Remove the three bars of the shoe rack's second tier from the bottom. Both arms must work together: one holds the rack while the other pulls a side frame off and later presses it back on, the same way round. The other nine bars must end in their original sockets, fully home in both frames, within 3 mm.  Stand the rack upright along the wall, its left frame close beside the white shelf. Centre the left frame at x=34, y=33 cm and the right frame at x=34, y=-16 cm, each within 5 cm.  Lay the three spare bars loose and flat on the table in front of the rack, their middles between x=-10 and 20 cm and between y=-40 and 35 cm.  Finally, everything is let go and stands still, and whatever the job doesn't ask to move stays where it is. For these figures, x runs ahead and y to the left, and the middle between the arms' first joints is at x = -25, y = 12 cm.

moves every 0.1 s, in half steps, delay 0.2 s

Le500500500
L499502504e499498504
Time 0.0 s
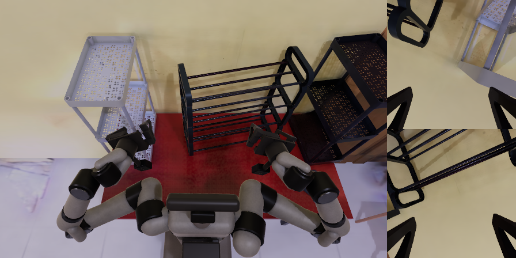C560 R557655344493537593405469506089e610704276 L454654346506536593408538492089e403706278

L501500508497502500500e497494508
L501498513e496492512
L500496517497502498500e497490515
L503494520497504498500e494488518
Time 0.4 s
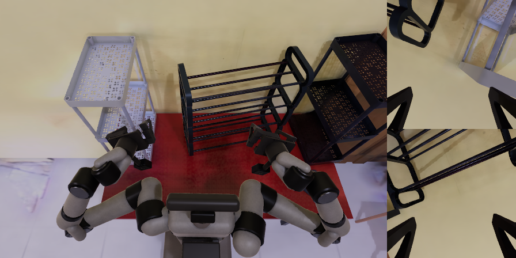C560 R557655344493537593405469506089e610704276 L455654347508537593408539492089e403705279

L505494523495506497500e494484523
L510492524494508498500e494480525
L513490526494508498500e493476527
L515488528496508499500e494474530
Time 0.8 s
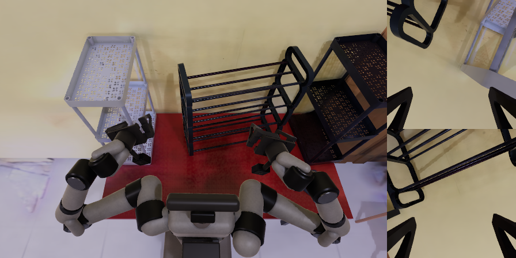C560 R557655344493537593405469506089e610704276 L455653352513540591409541495089e402702283

L516488529494508498500e494472530
L521490529493508500500e494468530
L524488529493510500500e495464531
L528490527492510501500e495462531
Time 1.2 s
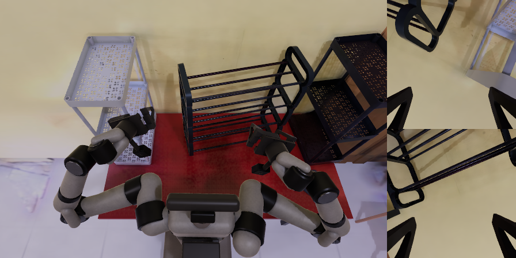C560 R557655344493537593405469506089e610704276 L458651358519545587409542498089e400697289

L530490526490510503500e498458530
L534490524492510504500e499454529
L537492521492510504500e500454524
L539494518491510506500e503452524
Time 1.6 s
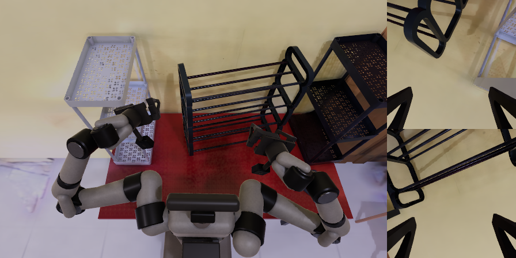C560 R557655344493537593405469506089e610704276 L463649364526551582409542502089e400690295

L541498519488508506500e504448522
L541500514489508509500e504448518
L543502508490508510500e507446515
L543506506490508510500e507448510
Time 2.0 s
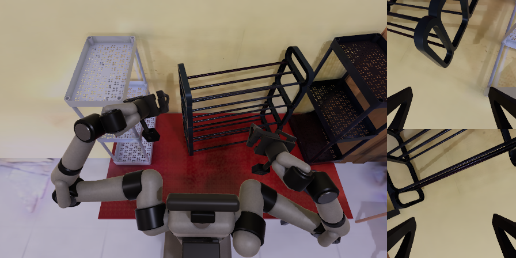C560 R557655344493537593405469506089e610704276 L471650368529559575408539505089e400680300

L540510502490508510500e510448507
L538512498489506512500e510448503
L538516495488506514500e512448501
L535518493491504513500e512450496
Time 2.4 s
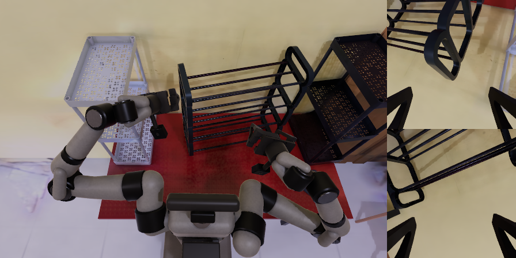C560 R557655344493537593405469506089e610704276 L479653369529568567406533507089e402671302

L530520489491502513500e511452491
L526526487490502515500e514454488
L523530485490502515500e513456485
L520528482492502514500e513460482
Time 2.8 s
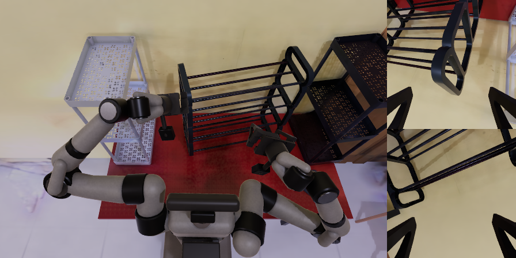C560 R557655344493537593405469506089e610704276 L485658368524577559404525507089e405661301

L516530482492500514500e514462480
L512532479492500514500e513466478
L508532479494498513500e513468478
L505532479494498513500e512472476
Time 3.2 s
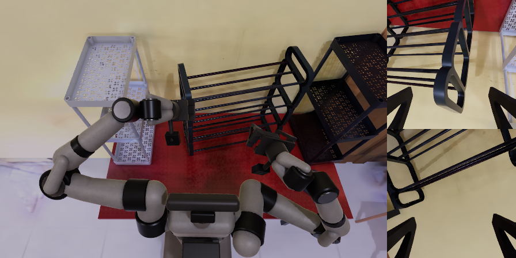C560 R557655344493537593405469506089e610704276 L488666365517583553402517506089e407654298

L502534480492498511500e512474476
L499530480493496510500e512478476
L497526480496496509500e510480475
L496528482496496509500e509484477
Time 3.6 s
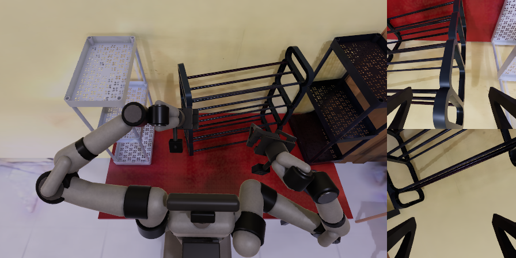C560 R557655344493537593405469506089e610704276 L489673360510587547401509505089e410649294

L496528482496498509500e509486480
L494524484497498508500e508488481
L493520485498498506500e506490482
L495518487497498505500e505492486
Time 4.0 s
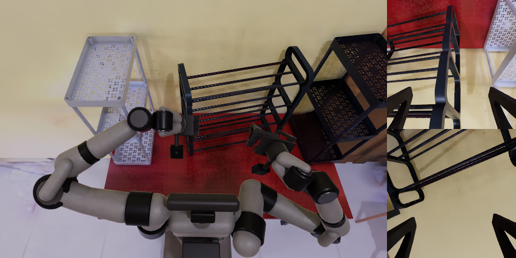C560 R557655344493537593405469506089e610704276 L488679357504590544400503502089e411646290

L496516488497498505500e505494489
L497510493e503496492
L497504498e501498496
L497504500e501500498
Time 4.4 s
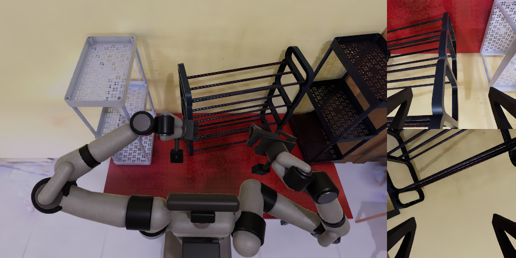C560 R557655344493537593405469506089e610704276 L487682355501590543400500502089e412645287

L498504499
L498504499
hold
hold
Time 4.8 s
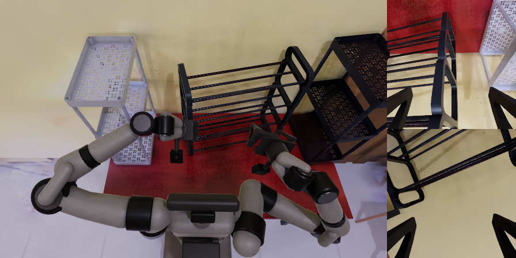C560 R557655344493537593405469506089e610704276 L487682355501590543400500501089e412645287

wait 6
R516520516497498498468 L504514505502498501468
R532540530496494495468 L506526509506496502468
R544550538495494494481 L510532510507496500481
R530534524 L508522506e509492494
R529532525497496498500 L504522508504498501500e511490491
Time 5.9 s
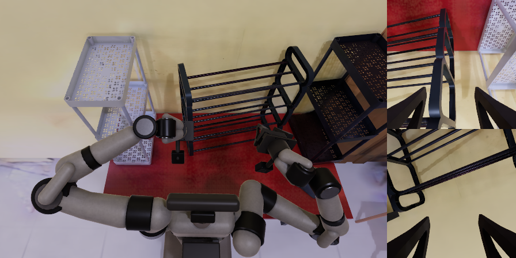C560 R562661349492540591404473504054e610707275 L487686356499588547400499498054e412645287

R533540533496494495500 L507514515510496503500
R541550539493494495500 L511520515512496501500
R530532524 L509522504
R531532525497496498500e498508486 L508524506504500501500e512492496
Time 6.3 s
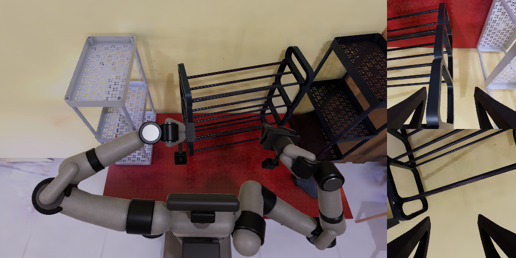C560 R568669355491543590403477501055e609711273 L488690359497586551400499495055e413644286

R535540530496494495500e498506489 L508526513507496500500e515488496
R544550538493494495500 L510522514510496503500
R526534526495494497500 L510506514509498501500
R530528524498496496500 L508520506504500501500
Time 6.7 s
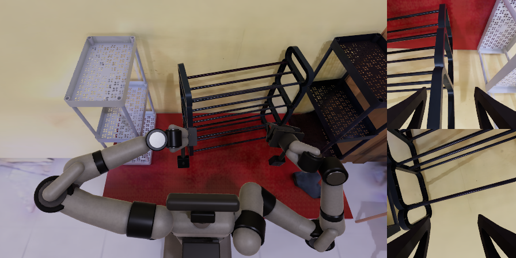C560 R575678362489546588402480498055e608714272 L489696361495584555400499493055e415644287

R534534529499494494500 L509526509507498500500e515490503
R544548538495494497500 L510534510507496500500e518488506
R528526522e500502503 L509512511509498501500
R530524524500496497500e502500504 L507508517509498501500
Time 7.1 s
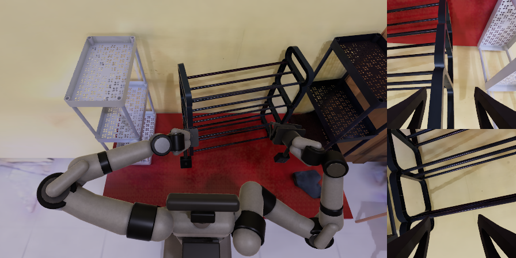C560 R582686368487550586402483495055e608716274 L490703361494582556400499491055e416644289

R534538531496494495500 L505526513506496502500
R541552539493494493500 L509532511506496502500e522484513
R528522522 L508524506e526478501
R528522522500496497500 L509510511509500501500
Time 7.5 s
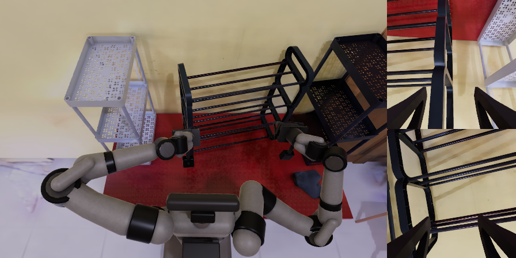C560 R589694374487553584401487492055e608718277 L492707364492579561401499488055e418643291

R534534531498494496500e500504514 L508510520513496499500
R539544538495494497500e503500510 L506534512508496503500
R527528524497496498500 L508526506e526484516
R526532526495494497500 L511524505503498502500e531480515
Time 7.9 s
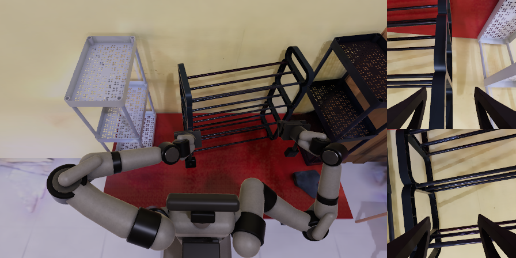C560 R596701380486554583401490490055e608720281 L492710367490575566401500485055e422640293

R534532531497494493500 L508518516509496501500
R541546539496494495500e520462482 L511522520512498501500
R526532526497496498500e518460478 L505524511
R528542522492496494500 L505524511504498501500e530490524
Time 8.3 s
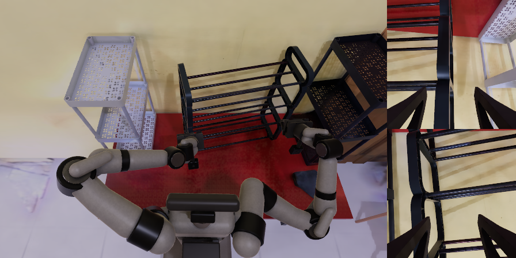C560 R602707387484556581401492486055e609717281 L494715368488571569401499484055e427638298

R532544530493494493500 L505526513506496502500e537488531
R543552536493494493500 L508526513508496503500
R527536524496494495500 L509518511506498502500
R522528521496496495500 L503520510505498503500
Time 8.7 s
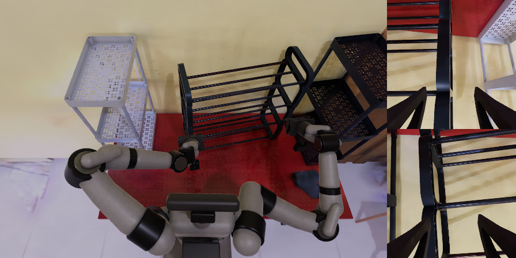C560 R610717393484560578402496483055e612710280 L496720371487568572402500482055e432638304

R519526521 L500520510503496502500
R522526518497498498500 L501520508503496502500
R517520514497496498500e507474507 L500516507e527494517
R515514513e505474506 L499514504500498503500e526492511
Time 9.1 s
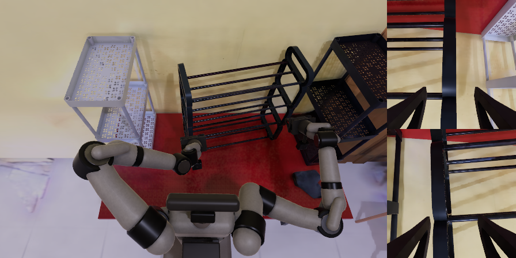C560 R613721397484562577402497481055e614706282 L497723372486566574402501481055e435638308

R509514509 L503506507503498502500
R505512506498498499500 L503504507
R505512506 L498506506
R505510506 L498504506
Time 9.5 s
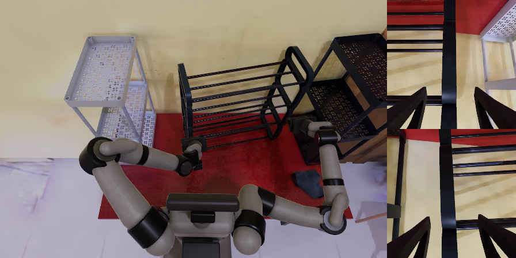C560 R616724399484563576402499480055e614703283 L497725372485565574402500479055e439637310

R508510506498498499500 L498506506502498501500
R508510506 L499508504
R507506505 L499506504
R502504501 L499502504
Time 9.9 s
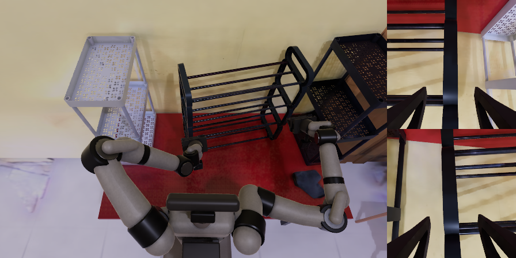C560 R617725400484563576402499479055e615702284 L497726373484564575402500479055e439638311

L499502504
L498502503
L498500503
L498500503
L498500503
L498500503
L497500505
L498500503
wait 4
R497518522 L494520525
R493538544 L491540547
R492546553 L488552555
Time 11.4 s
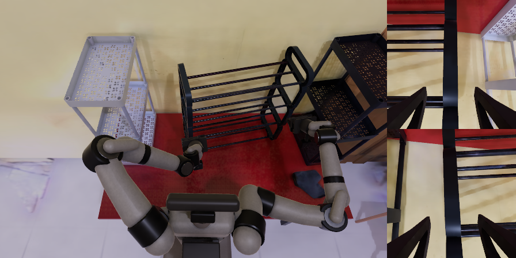C560 R617727402483563576402499478055e615699286 L497727375483564575402500479055e440639314

R491534557 L493554549
R495510538501500496460 L499532529501502498460
R500496514501500496460 L501514508501502498460
R504488505503502500460 L505502496498502499460
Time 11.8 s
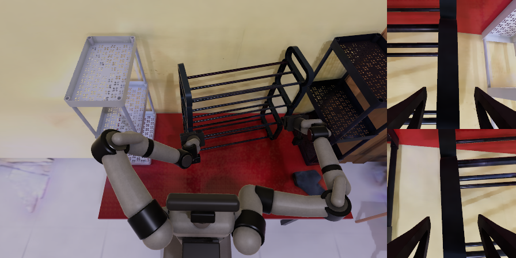C560 R614737410482565574403499478041e615691293 L493736385482564575403499477042e442644320

R503494502502502501479 L505500496498502499479
R503494502500502500479 L505500496500502500479
R503496502500502500479 L505502496500502500479
R502488501 L503492500
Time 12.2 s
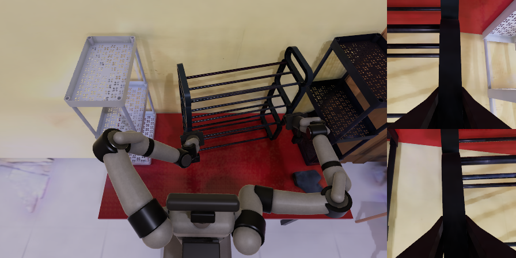C560 R614736411483564575403500478022e615689294 L494736385483563575403500478022e441644321

R500480500 L499486502
R488480499501508498490 L486486517498508499490
R478482499503512500490 L471488534500510500490
R470484498504514501490 L460490545501512498490
R468484497504514501490 L459492547501512498490e462510481
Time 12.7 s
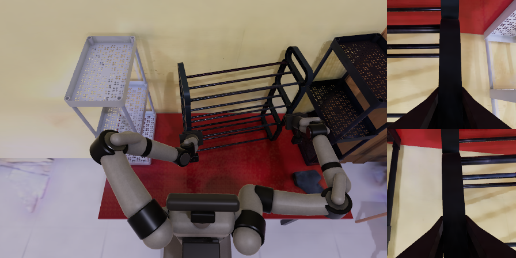C560 R613736410486566574402500482022e615691292 L491735388486565575402499482022e439644319

R465484497504514501490 L457492550503512500490e463512483
R467484498504514498490 L460494550503512500490
R468484497504514498490 L461494551501514498490
R468484497503514500490 L461494551501514498490
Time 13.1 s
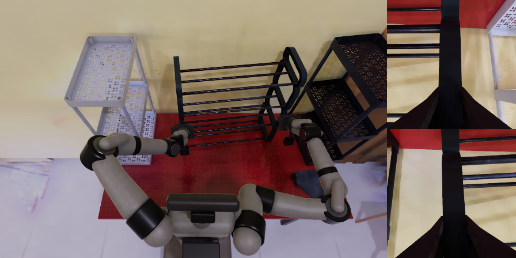C560 R606736408493565575400500491022e615696289 L483735397492565576400499491022e433646316

R467486498503512500490 L464496548503512500490
R467490498503512500490 L466498547503510500490
R481496499503508500490 L481502531500508500490
R492500501 L491506516
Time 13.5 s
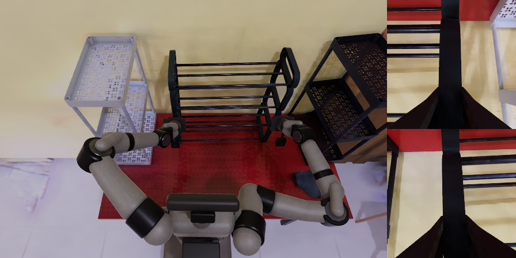C560 R599736407499565576400500499022e615698288 L475735406499564577400500499022e431647315

R500504503 L495504504
R500506503 L486500502
L474498501e480506486
L463494501e477504481
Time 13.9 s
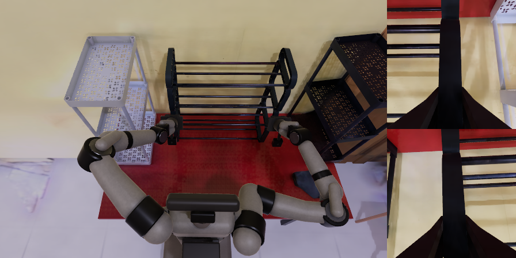C560 R597736407500565576400499500022e615699287 L474735408500564577400499501022e430648315

L451494500
L450494501
R504500501 L449494503
R504500501 L464494502
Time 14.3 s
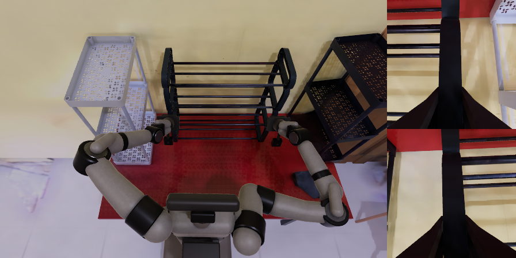C560 R597736407500564576400500500022e615699288 L467735408501565576400500501022e427648313

L484494501
L487496501
L484496501
L484498501
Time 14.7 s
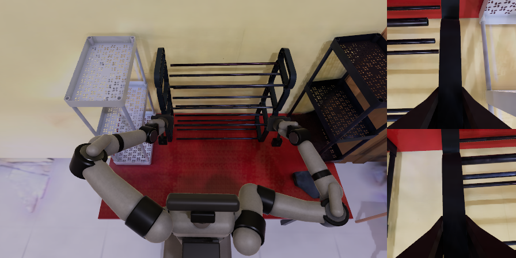C560 R597736407500564577400500500022e615699287 L463735408500565576400500501022e426648311

L484498501
L487498501
L492502501e488510496
L494506501e488512499
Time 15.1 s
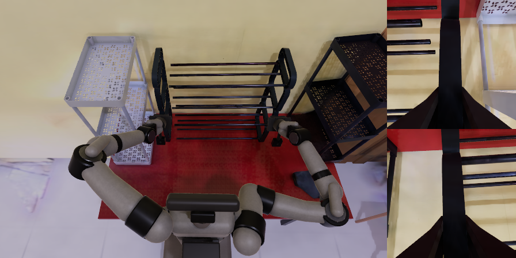C560 R597736407500564577400500500022e615699287 L460735408500564576400500501022e425649310

L500504500
hold
hold
hold
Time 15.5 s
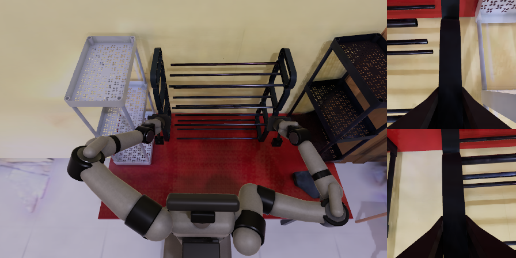C560 R597736407500564577400500500022e615699287 L459736409500564577400500501022e424650310

L501502498500500500528
L501502498500500500528
L501502498500500500524
L501498498500500500506
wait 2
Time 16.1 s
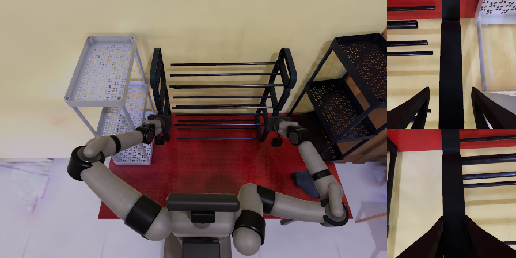C560 R597736407500564577400500500022e615699287 L459736408500564577400500501049e424649309

hold
L500492473
L499486443
L496480429
L492482460
R503500500 L513490475502512511500e489498477
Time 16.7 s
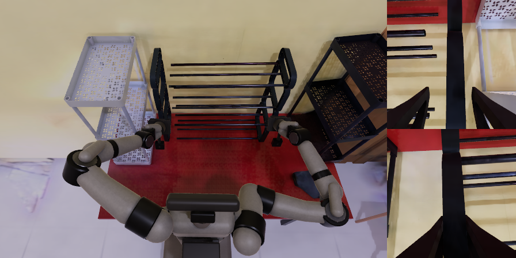C560 R597736407500564577400500500022e615699287 L460735398501565576400500501049e422648305

R506500499500500503490 L534500473501524523500e496498492
R508500499 L549510469496528527493
R506500499500500503490 L552512478496528527493
L557514496498530528500
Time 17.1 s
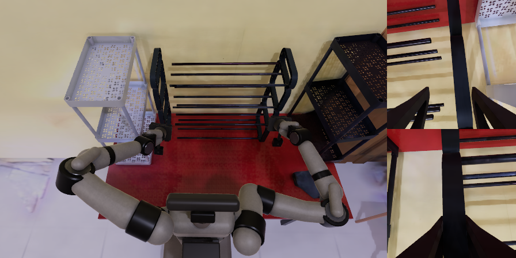C560 R599736407501564577400499502022e615699287 L464735393502565576402488513047e422646302

R497502498 L560518506496530529500
L560520513496530529500e529506552
R497502498 L557514520499530529500e530508551
R496502499 L558518519498528528500
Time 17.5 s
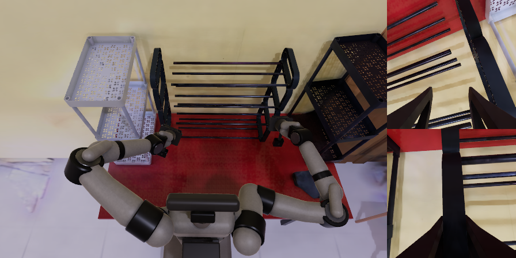C560 R599736407501564577400499502022e615699287 L476738393504568574411469533042e428645309

R496502499 L557524513494528530500
R496500499 L563518518496530529500
R496500499 L565514519498530528500
R496500499 L563518515498530528500
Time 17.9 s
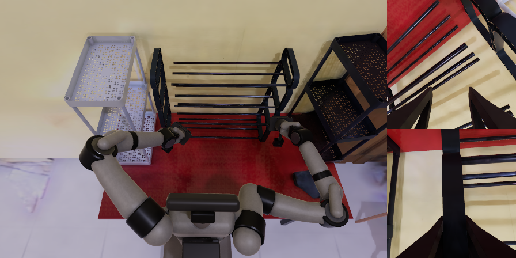C560 R600736407501564577400499502022e615699287 L487741396504570572427453549042e436646318

R496500499 L563518515496530527500
R496500499 L566518515496530527500
R496500499 L566520515495530528500
R497502498 L560524516495532528500
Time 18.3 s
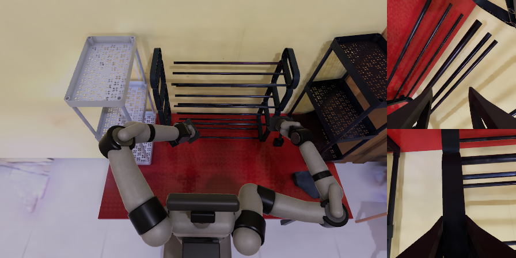C560 R600736407501564577400499502022e615699287 L498744400504572570448442563042e448647326

L553526518496530527500
L538532522496530527500
L531538525495530528500
L513544526495526528500
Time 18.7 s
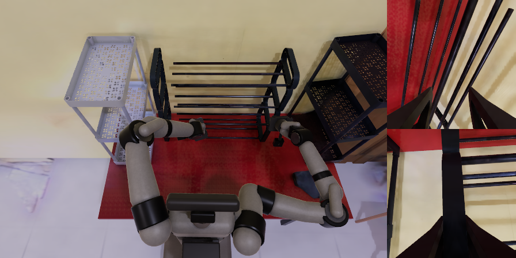C560 R599736407501564577400499501022e615699287 L508748404505574567474436572042e460650333

L507542522495522524500
L502536518496518519500
L501520508497508510500
L500516507
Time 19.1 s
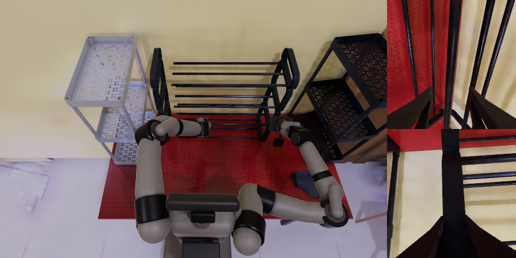C560 R600736407501564577400499502022e615700287 L510755410503576565497435576042e468655336

L497516510
L496518512
L499516509
L498514506
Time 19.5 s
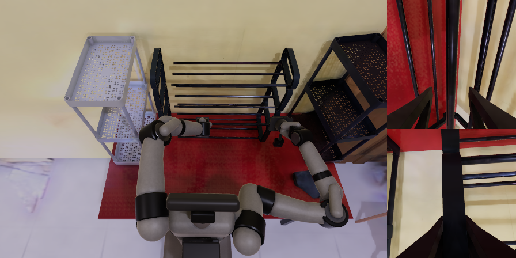C560 R600736407500564577400499502022e615700287 L510758412503575566498434576042e470658338

L498514506
L498514506
L501514506
L502510504
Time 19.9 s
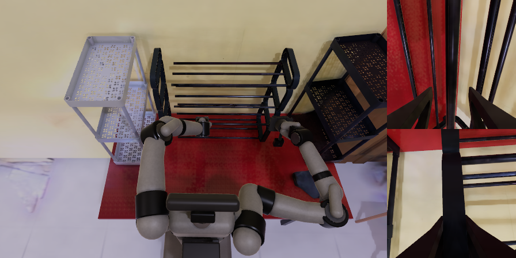C560 R600736407500564577400499502022e615700287 L510760413502576565498435576042e470660339

L502506501
hold
hold
hold
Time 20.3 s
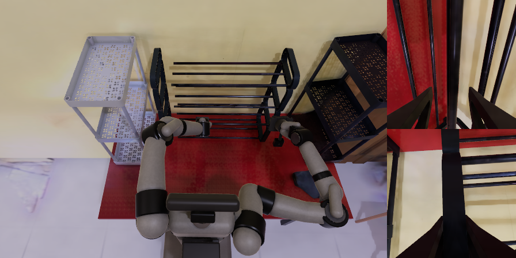C560 R600736407500564577400499502022e615700287 L510761414502576565498435576042e471661339

hold
hold
hold
L507504505499502502488
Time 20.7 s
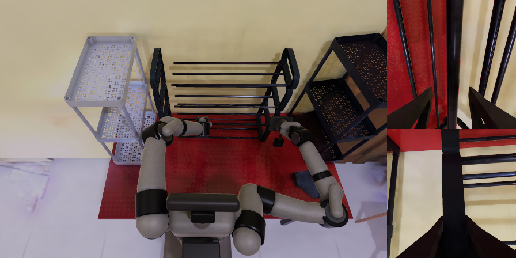C560 R600736407500564577400499502022e615700287 L510761414502576565498435576042e471662339

L512506511500504503488
L510504507500502503464
L506504499500502500471
L500502497498500499486
L498502499500500500491
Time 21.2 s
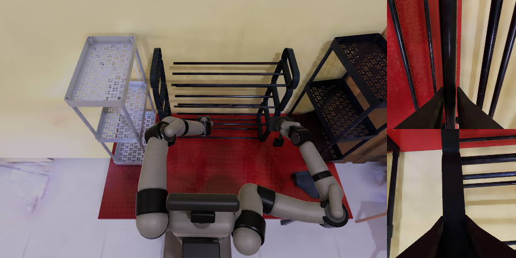C560 R600736407500564577400499501022e615700287 L512762415502576565500435576011e473663340

L501502498500500500491
L500500497500500500491
L487502498
L476502500
L463500501
L451500500
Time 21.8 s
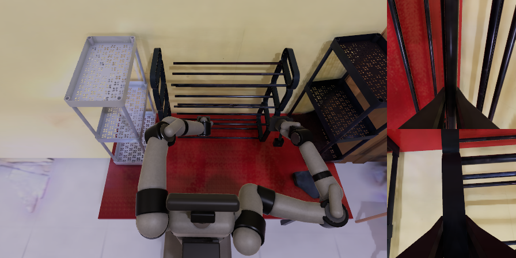C560 R599736407500564577400498501022e615700287 L511762415503576565500435576011e471662339

L465510473492498504491
L486522444483500503491
L502526428479500502491
L496518450486500502491
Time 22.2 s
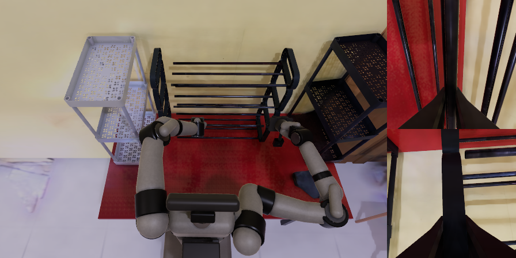C560 R599736407500564577400498501022e615700287 L505765411502579561501439579010e468661339

L487522459490498503491
L489532450490498503491e477512505
L493542434488498504491e475520507
L500530456491498499491
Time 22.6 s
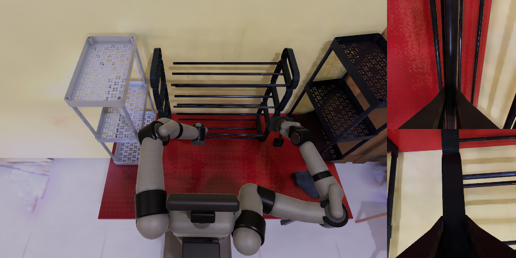C560 R599736407500564577400498501022e615700287 L504770400501585553503447585010e467661339

R502500501 L501526461494498498491
L501532454493498500491
R503500500500500503490 L498542437487498501491
L498534452490498500491
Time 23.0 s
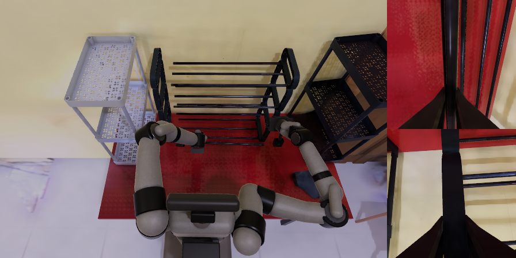C560 R599736407500564577400498501022e615700287 L505777391501588548502452588010e464664340

R504500501 L495532455492500501491e483524507
L495536448492500501491e480530508
R504500501 L497546434488498499491
L500530456493498500491
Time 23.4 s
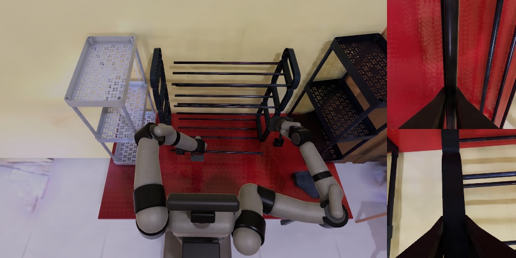C560 R599736407499564577400498501022e615700287 L504785380501591541503459591010e463668341

L497528459492498501491
L494536449490500503491
L495546435487500501491
L498534447490500500491e482536504
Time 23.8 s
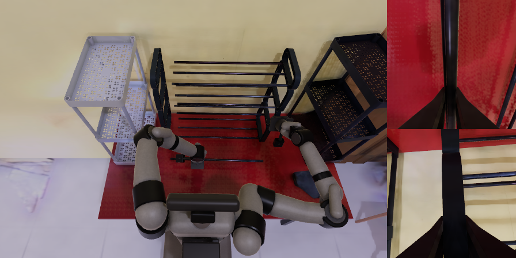C560 R600736407499564577400497501022e615700287 L504792372501593536502464593010e461674342

L502530477e485538504
L501534498
L498528506
L502514504
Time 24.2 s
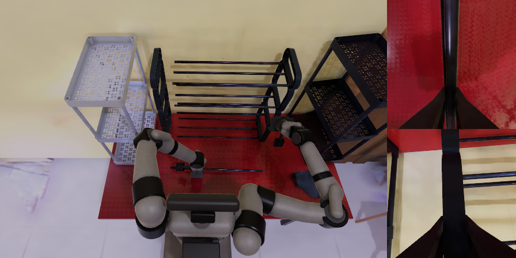C560 R600736407499564577400497501022e615700287 L503800364501595530502470595010e459680343

L502504501502500501518
L499502504502500501518
L499500504502500501515
hold
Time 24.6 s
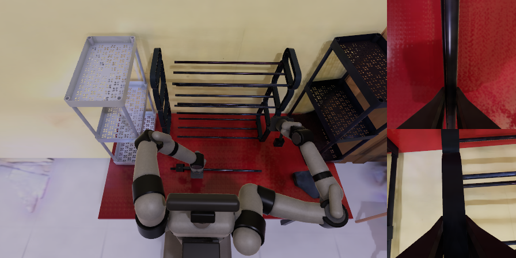C560 R600736407499564577400497501022e615700287 L504801364501595530502470595025e459683343

hold
hold
hold
L500470507510500500512
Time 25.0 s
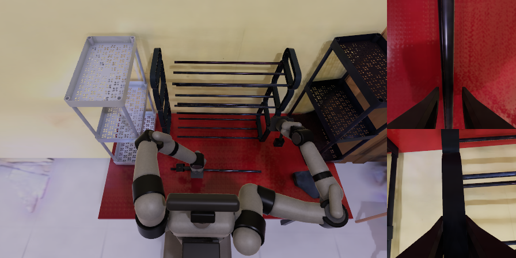C560 R600736407499564577400497501022e615700287 L504801364501595530502470595026e459682343

L499440512519500501512
L499422512522500501507
L505426538520498499500e481458492
L507436552517498500500e487468494
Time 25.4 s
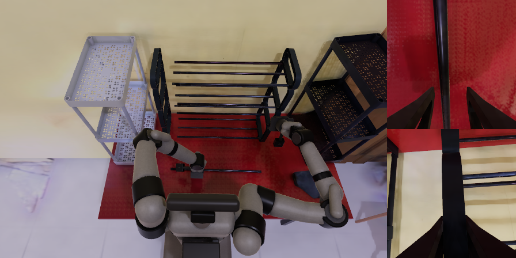C560 R600736407499564577400497501022e615700287 L504793365501592540503460592037e458678343

L507442559517498500500
L501462540512500501500
L507460539511500498500
L511452547513500499500
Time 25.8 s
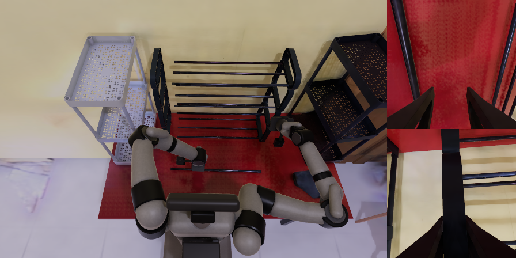C560 R600736407499564577400497501022e615700287 L505783374500587549502451587037e457671341

L514440559516500499500
L510456541513500499500
L505462541512500501500
L507454549512500501500
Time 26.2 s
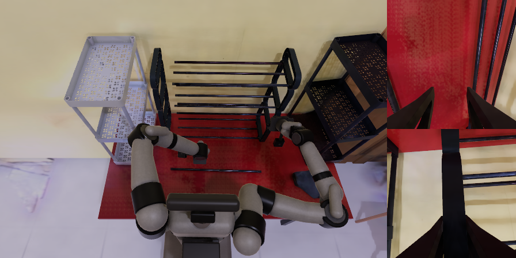C560 R600736407499564577400497501022e615700287 L508775382502583556502444583037e458667340

L511440564517498500500
L508454545513498499500
L507462539510500500500
L510454549513500499500
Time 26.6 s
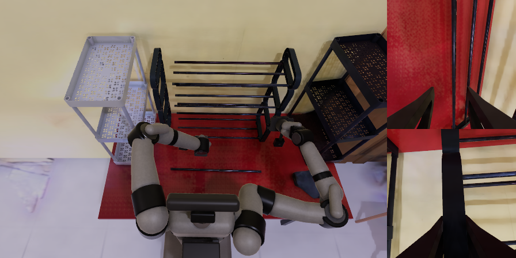C560 R600736407499564577400497501022e615700287 L509767391501578562502438578037e459664340

L513440561516500499500
L514458539510500500500
L509472543510500500500
L508474557513500499500
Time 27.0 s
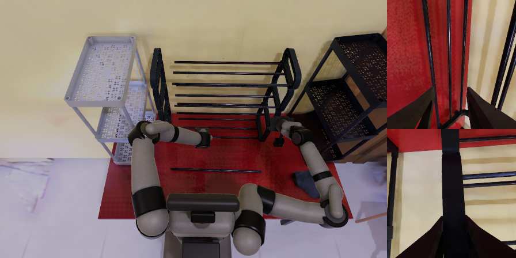C560 R600736407499564577400497501022e615700287 L510759400501572569502431572037e460661339

L510470566514500498500e527492500
L514484566511500495500e533500502
L511496567510502497500
L504502567510500497500
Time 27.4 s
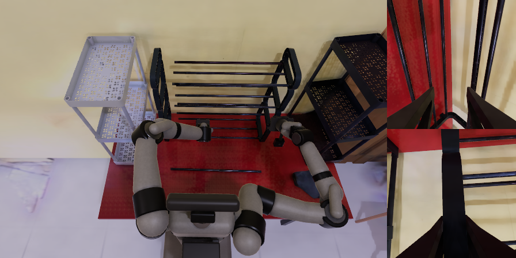C560 R600736407499564577400497501022e615700287 L511754413501566575501425566037e464662339

L502510538
L506518526501502498500e532512503
L508520527e536510501
L505516528
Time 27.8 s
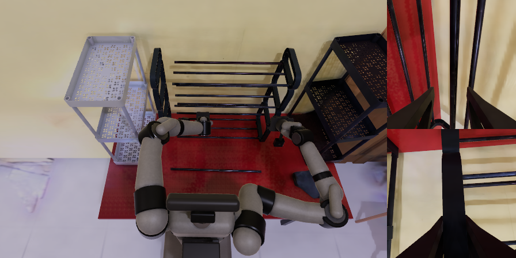C560 R600736407499564577400497501022e615700287 L511755423502562579500421562037e468665341

L511508523
L510512514
L507514510
L505508511e521506498
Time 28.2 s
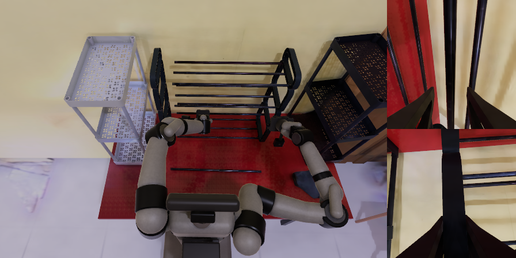C560 R600736407499564577400497501022e615700287 L511758428502562579500421562037e473668341

L505508511501500498500e521504498
L507506507
L509502511
L505504511
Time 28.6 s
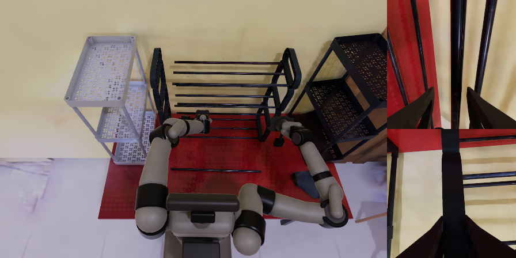C560 R600736407499564577400497501022e615700287 L511760431502561579500421561038e475670342

L505504503
L506502499
L507500497
L506500499
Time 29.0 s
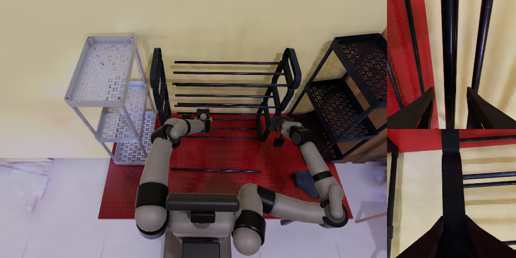C560 R600736407499564577400497501022e615700287 L511760432502561579500421561038e476671342

L506500499
L506500499
L504500498
L504500498
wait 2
L503500500500500500462
L500498500500500500462
L501500498500500500477
L500500500500500500490
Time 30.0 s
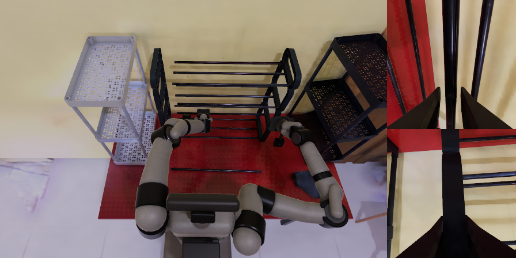C560 R600736407499564577400497501022e615700287 L512760432502561579500421561011e476671342

L499498502500500500491
L500500500500500500491
L490500500
L480498501
L467498501
L452498502
L461502475493498503491
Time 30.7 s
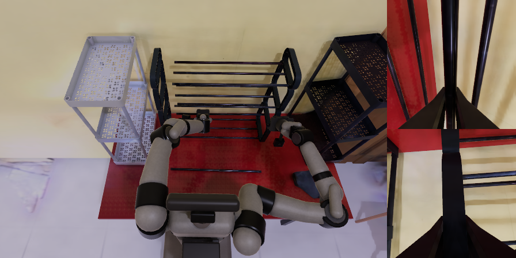C560 R600736407499564577400497501022e615700287 L510761431503562579500421562010e474670342

L482506443486500502491
L499506426482500502491
L494500454489498502491
L485502460489498505491
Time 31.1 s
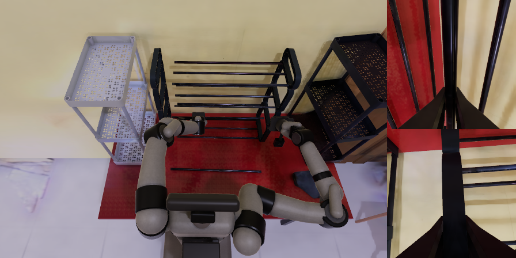C560 R600736407499564577400497501022e615700287 L507763422504568573501427568011e470666340

L486508444485498504491
L490514424478498504491
L491508454486498502491
L487514464490498503491e479502502
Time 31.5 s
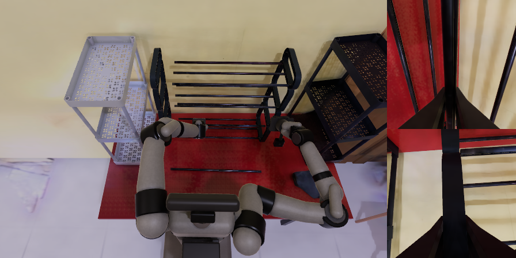C560 R600736407499564577400497501022e615700287 L507765410503576565501435576010e468662339

L488528452486498502491e475510504
L495540435482498502491
L498548437480500501491
L497552442482500502491
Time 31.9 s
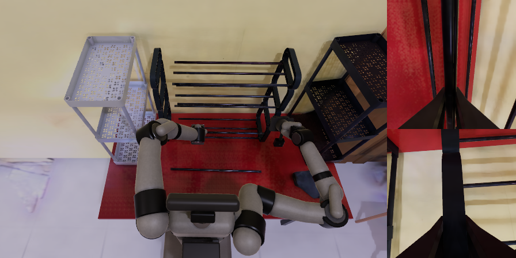C560 R600736407499564577400497501022e615700287 L504769402501581559502441581010e466662339

L496556443482498502491
L497540459487498501491
L498538457487500501491e487528508
L496546450483500503491e484534508
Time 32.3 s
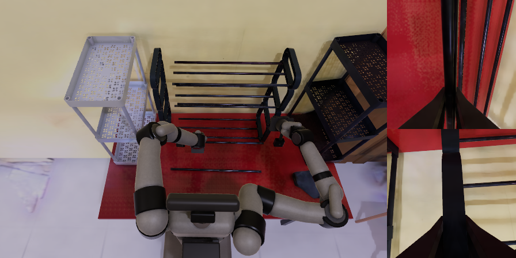C560 R600736407499564577400497501022e615700287 L505779392501587550501450587011e465666341

L497558439480500501491
L499538460487500501491
L499534463487500501491
L495544455484500501491
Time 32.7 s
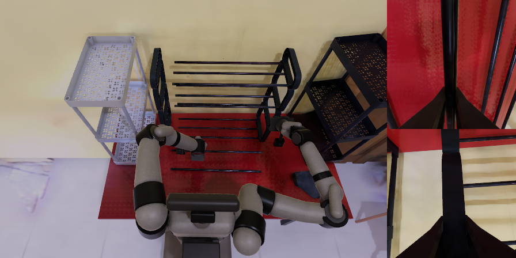C560 R600736407499564577400497501022e615700287 L505787383501591541501459591010e463672342

L494558442482500502491
L495540462489500502491
L499532487
L500536500
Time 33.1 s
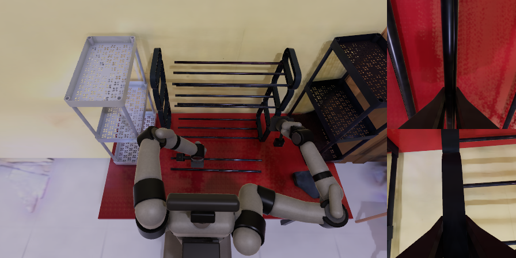C560 R600736407499564577400497501022e615700287 L504796374501595531501469595010e463677343

L497532500e495534504
L500522493e494524501
L500506500500500500518
L494500505502498501518
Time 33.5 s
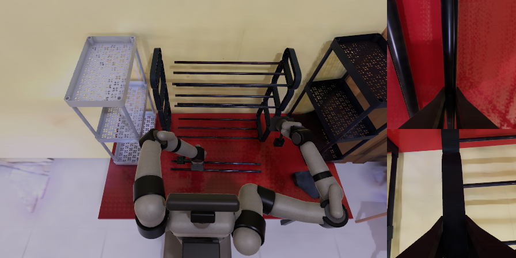C560 R600736407499564577400497501022e615700287 L505802373501595531502469595010e463682344

L495498507502498501515
L495498504
L497498505
L497498505
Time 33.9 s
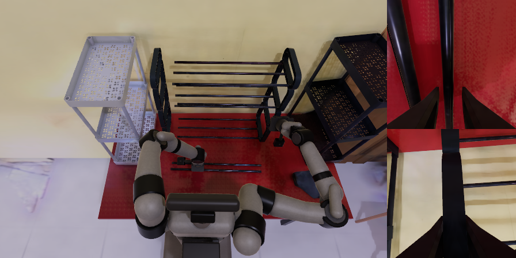C560 R600736407499564577400497501022e615700287 L505802373501595531502469595026e463683344

L495498507
L496454512514498500512
L497410518529498501512
L507390542534500500507
L509396567536500501500
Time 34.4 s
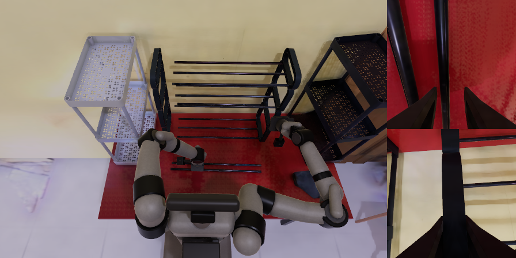C560 R600736407499564577400497501022e615700287 L505795374501592539502461592037e462678343

L507402581538498502500
L510406573536498501500
L515406569534498500500
L512406570536498501500
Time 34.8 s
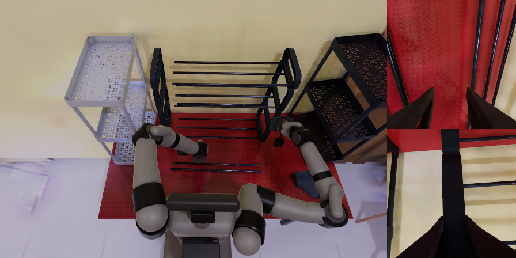C560 R600736407499564577400497501022e615700287 L508775388502580560502440580037e461667341

L511410574536500501500
L513418575534500500500
L506446578526498501500
L503466583520498502500
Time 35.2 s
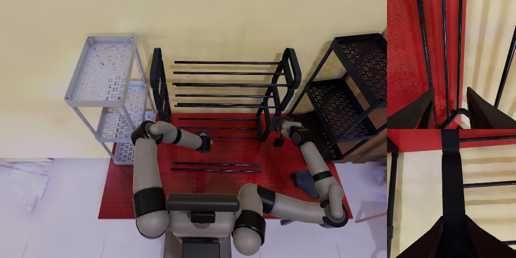C560 R600736407499564577400497501022e615700287 L511759401502564577501423564037e463661339

L504482567514500500500
L507498559510500500500
L510506566508500499500
L508508572510500500500
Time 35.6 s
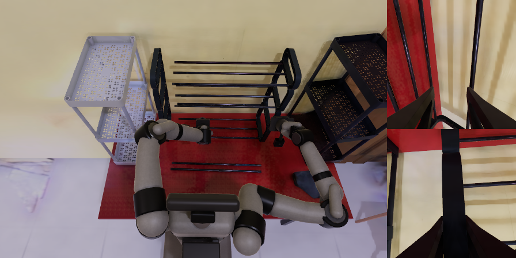C560 R600736407499564577400497501022e615700287 L511753417500553585501415553037e466663340

L507508539
L508510537504502498500e533514502
L507510556507502497500e545522502
L503504568510500500500
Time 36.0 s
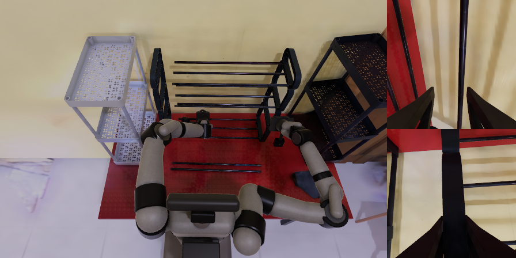C560 R600736407499564577400497501022e615700287 L512755428502549587501413549037e470669342

L505506541507500500500
L507520525
L506522526
L500514532e530526499
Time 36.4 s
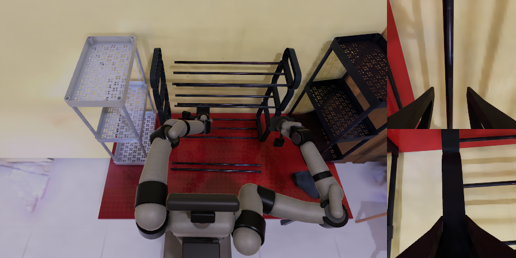C560 R600736407499564577400497501022e615700287 L512755439501544590500410544037e476674342

L498512523e528520498
L508510516
L511510513
L505510511
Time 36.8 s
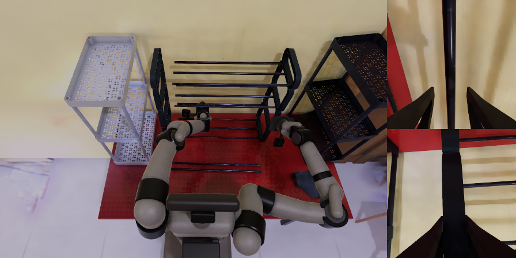C560 R600736407499564577400497501022e615700287 L512757444501544590501410544037e480678343

L499508512
L501506513
L502508511
L503508507
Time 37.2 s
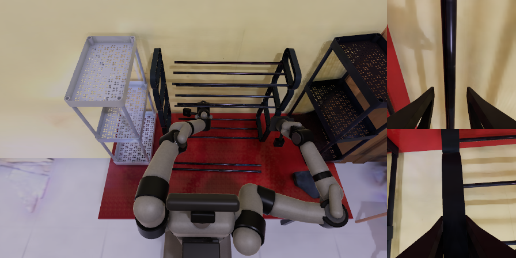C560 R600736407499564577400497501022e615700287 L512758447501544590500410544037e482682343

L502506501
hold
hold
hold
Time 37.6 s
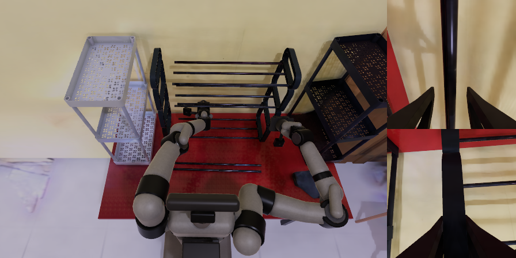C560 R600736407499564577400497501022e615700287 L512759448501544590500410544037e483683342

L500500500502500501463
L501500498502500501463
L501500498502500501477
L500500500500500500490
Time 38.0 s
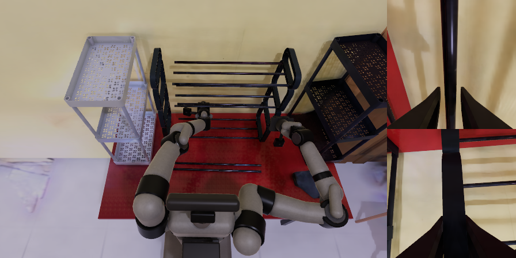C560 R600736407499564577400497501022e615700287 L512759448501544590500410544011e483683342

L500500500500500500490
L498500499502500501490
L488500499
L477500501
L464504499
L450502501
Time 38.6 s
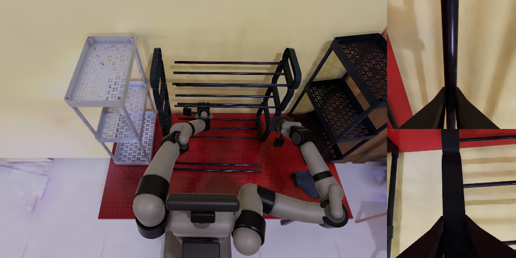C560 R600736407499564577400497501022e615700287 L512759448502544590500410544011e481683343

L459504471492498501490
L478506441484498501490
L494500429484498501490
L494490464493498503490
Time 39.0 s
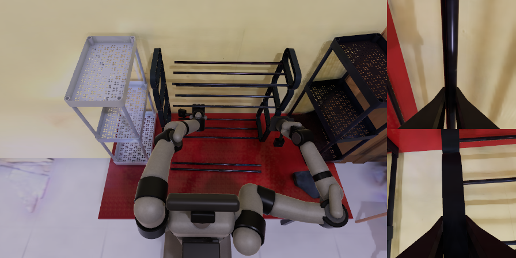C560 R600736407499564577400497501022e615700287 L506762441502550587500413550011e477678343

L485492465492498501490
L485498445486498502490
L488500428482498502490
L490496459490498503490
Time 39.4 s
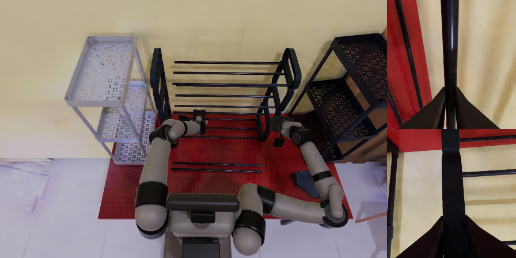C560 R600736407499564577400497501022e615700287 L506762430503557582501418557011e474670342

L488496462492496501490
L488500445486496502490e470478494
L493504427482498502490e466474493
L497498459490500500490
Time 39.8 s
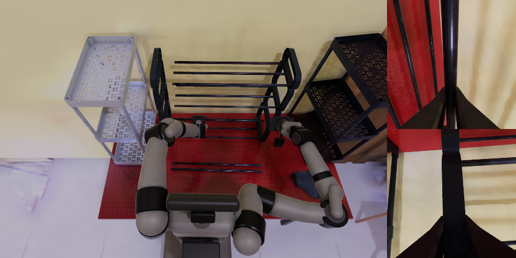C560 R600736407499564577400497501022e615700287 L505763419501565576502424565011e471665340

L491506461487498501490
L491516450483498500490
L495522438480498501490
L497536446479498502490
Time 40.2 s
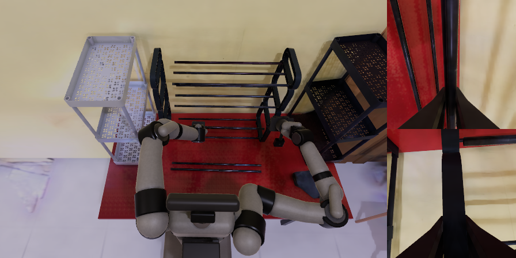C560 R600736407499564577400497501022e615700287 L505766409502573569502431573011e467662339

L494548454476498503490e486526510
L492558455476498503490e485536514
L497564456476498500490
L498560462477498501490
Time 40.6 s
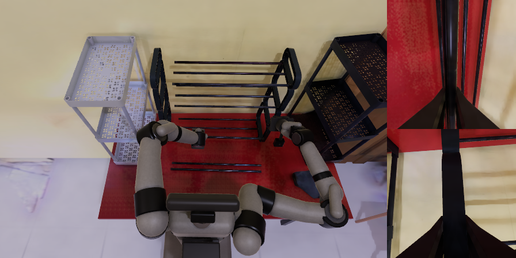C560 R600736407499564577400497501022e615700287 L505775398501583556502444583011e466665340

L499560463477500501490
L501540471486500500490
L500540476487500501490
L500542476486500500490
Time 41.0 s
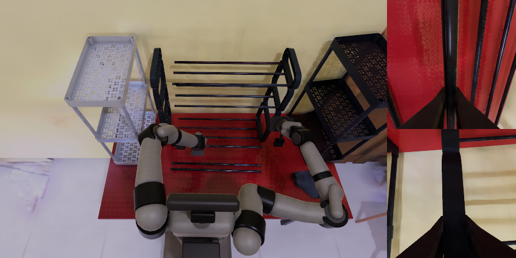C560 R600736407499564577400497501022e615700287 L504786390500590543501457590011e465672342

L501546471483500500490
L500540473484500501490
L502528484490500500490
L501514491
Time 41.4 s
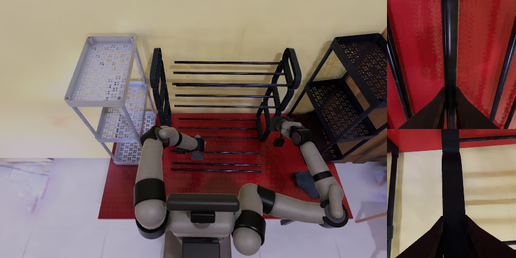C560 R600736407499564577400497501022e615700287 L504794386500594534501466594011e466677343

L501516496
L500516500
L501518498
L500516500
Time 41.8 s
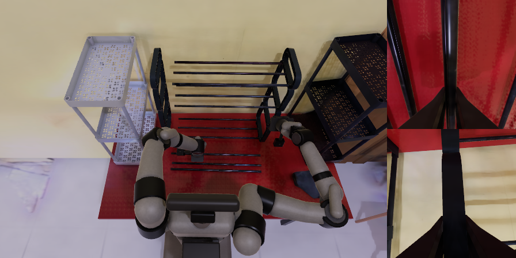C560 R600736407499564577400497501022e615700287 L504797385500595532501468595011e467680344

L500514503
L499512502
L500512500
L502510501
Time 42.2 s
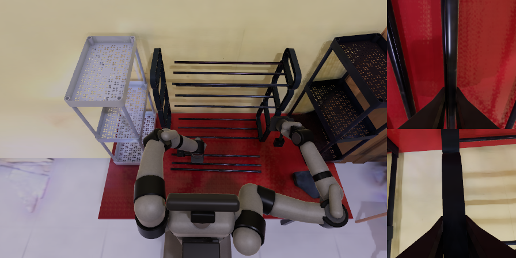C560 R600736407499564577400497501022e615700287 L504800385500595531501469595011e467682344

L502506501500500500518
L500502503500500500518
L500500503502500501515
hold
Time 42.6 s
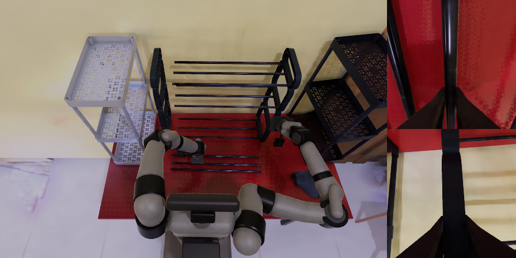C560 R600736407499564577400497501022e615700287 L504801385500595531501469595025e467683344

hold
hold
hold
hold
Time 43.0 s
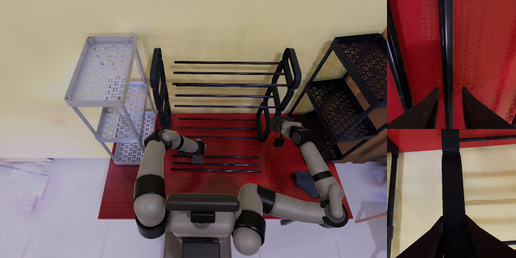C560 R600736407499564577400497501022e615700287 L504801385500595531501469595027e466682344

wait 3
L499470502504488491500
L499440502508476481500
L497418508511468478530
L490414517513468478530
L482420514513468478517
L474426513512468476500
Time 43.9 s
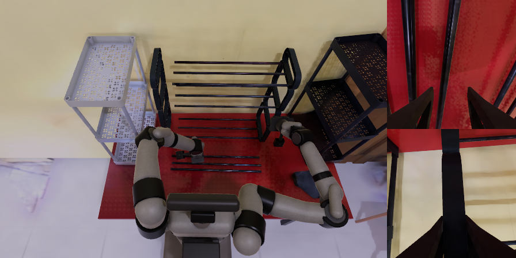C560 R600736407499564577400497501022e615700287 L504789384505593537480465592054e458674342

L463428518512468476500
L457428519513466478500
L456428518513466478500
L457428516513468478500
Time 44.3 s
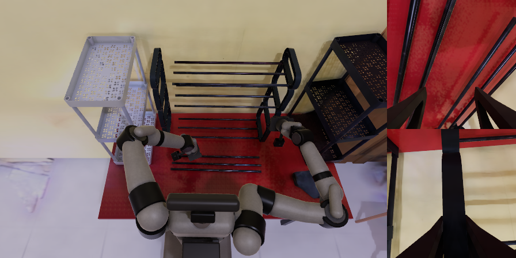C560 R600736407499564577400497501022e615700287 L497777385510589545456464582056e446665336

L456428518513468478500
L454428519513468478500
L454428519513468478500e440476443
L456428518515466476500e442478440
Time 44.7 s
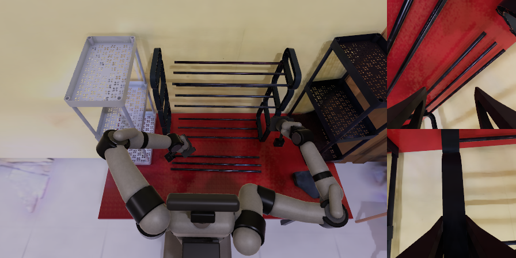C560 R600736407499564577400497501022e615700287 L488765386512584553435467568056e434658326

L452430515513466475500
L451430514512468476500
L451428514512468479500
L451428514512466479500
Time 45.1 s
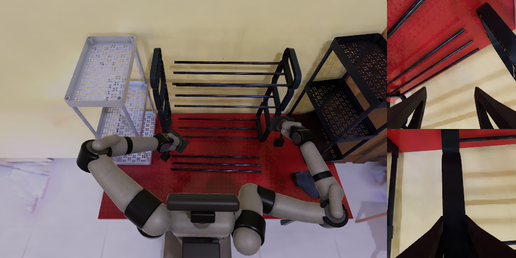C560 R600736407499564577400497501022e615700287 L479752388512578561417474549056e425654315

L454428514513466478500
L453426518516468477500
L452428522515468479500
L452430527513468478500
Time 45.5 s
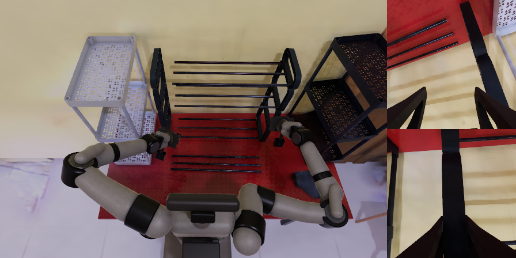C560 R600736407499564577400497501022e615700287 L469741389508572569405485528056e419651304

L454432534513468478500
L453436535515468479500
L470458525511480488500
L486478512505492496500
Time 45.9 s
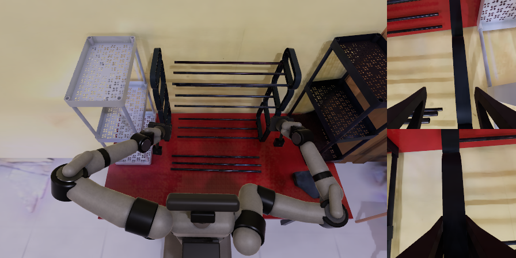C560 R600736407499564577400497501022e615700287 L460730394503566575400498506056e416650296

L499490504
L501488506
L501488506
L501488506
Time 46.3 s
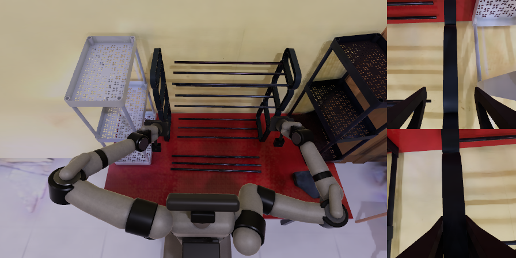C560 R600736407499564577400497501022e615700287 L458728395502565576400499503056e415650294

L501488506
L501488506
L499492504
L499496502
L499496502
hold
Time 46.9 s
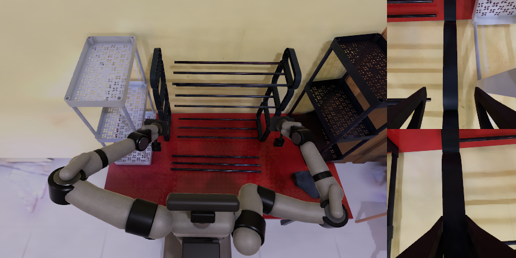C560 R600736407499564577400497501022e615700287 L459727396501565576400499502056e416650296

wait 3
L501518523
L502538546
L504552557
L508552545
L508536533
L507518515501502498460
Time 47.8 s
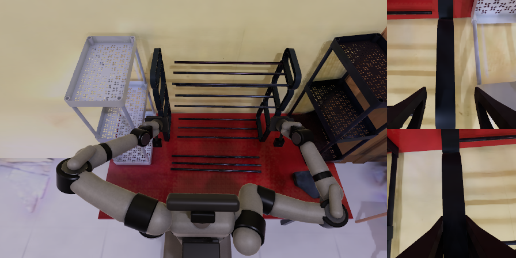C560 R600736407499564577400497501022e615700287 L458734405500564576400499500056e417653303

L507508505501502498460
L504502501501502498460
L504504501500502500478
L504502501500502500479
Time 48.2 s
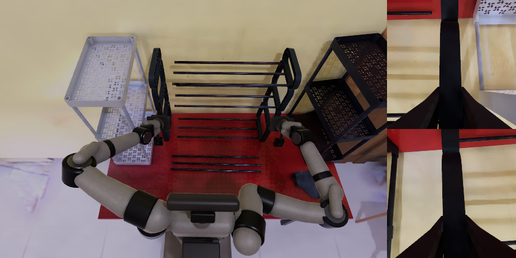C560 R600736407499564577400497501022e615700287 L458736407500564577400499501022e418655307

L503502500500502500479
L512504504500504500490
L519504508499506502490
L525504510499508502490
L525504510499508504490
L523504509499508504490
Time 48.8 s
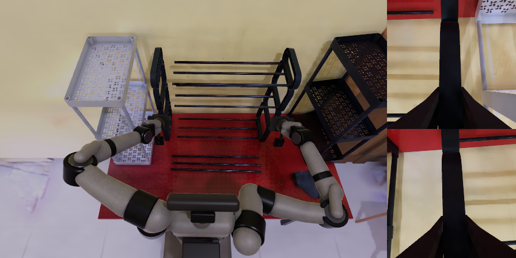C560 R600736407499564577400497501022e615700287 L460736409501564577400499503022e418655309

L521506508498508503490
L514506505
L512506501
L514506498
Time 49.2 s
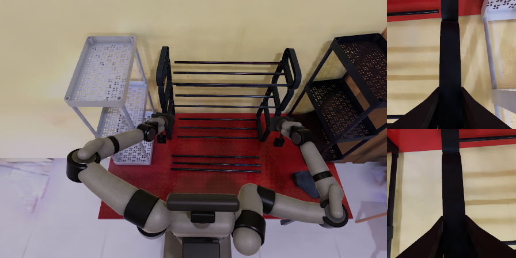C560 R600736407499564577400497501022e615700287 L464736410503564576400497506022e420655311

L512506496
L512504496
L512504496
L515504496
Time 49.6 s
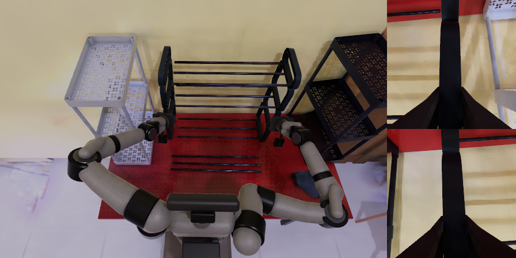C560 R600736407499564577400497501022e615700287 L465736410503564576400497507022e420655312

L513506495
L513506495
L513506495
L513506495
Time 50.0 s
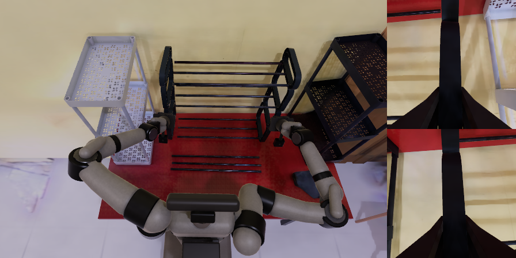C560 R600736407499564577400497501022e615700287 L465736410503564576400496507022e420655312

L511506495
L511506495
L511504495
L511504495
L509506494
L508506496
L511506495
L508506496
L508504496
L508504496
L508506496
L508506496
L508506496
L508506496
L511502495
L513500495
L515500496
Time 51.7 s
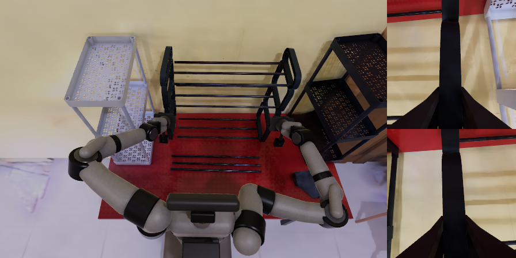C560 R600736407499564577400497501022e615700287 L466736410503565576400496507022e420655312

L515500496
L514500498
L512500496
L512500496
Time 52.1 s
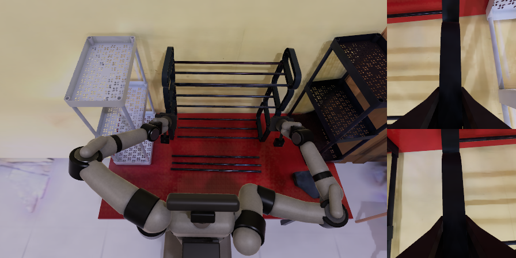C560 R600736407499564577400497501022e615700287 L468736410503565576400496507022e421655313

L514500498
L513500499
L514500498
L512500496
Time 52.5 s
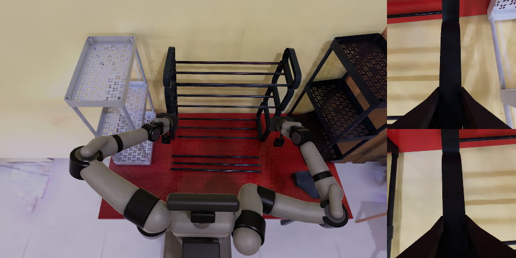C560 R600736407499564577400497501022e615700287 L469736409503565576400496507022e421655313

L512500496
L511500498
L510500500
L508500499
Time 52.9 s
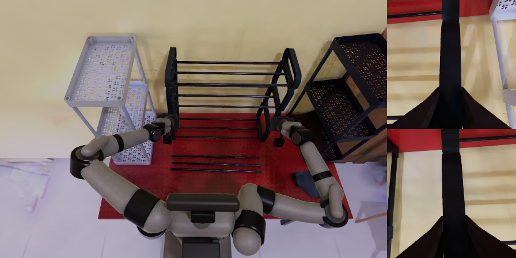C560 R600736407499564577400497501022e615700287 L471736409503565576400496507022e421655314

L507500500
L506500499
L506500499
hold
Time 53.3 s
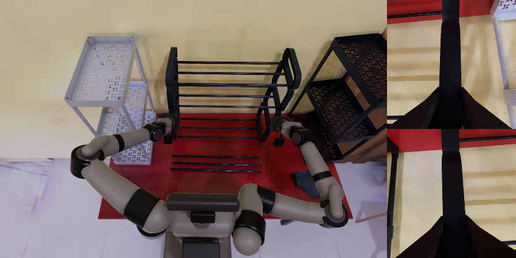C560 R600736407499564577400497501022e615700287 L472736409503565576400496507022e421655314

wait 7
L501500498
L503500500
L503500500
L503500500
L506500499
L507500500
L508500499
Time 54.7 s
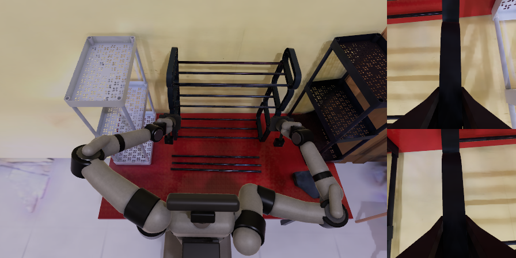C560 R600736407499564577400497501022e615700287 L473736409503565576400497507022e422656314

L508500499
L510500500
L508500499
L506500499
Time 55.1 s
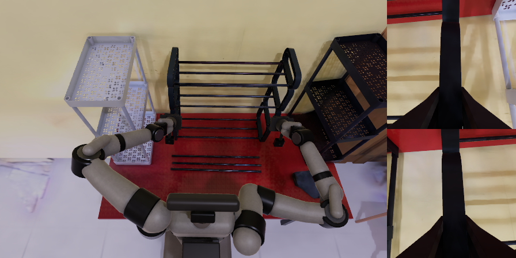C560 R600736407499564577400497501022e615700287 L473736409503565576400496507022e422656315

L506500499
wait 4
L510500500501496498490
L514502500500488497490
R476496500 L491498499500490497490
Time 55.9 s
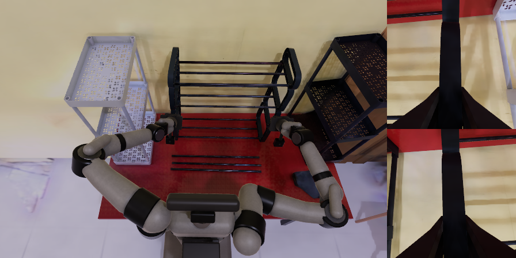C560 R600736407499564577400497501022e615700287 L475736409501565576400497504022e422656315

R453492501 L462494498
R434488500500496497490 L441494497500500497490
R431486500 L435490498
R454486502 L456490500503498500490
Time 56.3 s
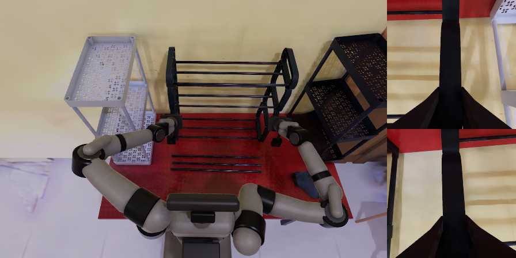C560 R595736407501564577400498503022e615699287 L470735408500565576400499501022e421656314

R462484505 L464492499
R465484505 L468490500
R460482504 L466488500501500498490
R465482505504498498490 L470488504
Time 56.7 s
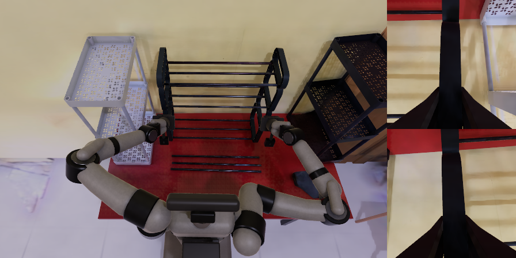C560 R587736407500565576400498502022e615696289 L463735408500565576400500500022e419655310

R481490506 L485498504
R491496506 L492504504
R497500505 L496510502
R495504504 L496510502
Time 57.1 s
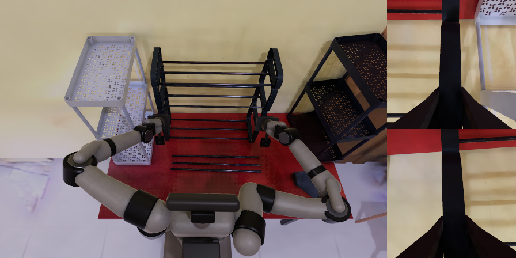C560 R584736407500565576400498502022e615695290 L459735408500566575400500500022e418655308

R495502504 L496508502
R489498502503494500490 L502504501501504498490
R484498501502492501490 L507502500
R483498500500494500490 L510502500500506500490
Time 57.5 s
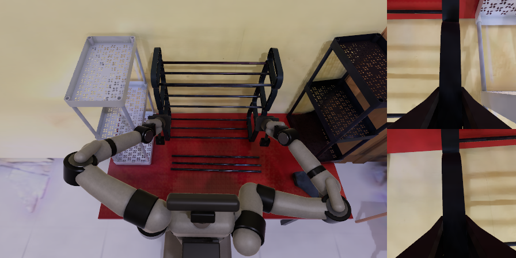C560 R584736407500564577400499501022e615694290 L459736408500565576400500500022e418655309

R484496501 L508502499
R487498498 L508504499
R488500499 L508504499
R490500497 L507504497
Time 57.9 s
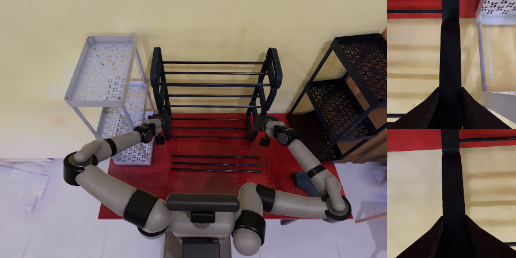C560 R583736408500564577400500500022e615694290 L460736409501564576400500501022e418655309

R490500497 L507504497
R490500497 L507504497
R488498499 L507502497
R490498497 L507502497
R490500497 L507502497
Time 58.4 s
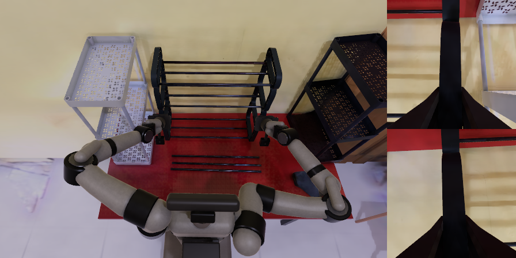C560 R583736408500564577400500500022e615694291 L460736409501564577400500501022e418655309

R490498497 L507502497
R490498497 L507502497
R488498499 L507502497
R488498499 L507502497
R488500496 L506502499
R488500496 L504502498
R490498497 L505502496
R488498499502496501540 L505502496500502500540
R488498499502496501540 L504502498500502500540
R490498497500496500540 L501502498500500500540
R497496500500498500535 L482500502499494502535
R499496502501500498521 L474500501499492502520
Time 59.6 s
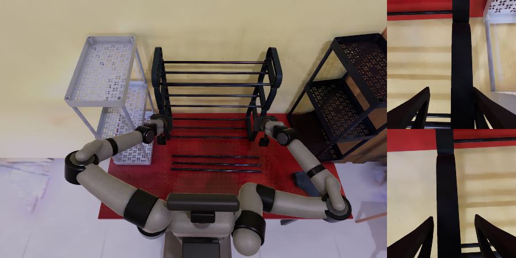C560 R582736407498564577400499499061e615694291 L464736408505564576400501506062e418656310

R499496502501500498510 L476500503500492503509
L476500503500492503500
L476500503499492502500
L477500501499494502500
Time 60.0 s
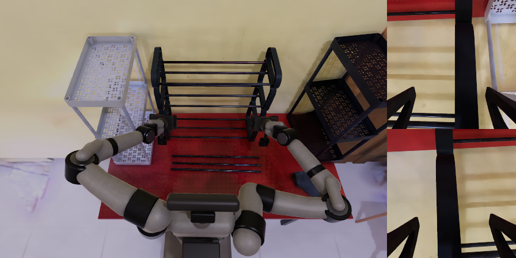C560 R581736407498564577400498498081e615696289 L464736408505564576400501506082e418655308

R510496473500502497500 L469496475500492503500
R520494451 L459492454500492503500
R522496459 L457492460500490503500
R515484447 L471464458503488502500
R504460425 L492444435503490502500
R503466451 L493460451502492501500
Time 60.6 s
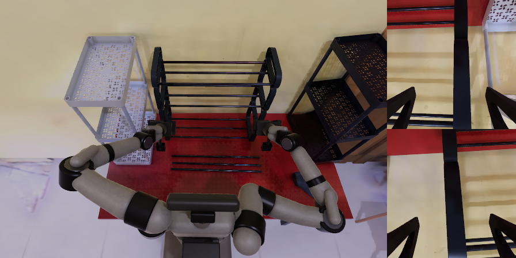C560 R584735398499565576400500498081e614707282 L463735398505565575400501506082e416653302

R504498483e494508484 L470482494502490504500
R504508498e503492495 L463500508500488503500
R506498502 L468500504500490503500
R506498502 L469500505500490503500
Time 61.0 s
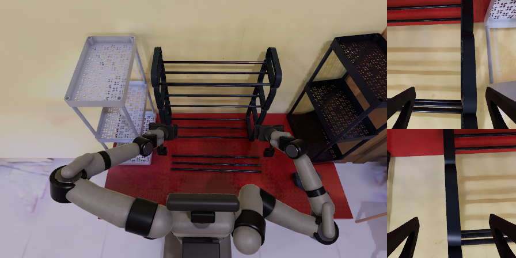C560 R583731391498564577400499498081e611713277 L466730392507564576400502507082e415650296

R505498503 L470500504500490503500
R505498503 L470502504500490503500
R505498503 L470502504500490503500
R506498502 L469502505500490503500
R506498502 L469500505500490503500
R506500502 L470500504500492503500
R506498502 L470500504500492503500
R506498502 L470500504499490502500
R506498502 L470500504500490503500
R506498502 L472500505500492503500
R506498502 L472500505500492503500
R505498503 L472500505500490503500
L470500504500490503500
L470500504499492502500
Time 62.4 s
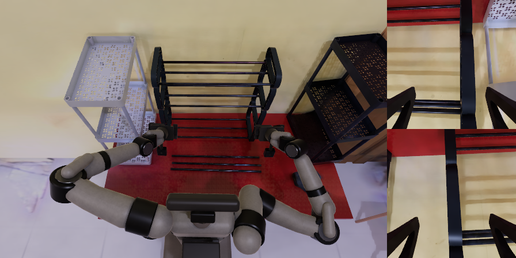C560 R584730391498564577400499499081e612712277 L466730392506564576400502507082e415650296

L470500504499492502500
L469500505500490503500
L471500506500490503500
L472498505500490503500
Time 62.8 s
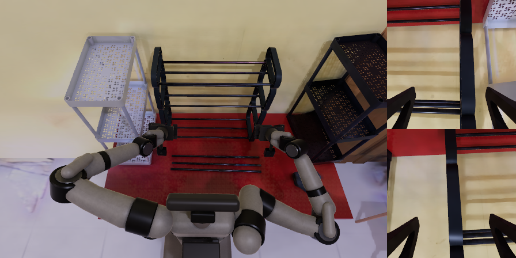C560 R584730391499564577400499499081e612712277 L466730392506564576400501507082e415650295

L472498505500492503500
L472498505500492503500
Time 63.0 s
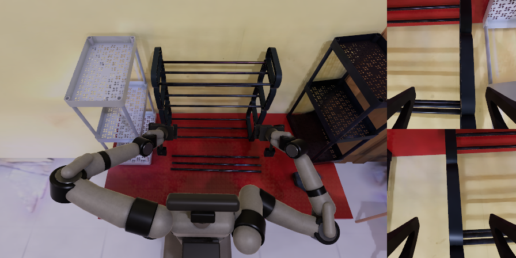C560 R584730391499564577400499499081e612712277 L466730392506564576400501507082e415650295

done
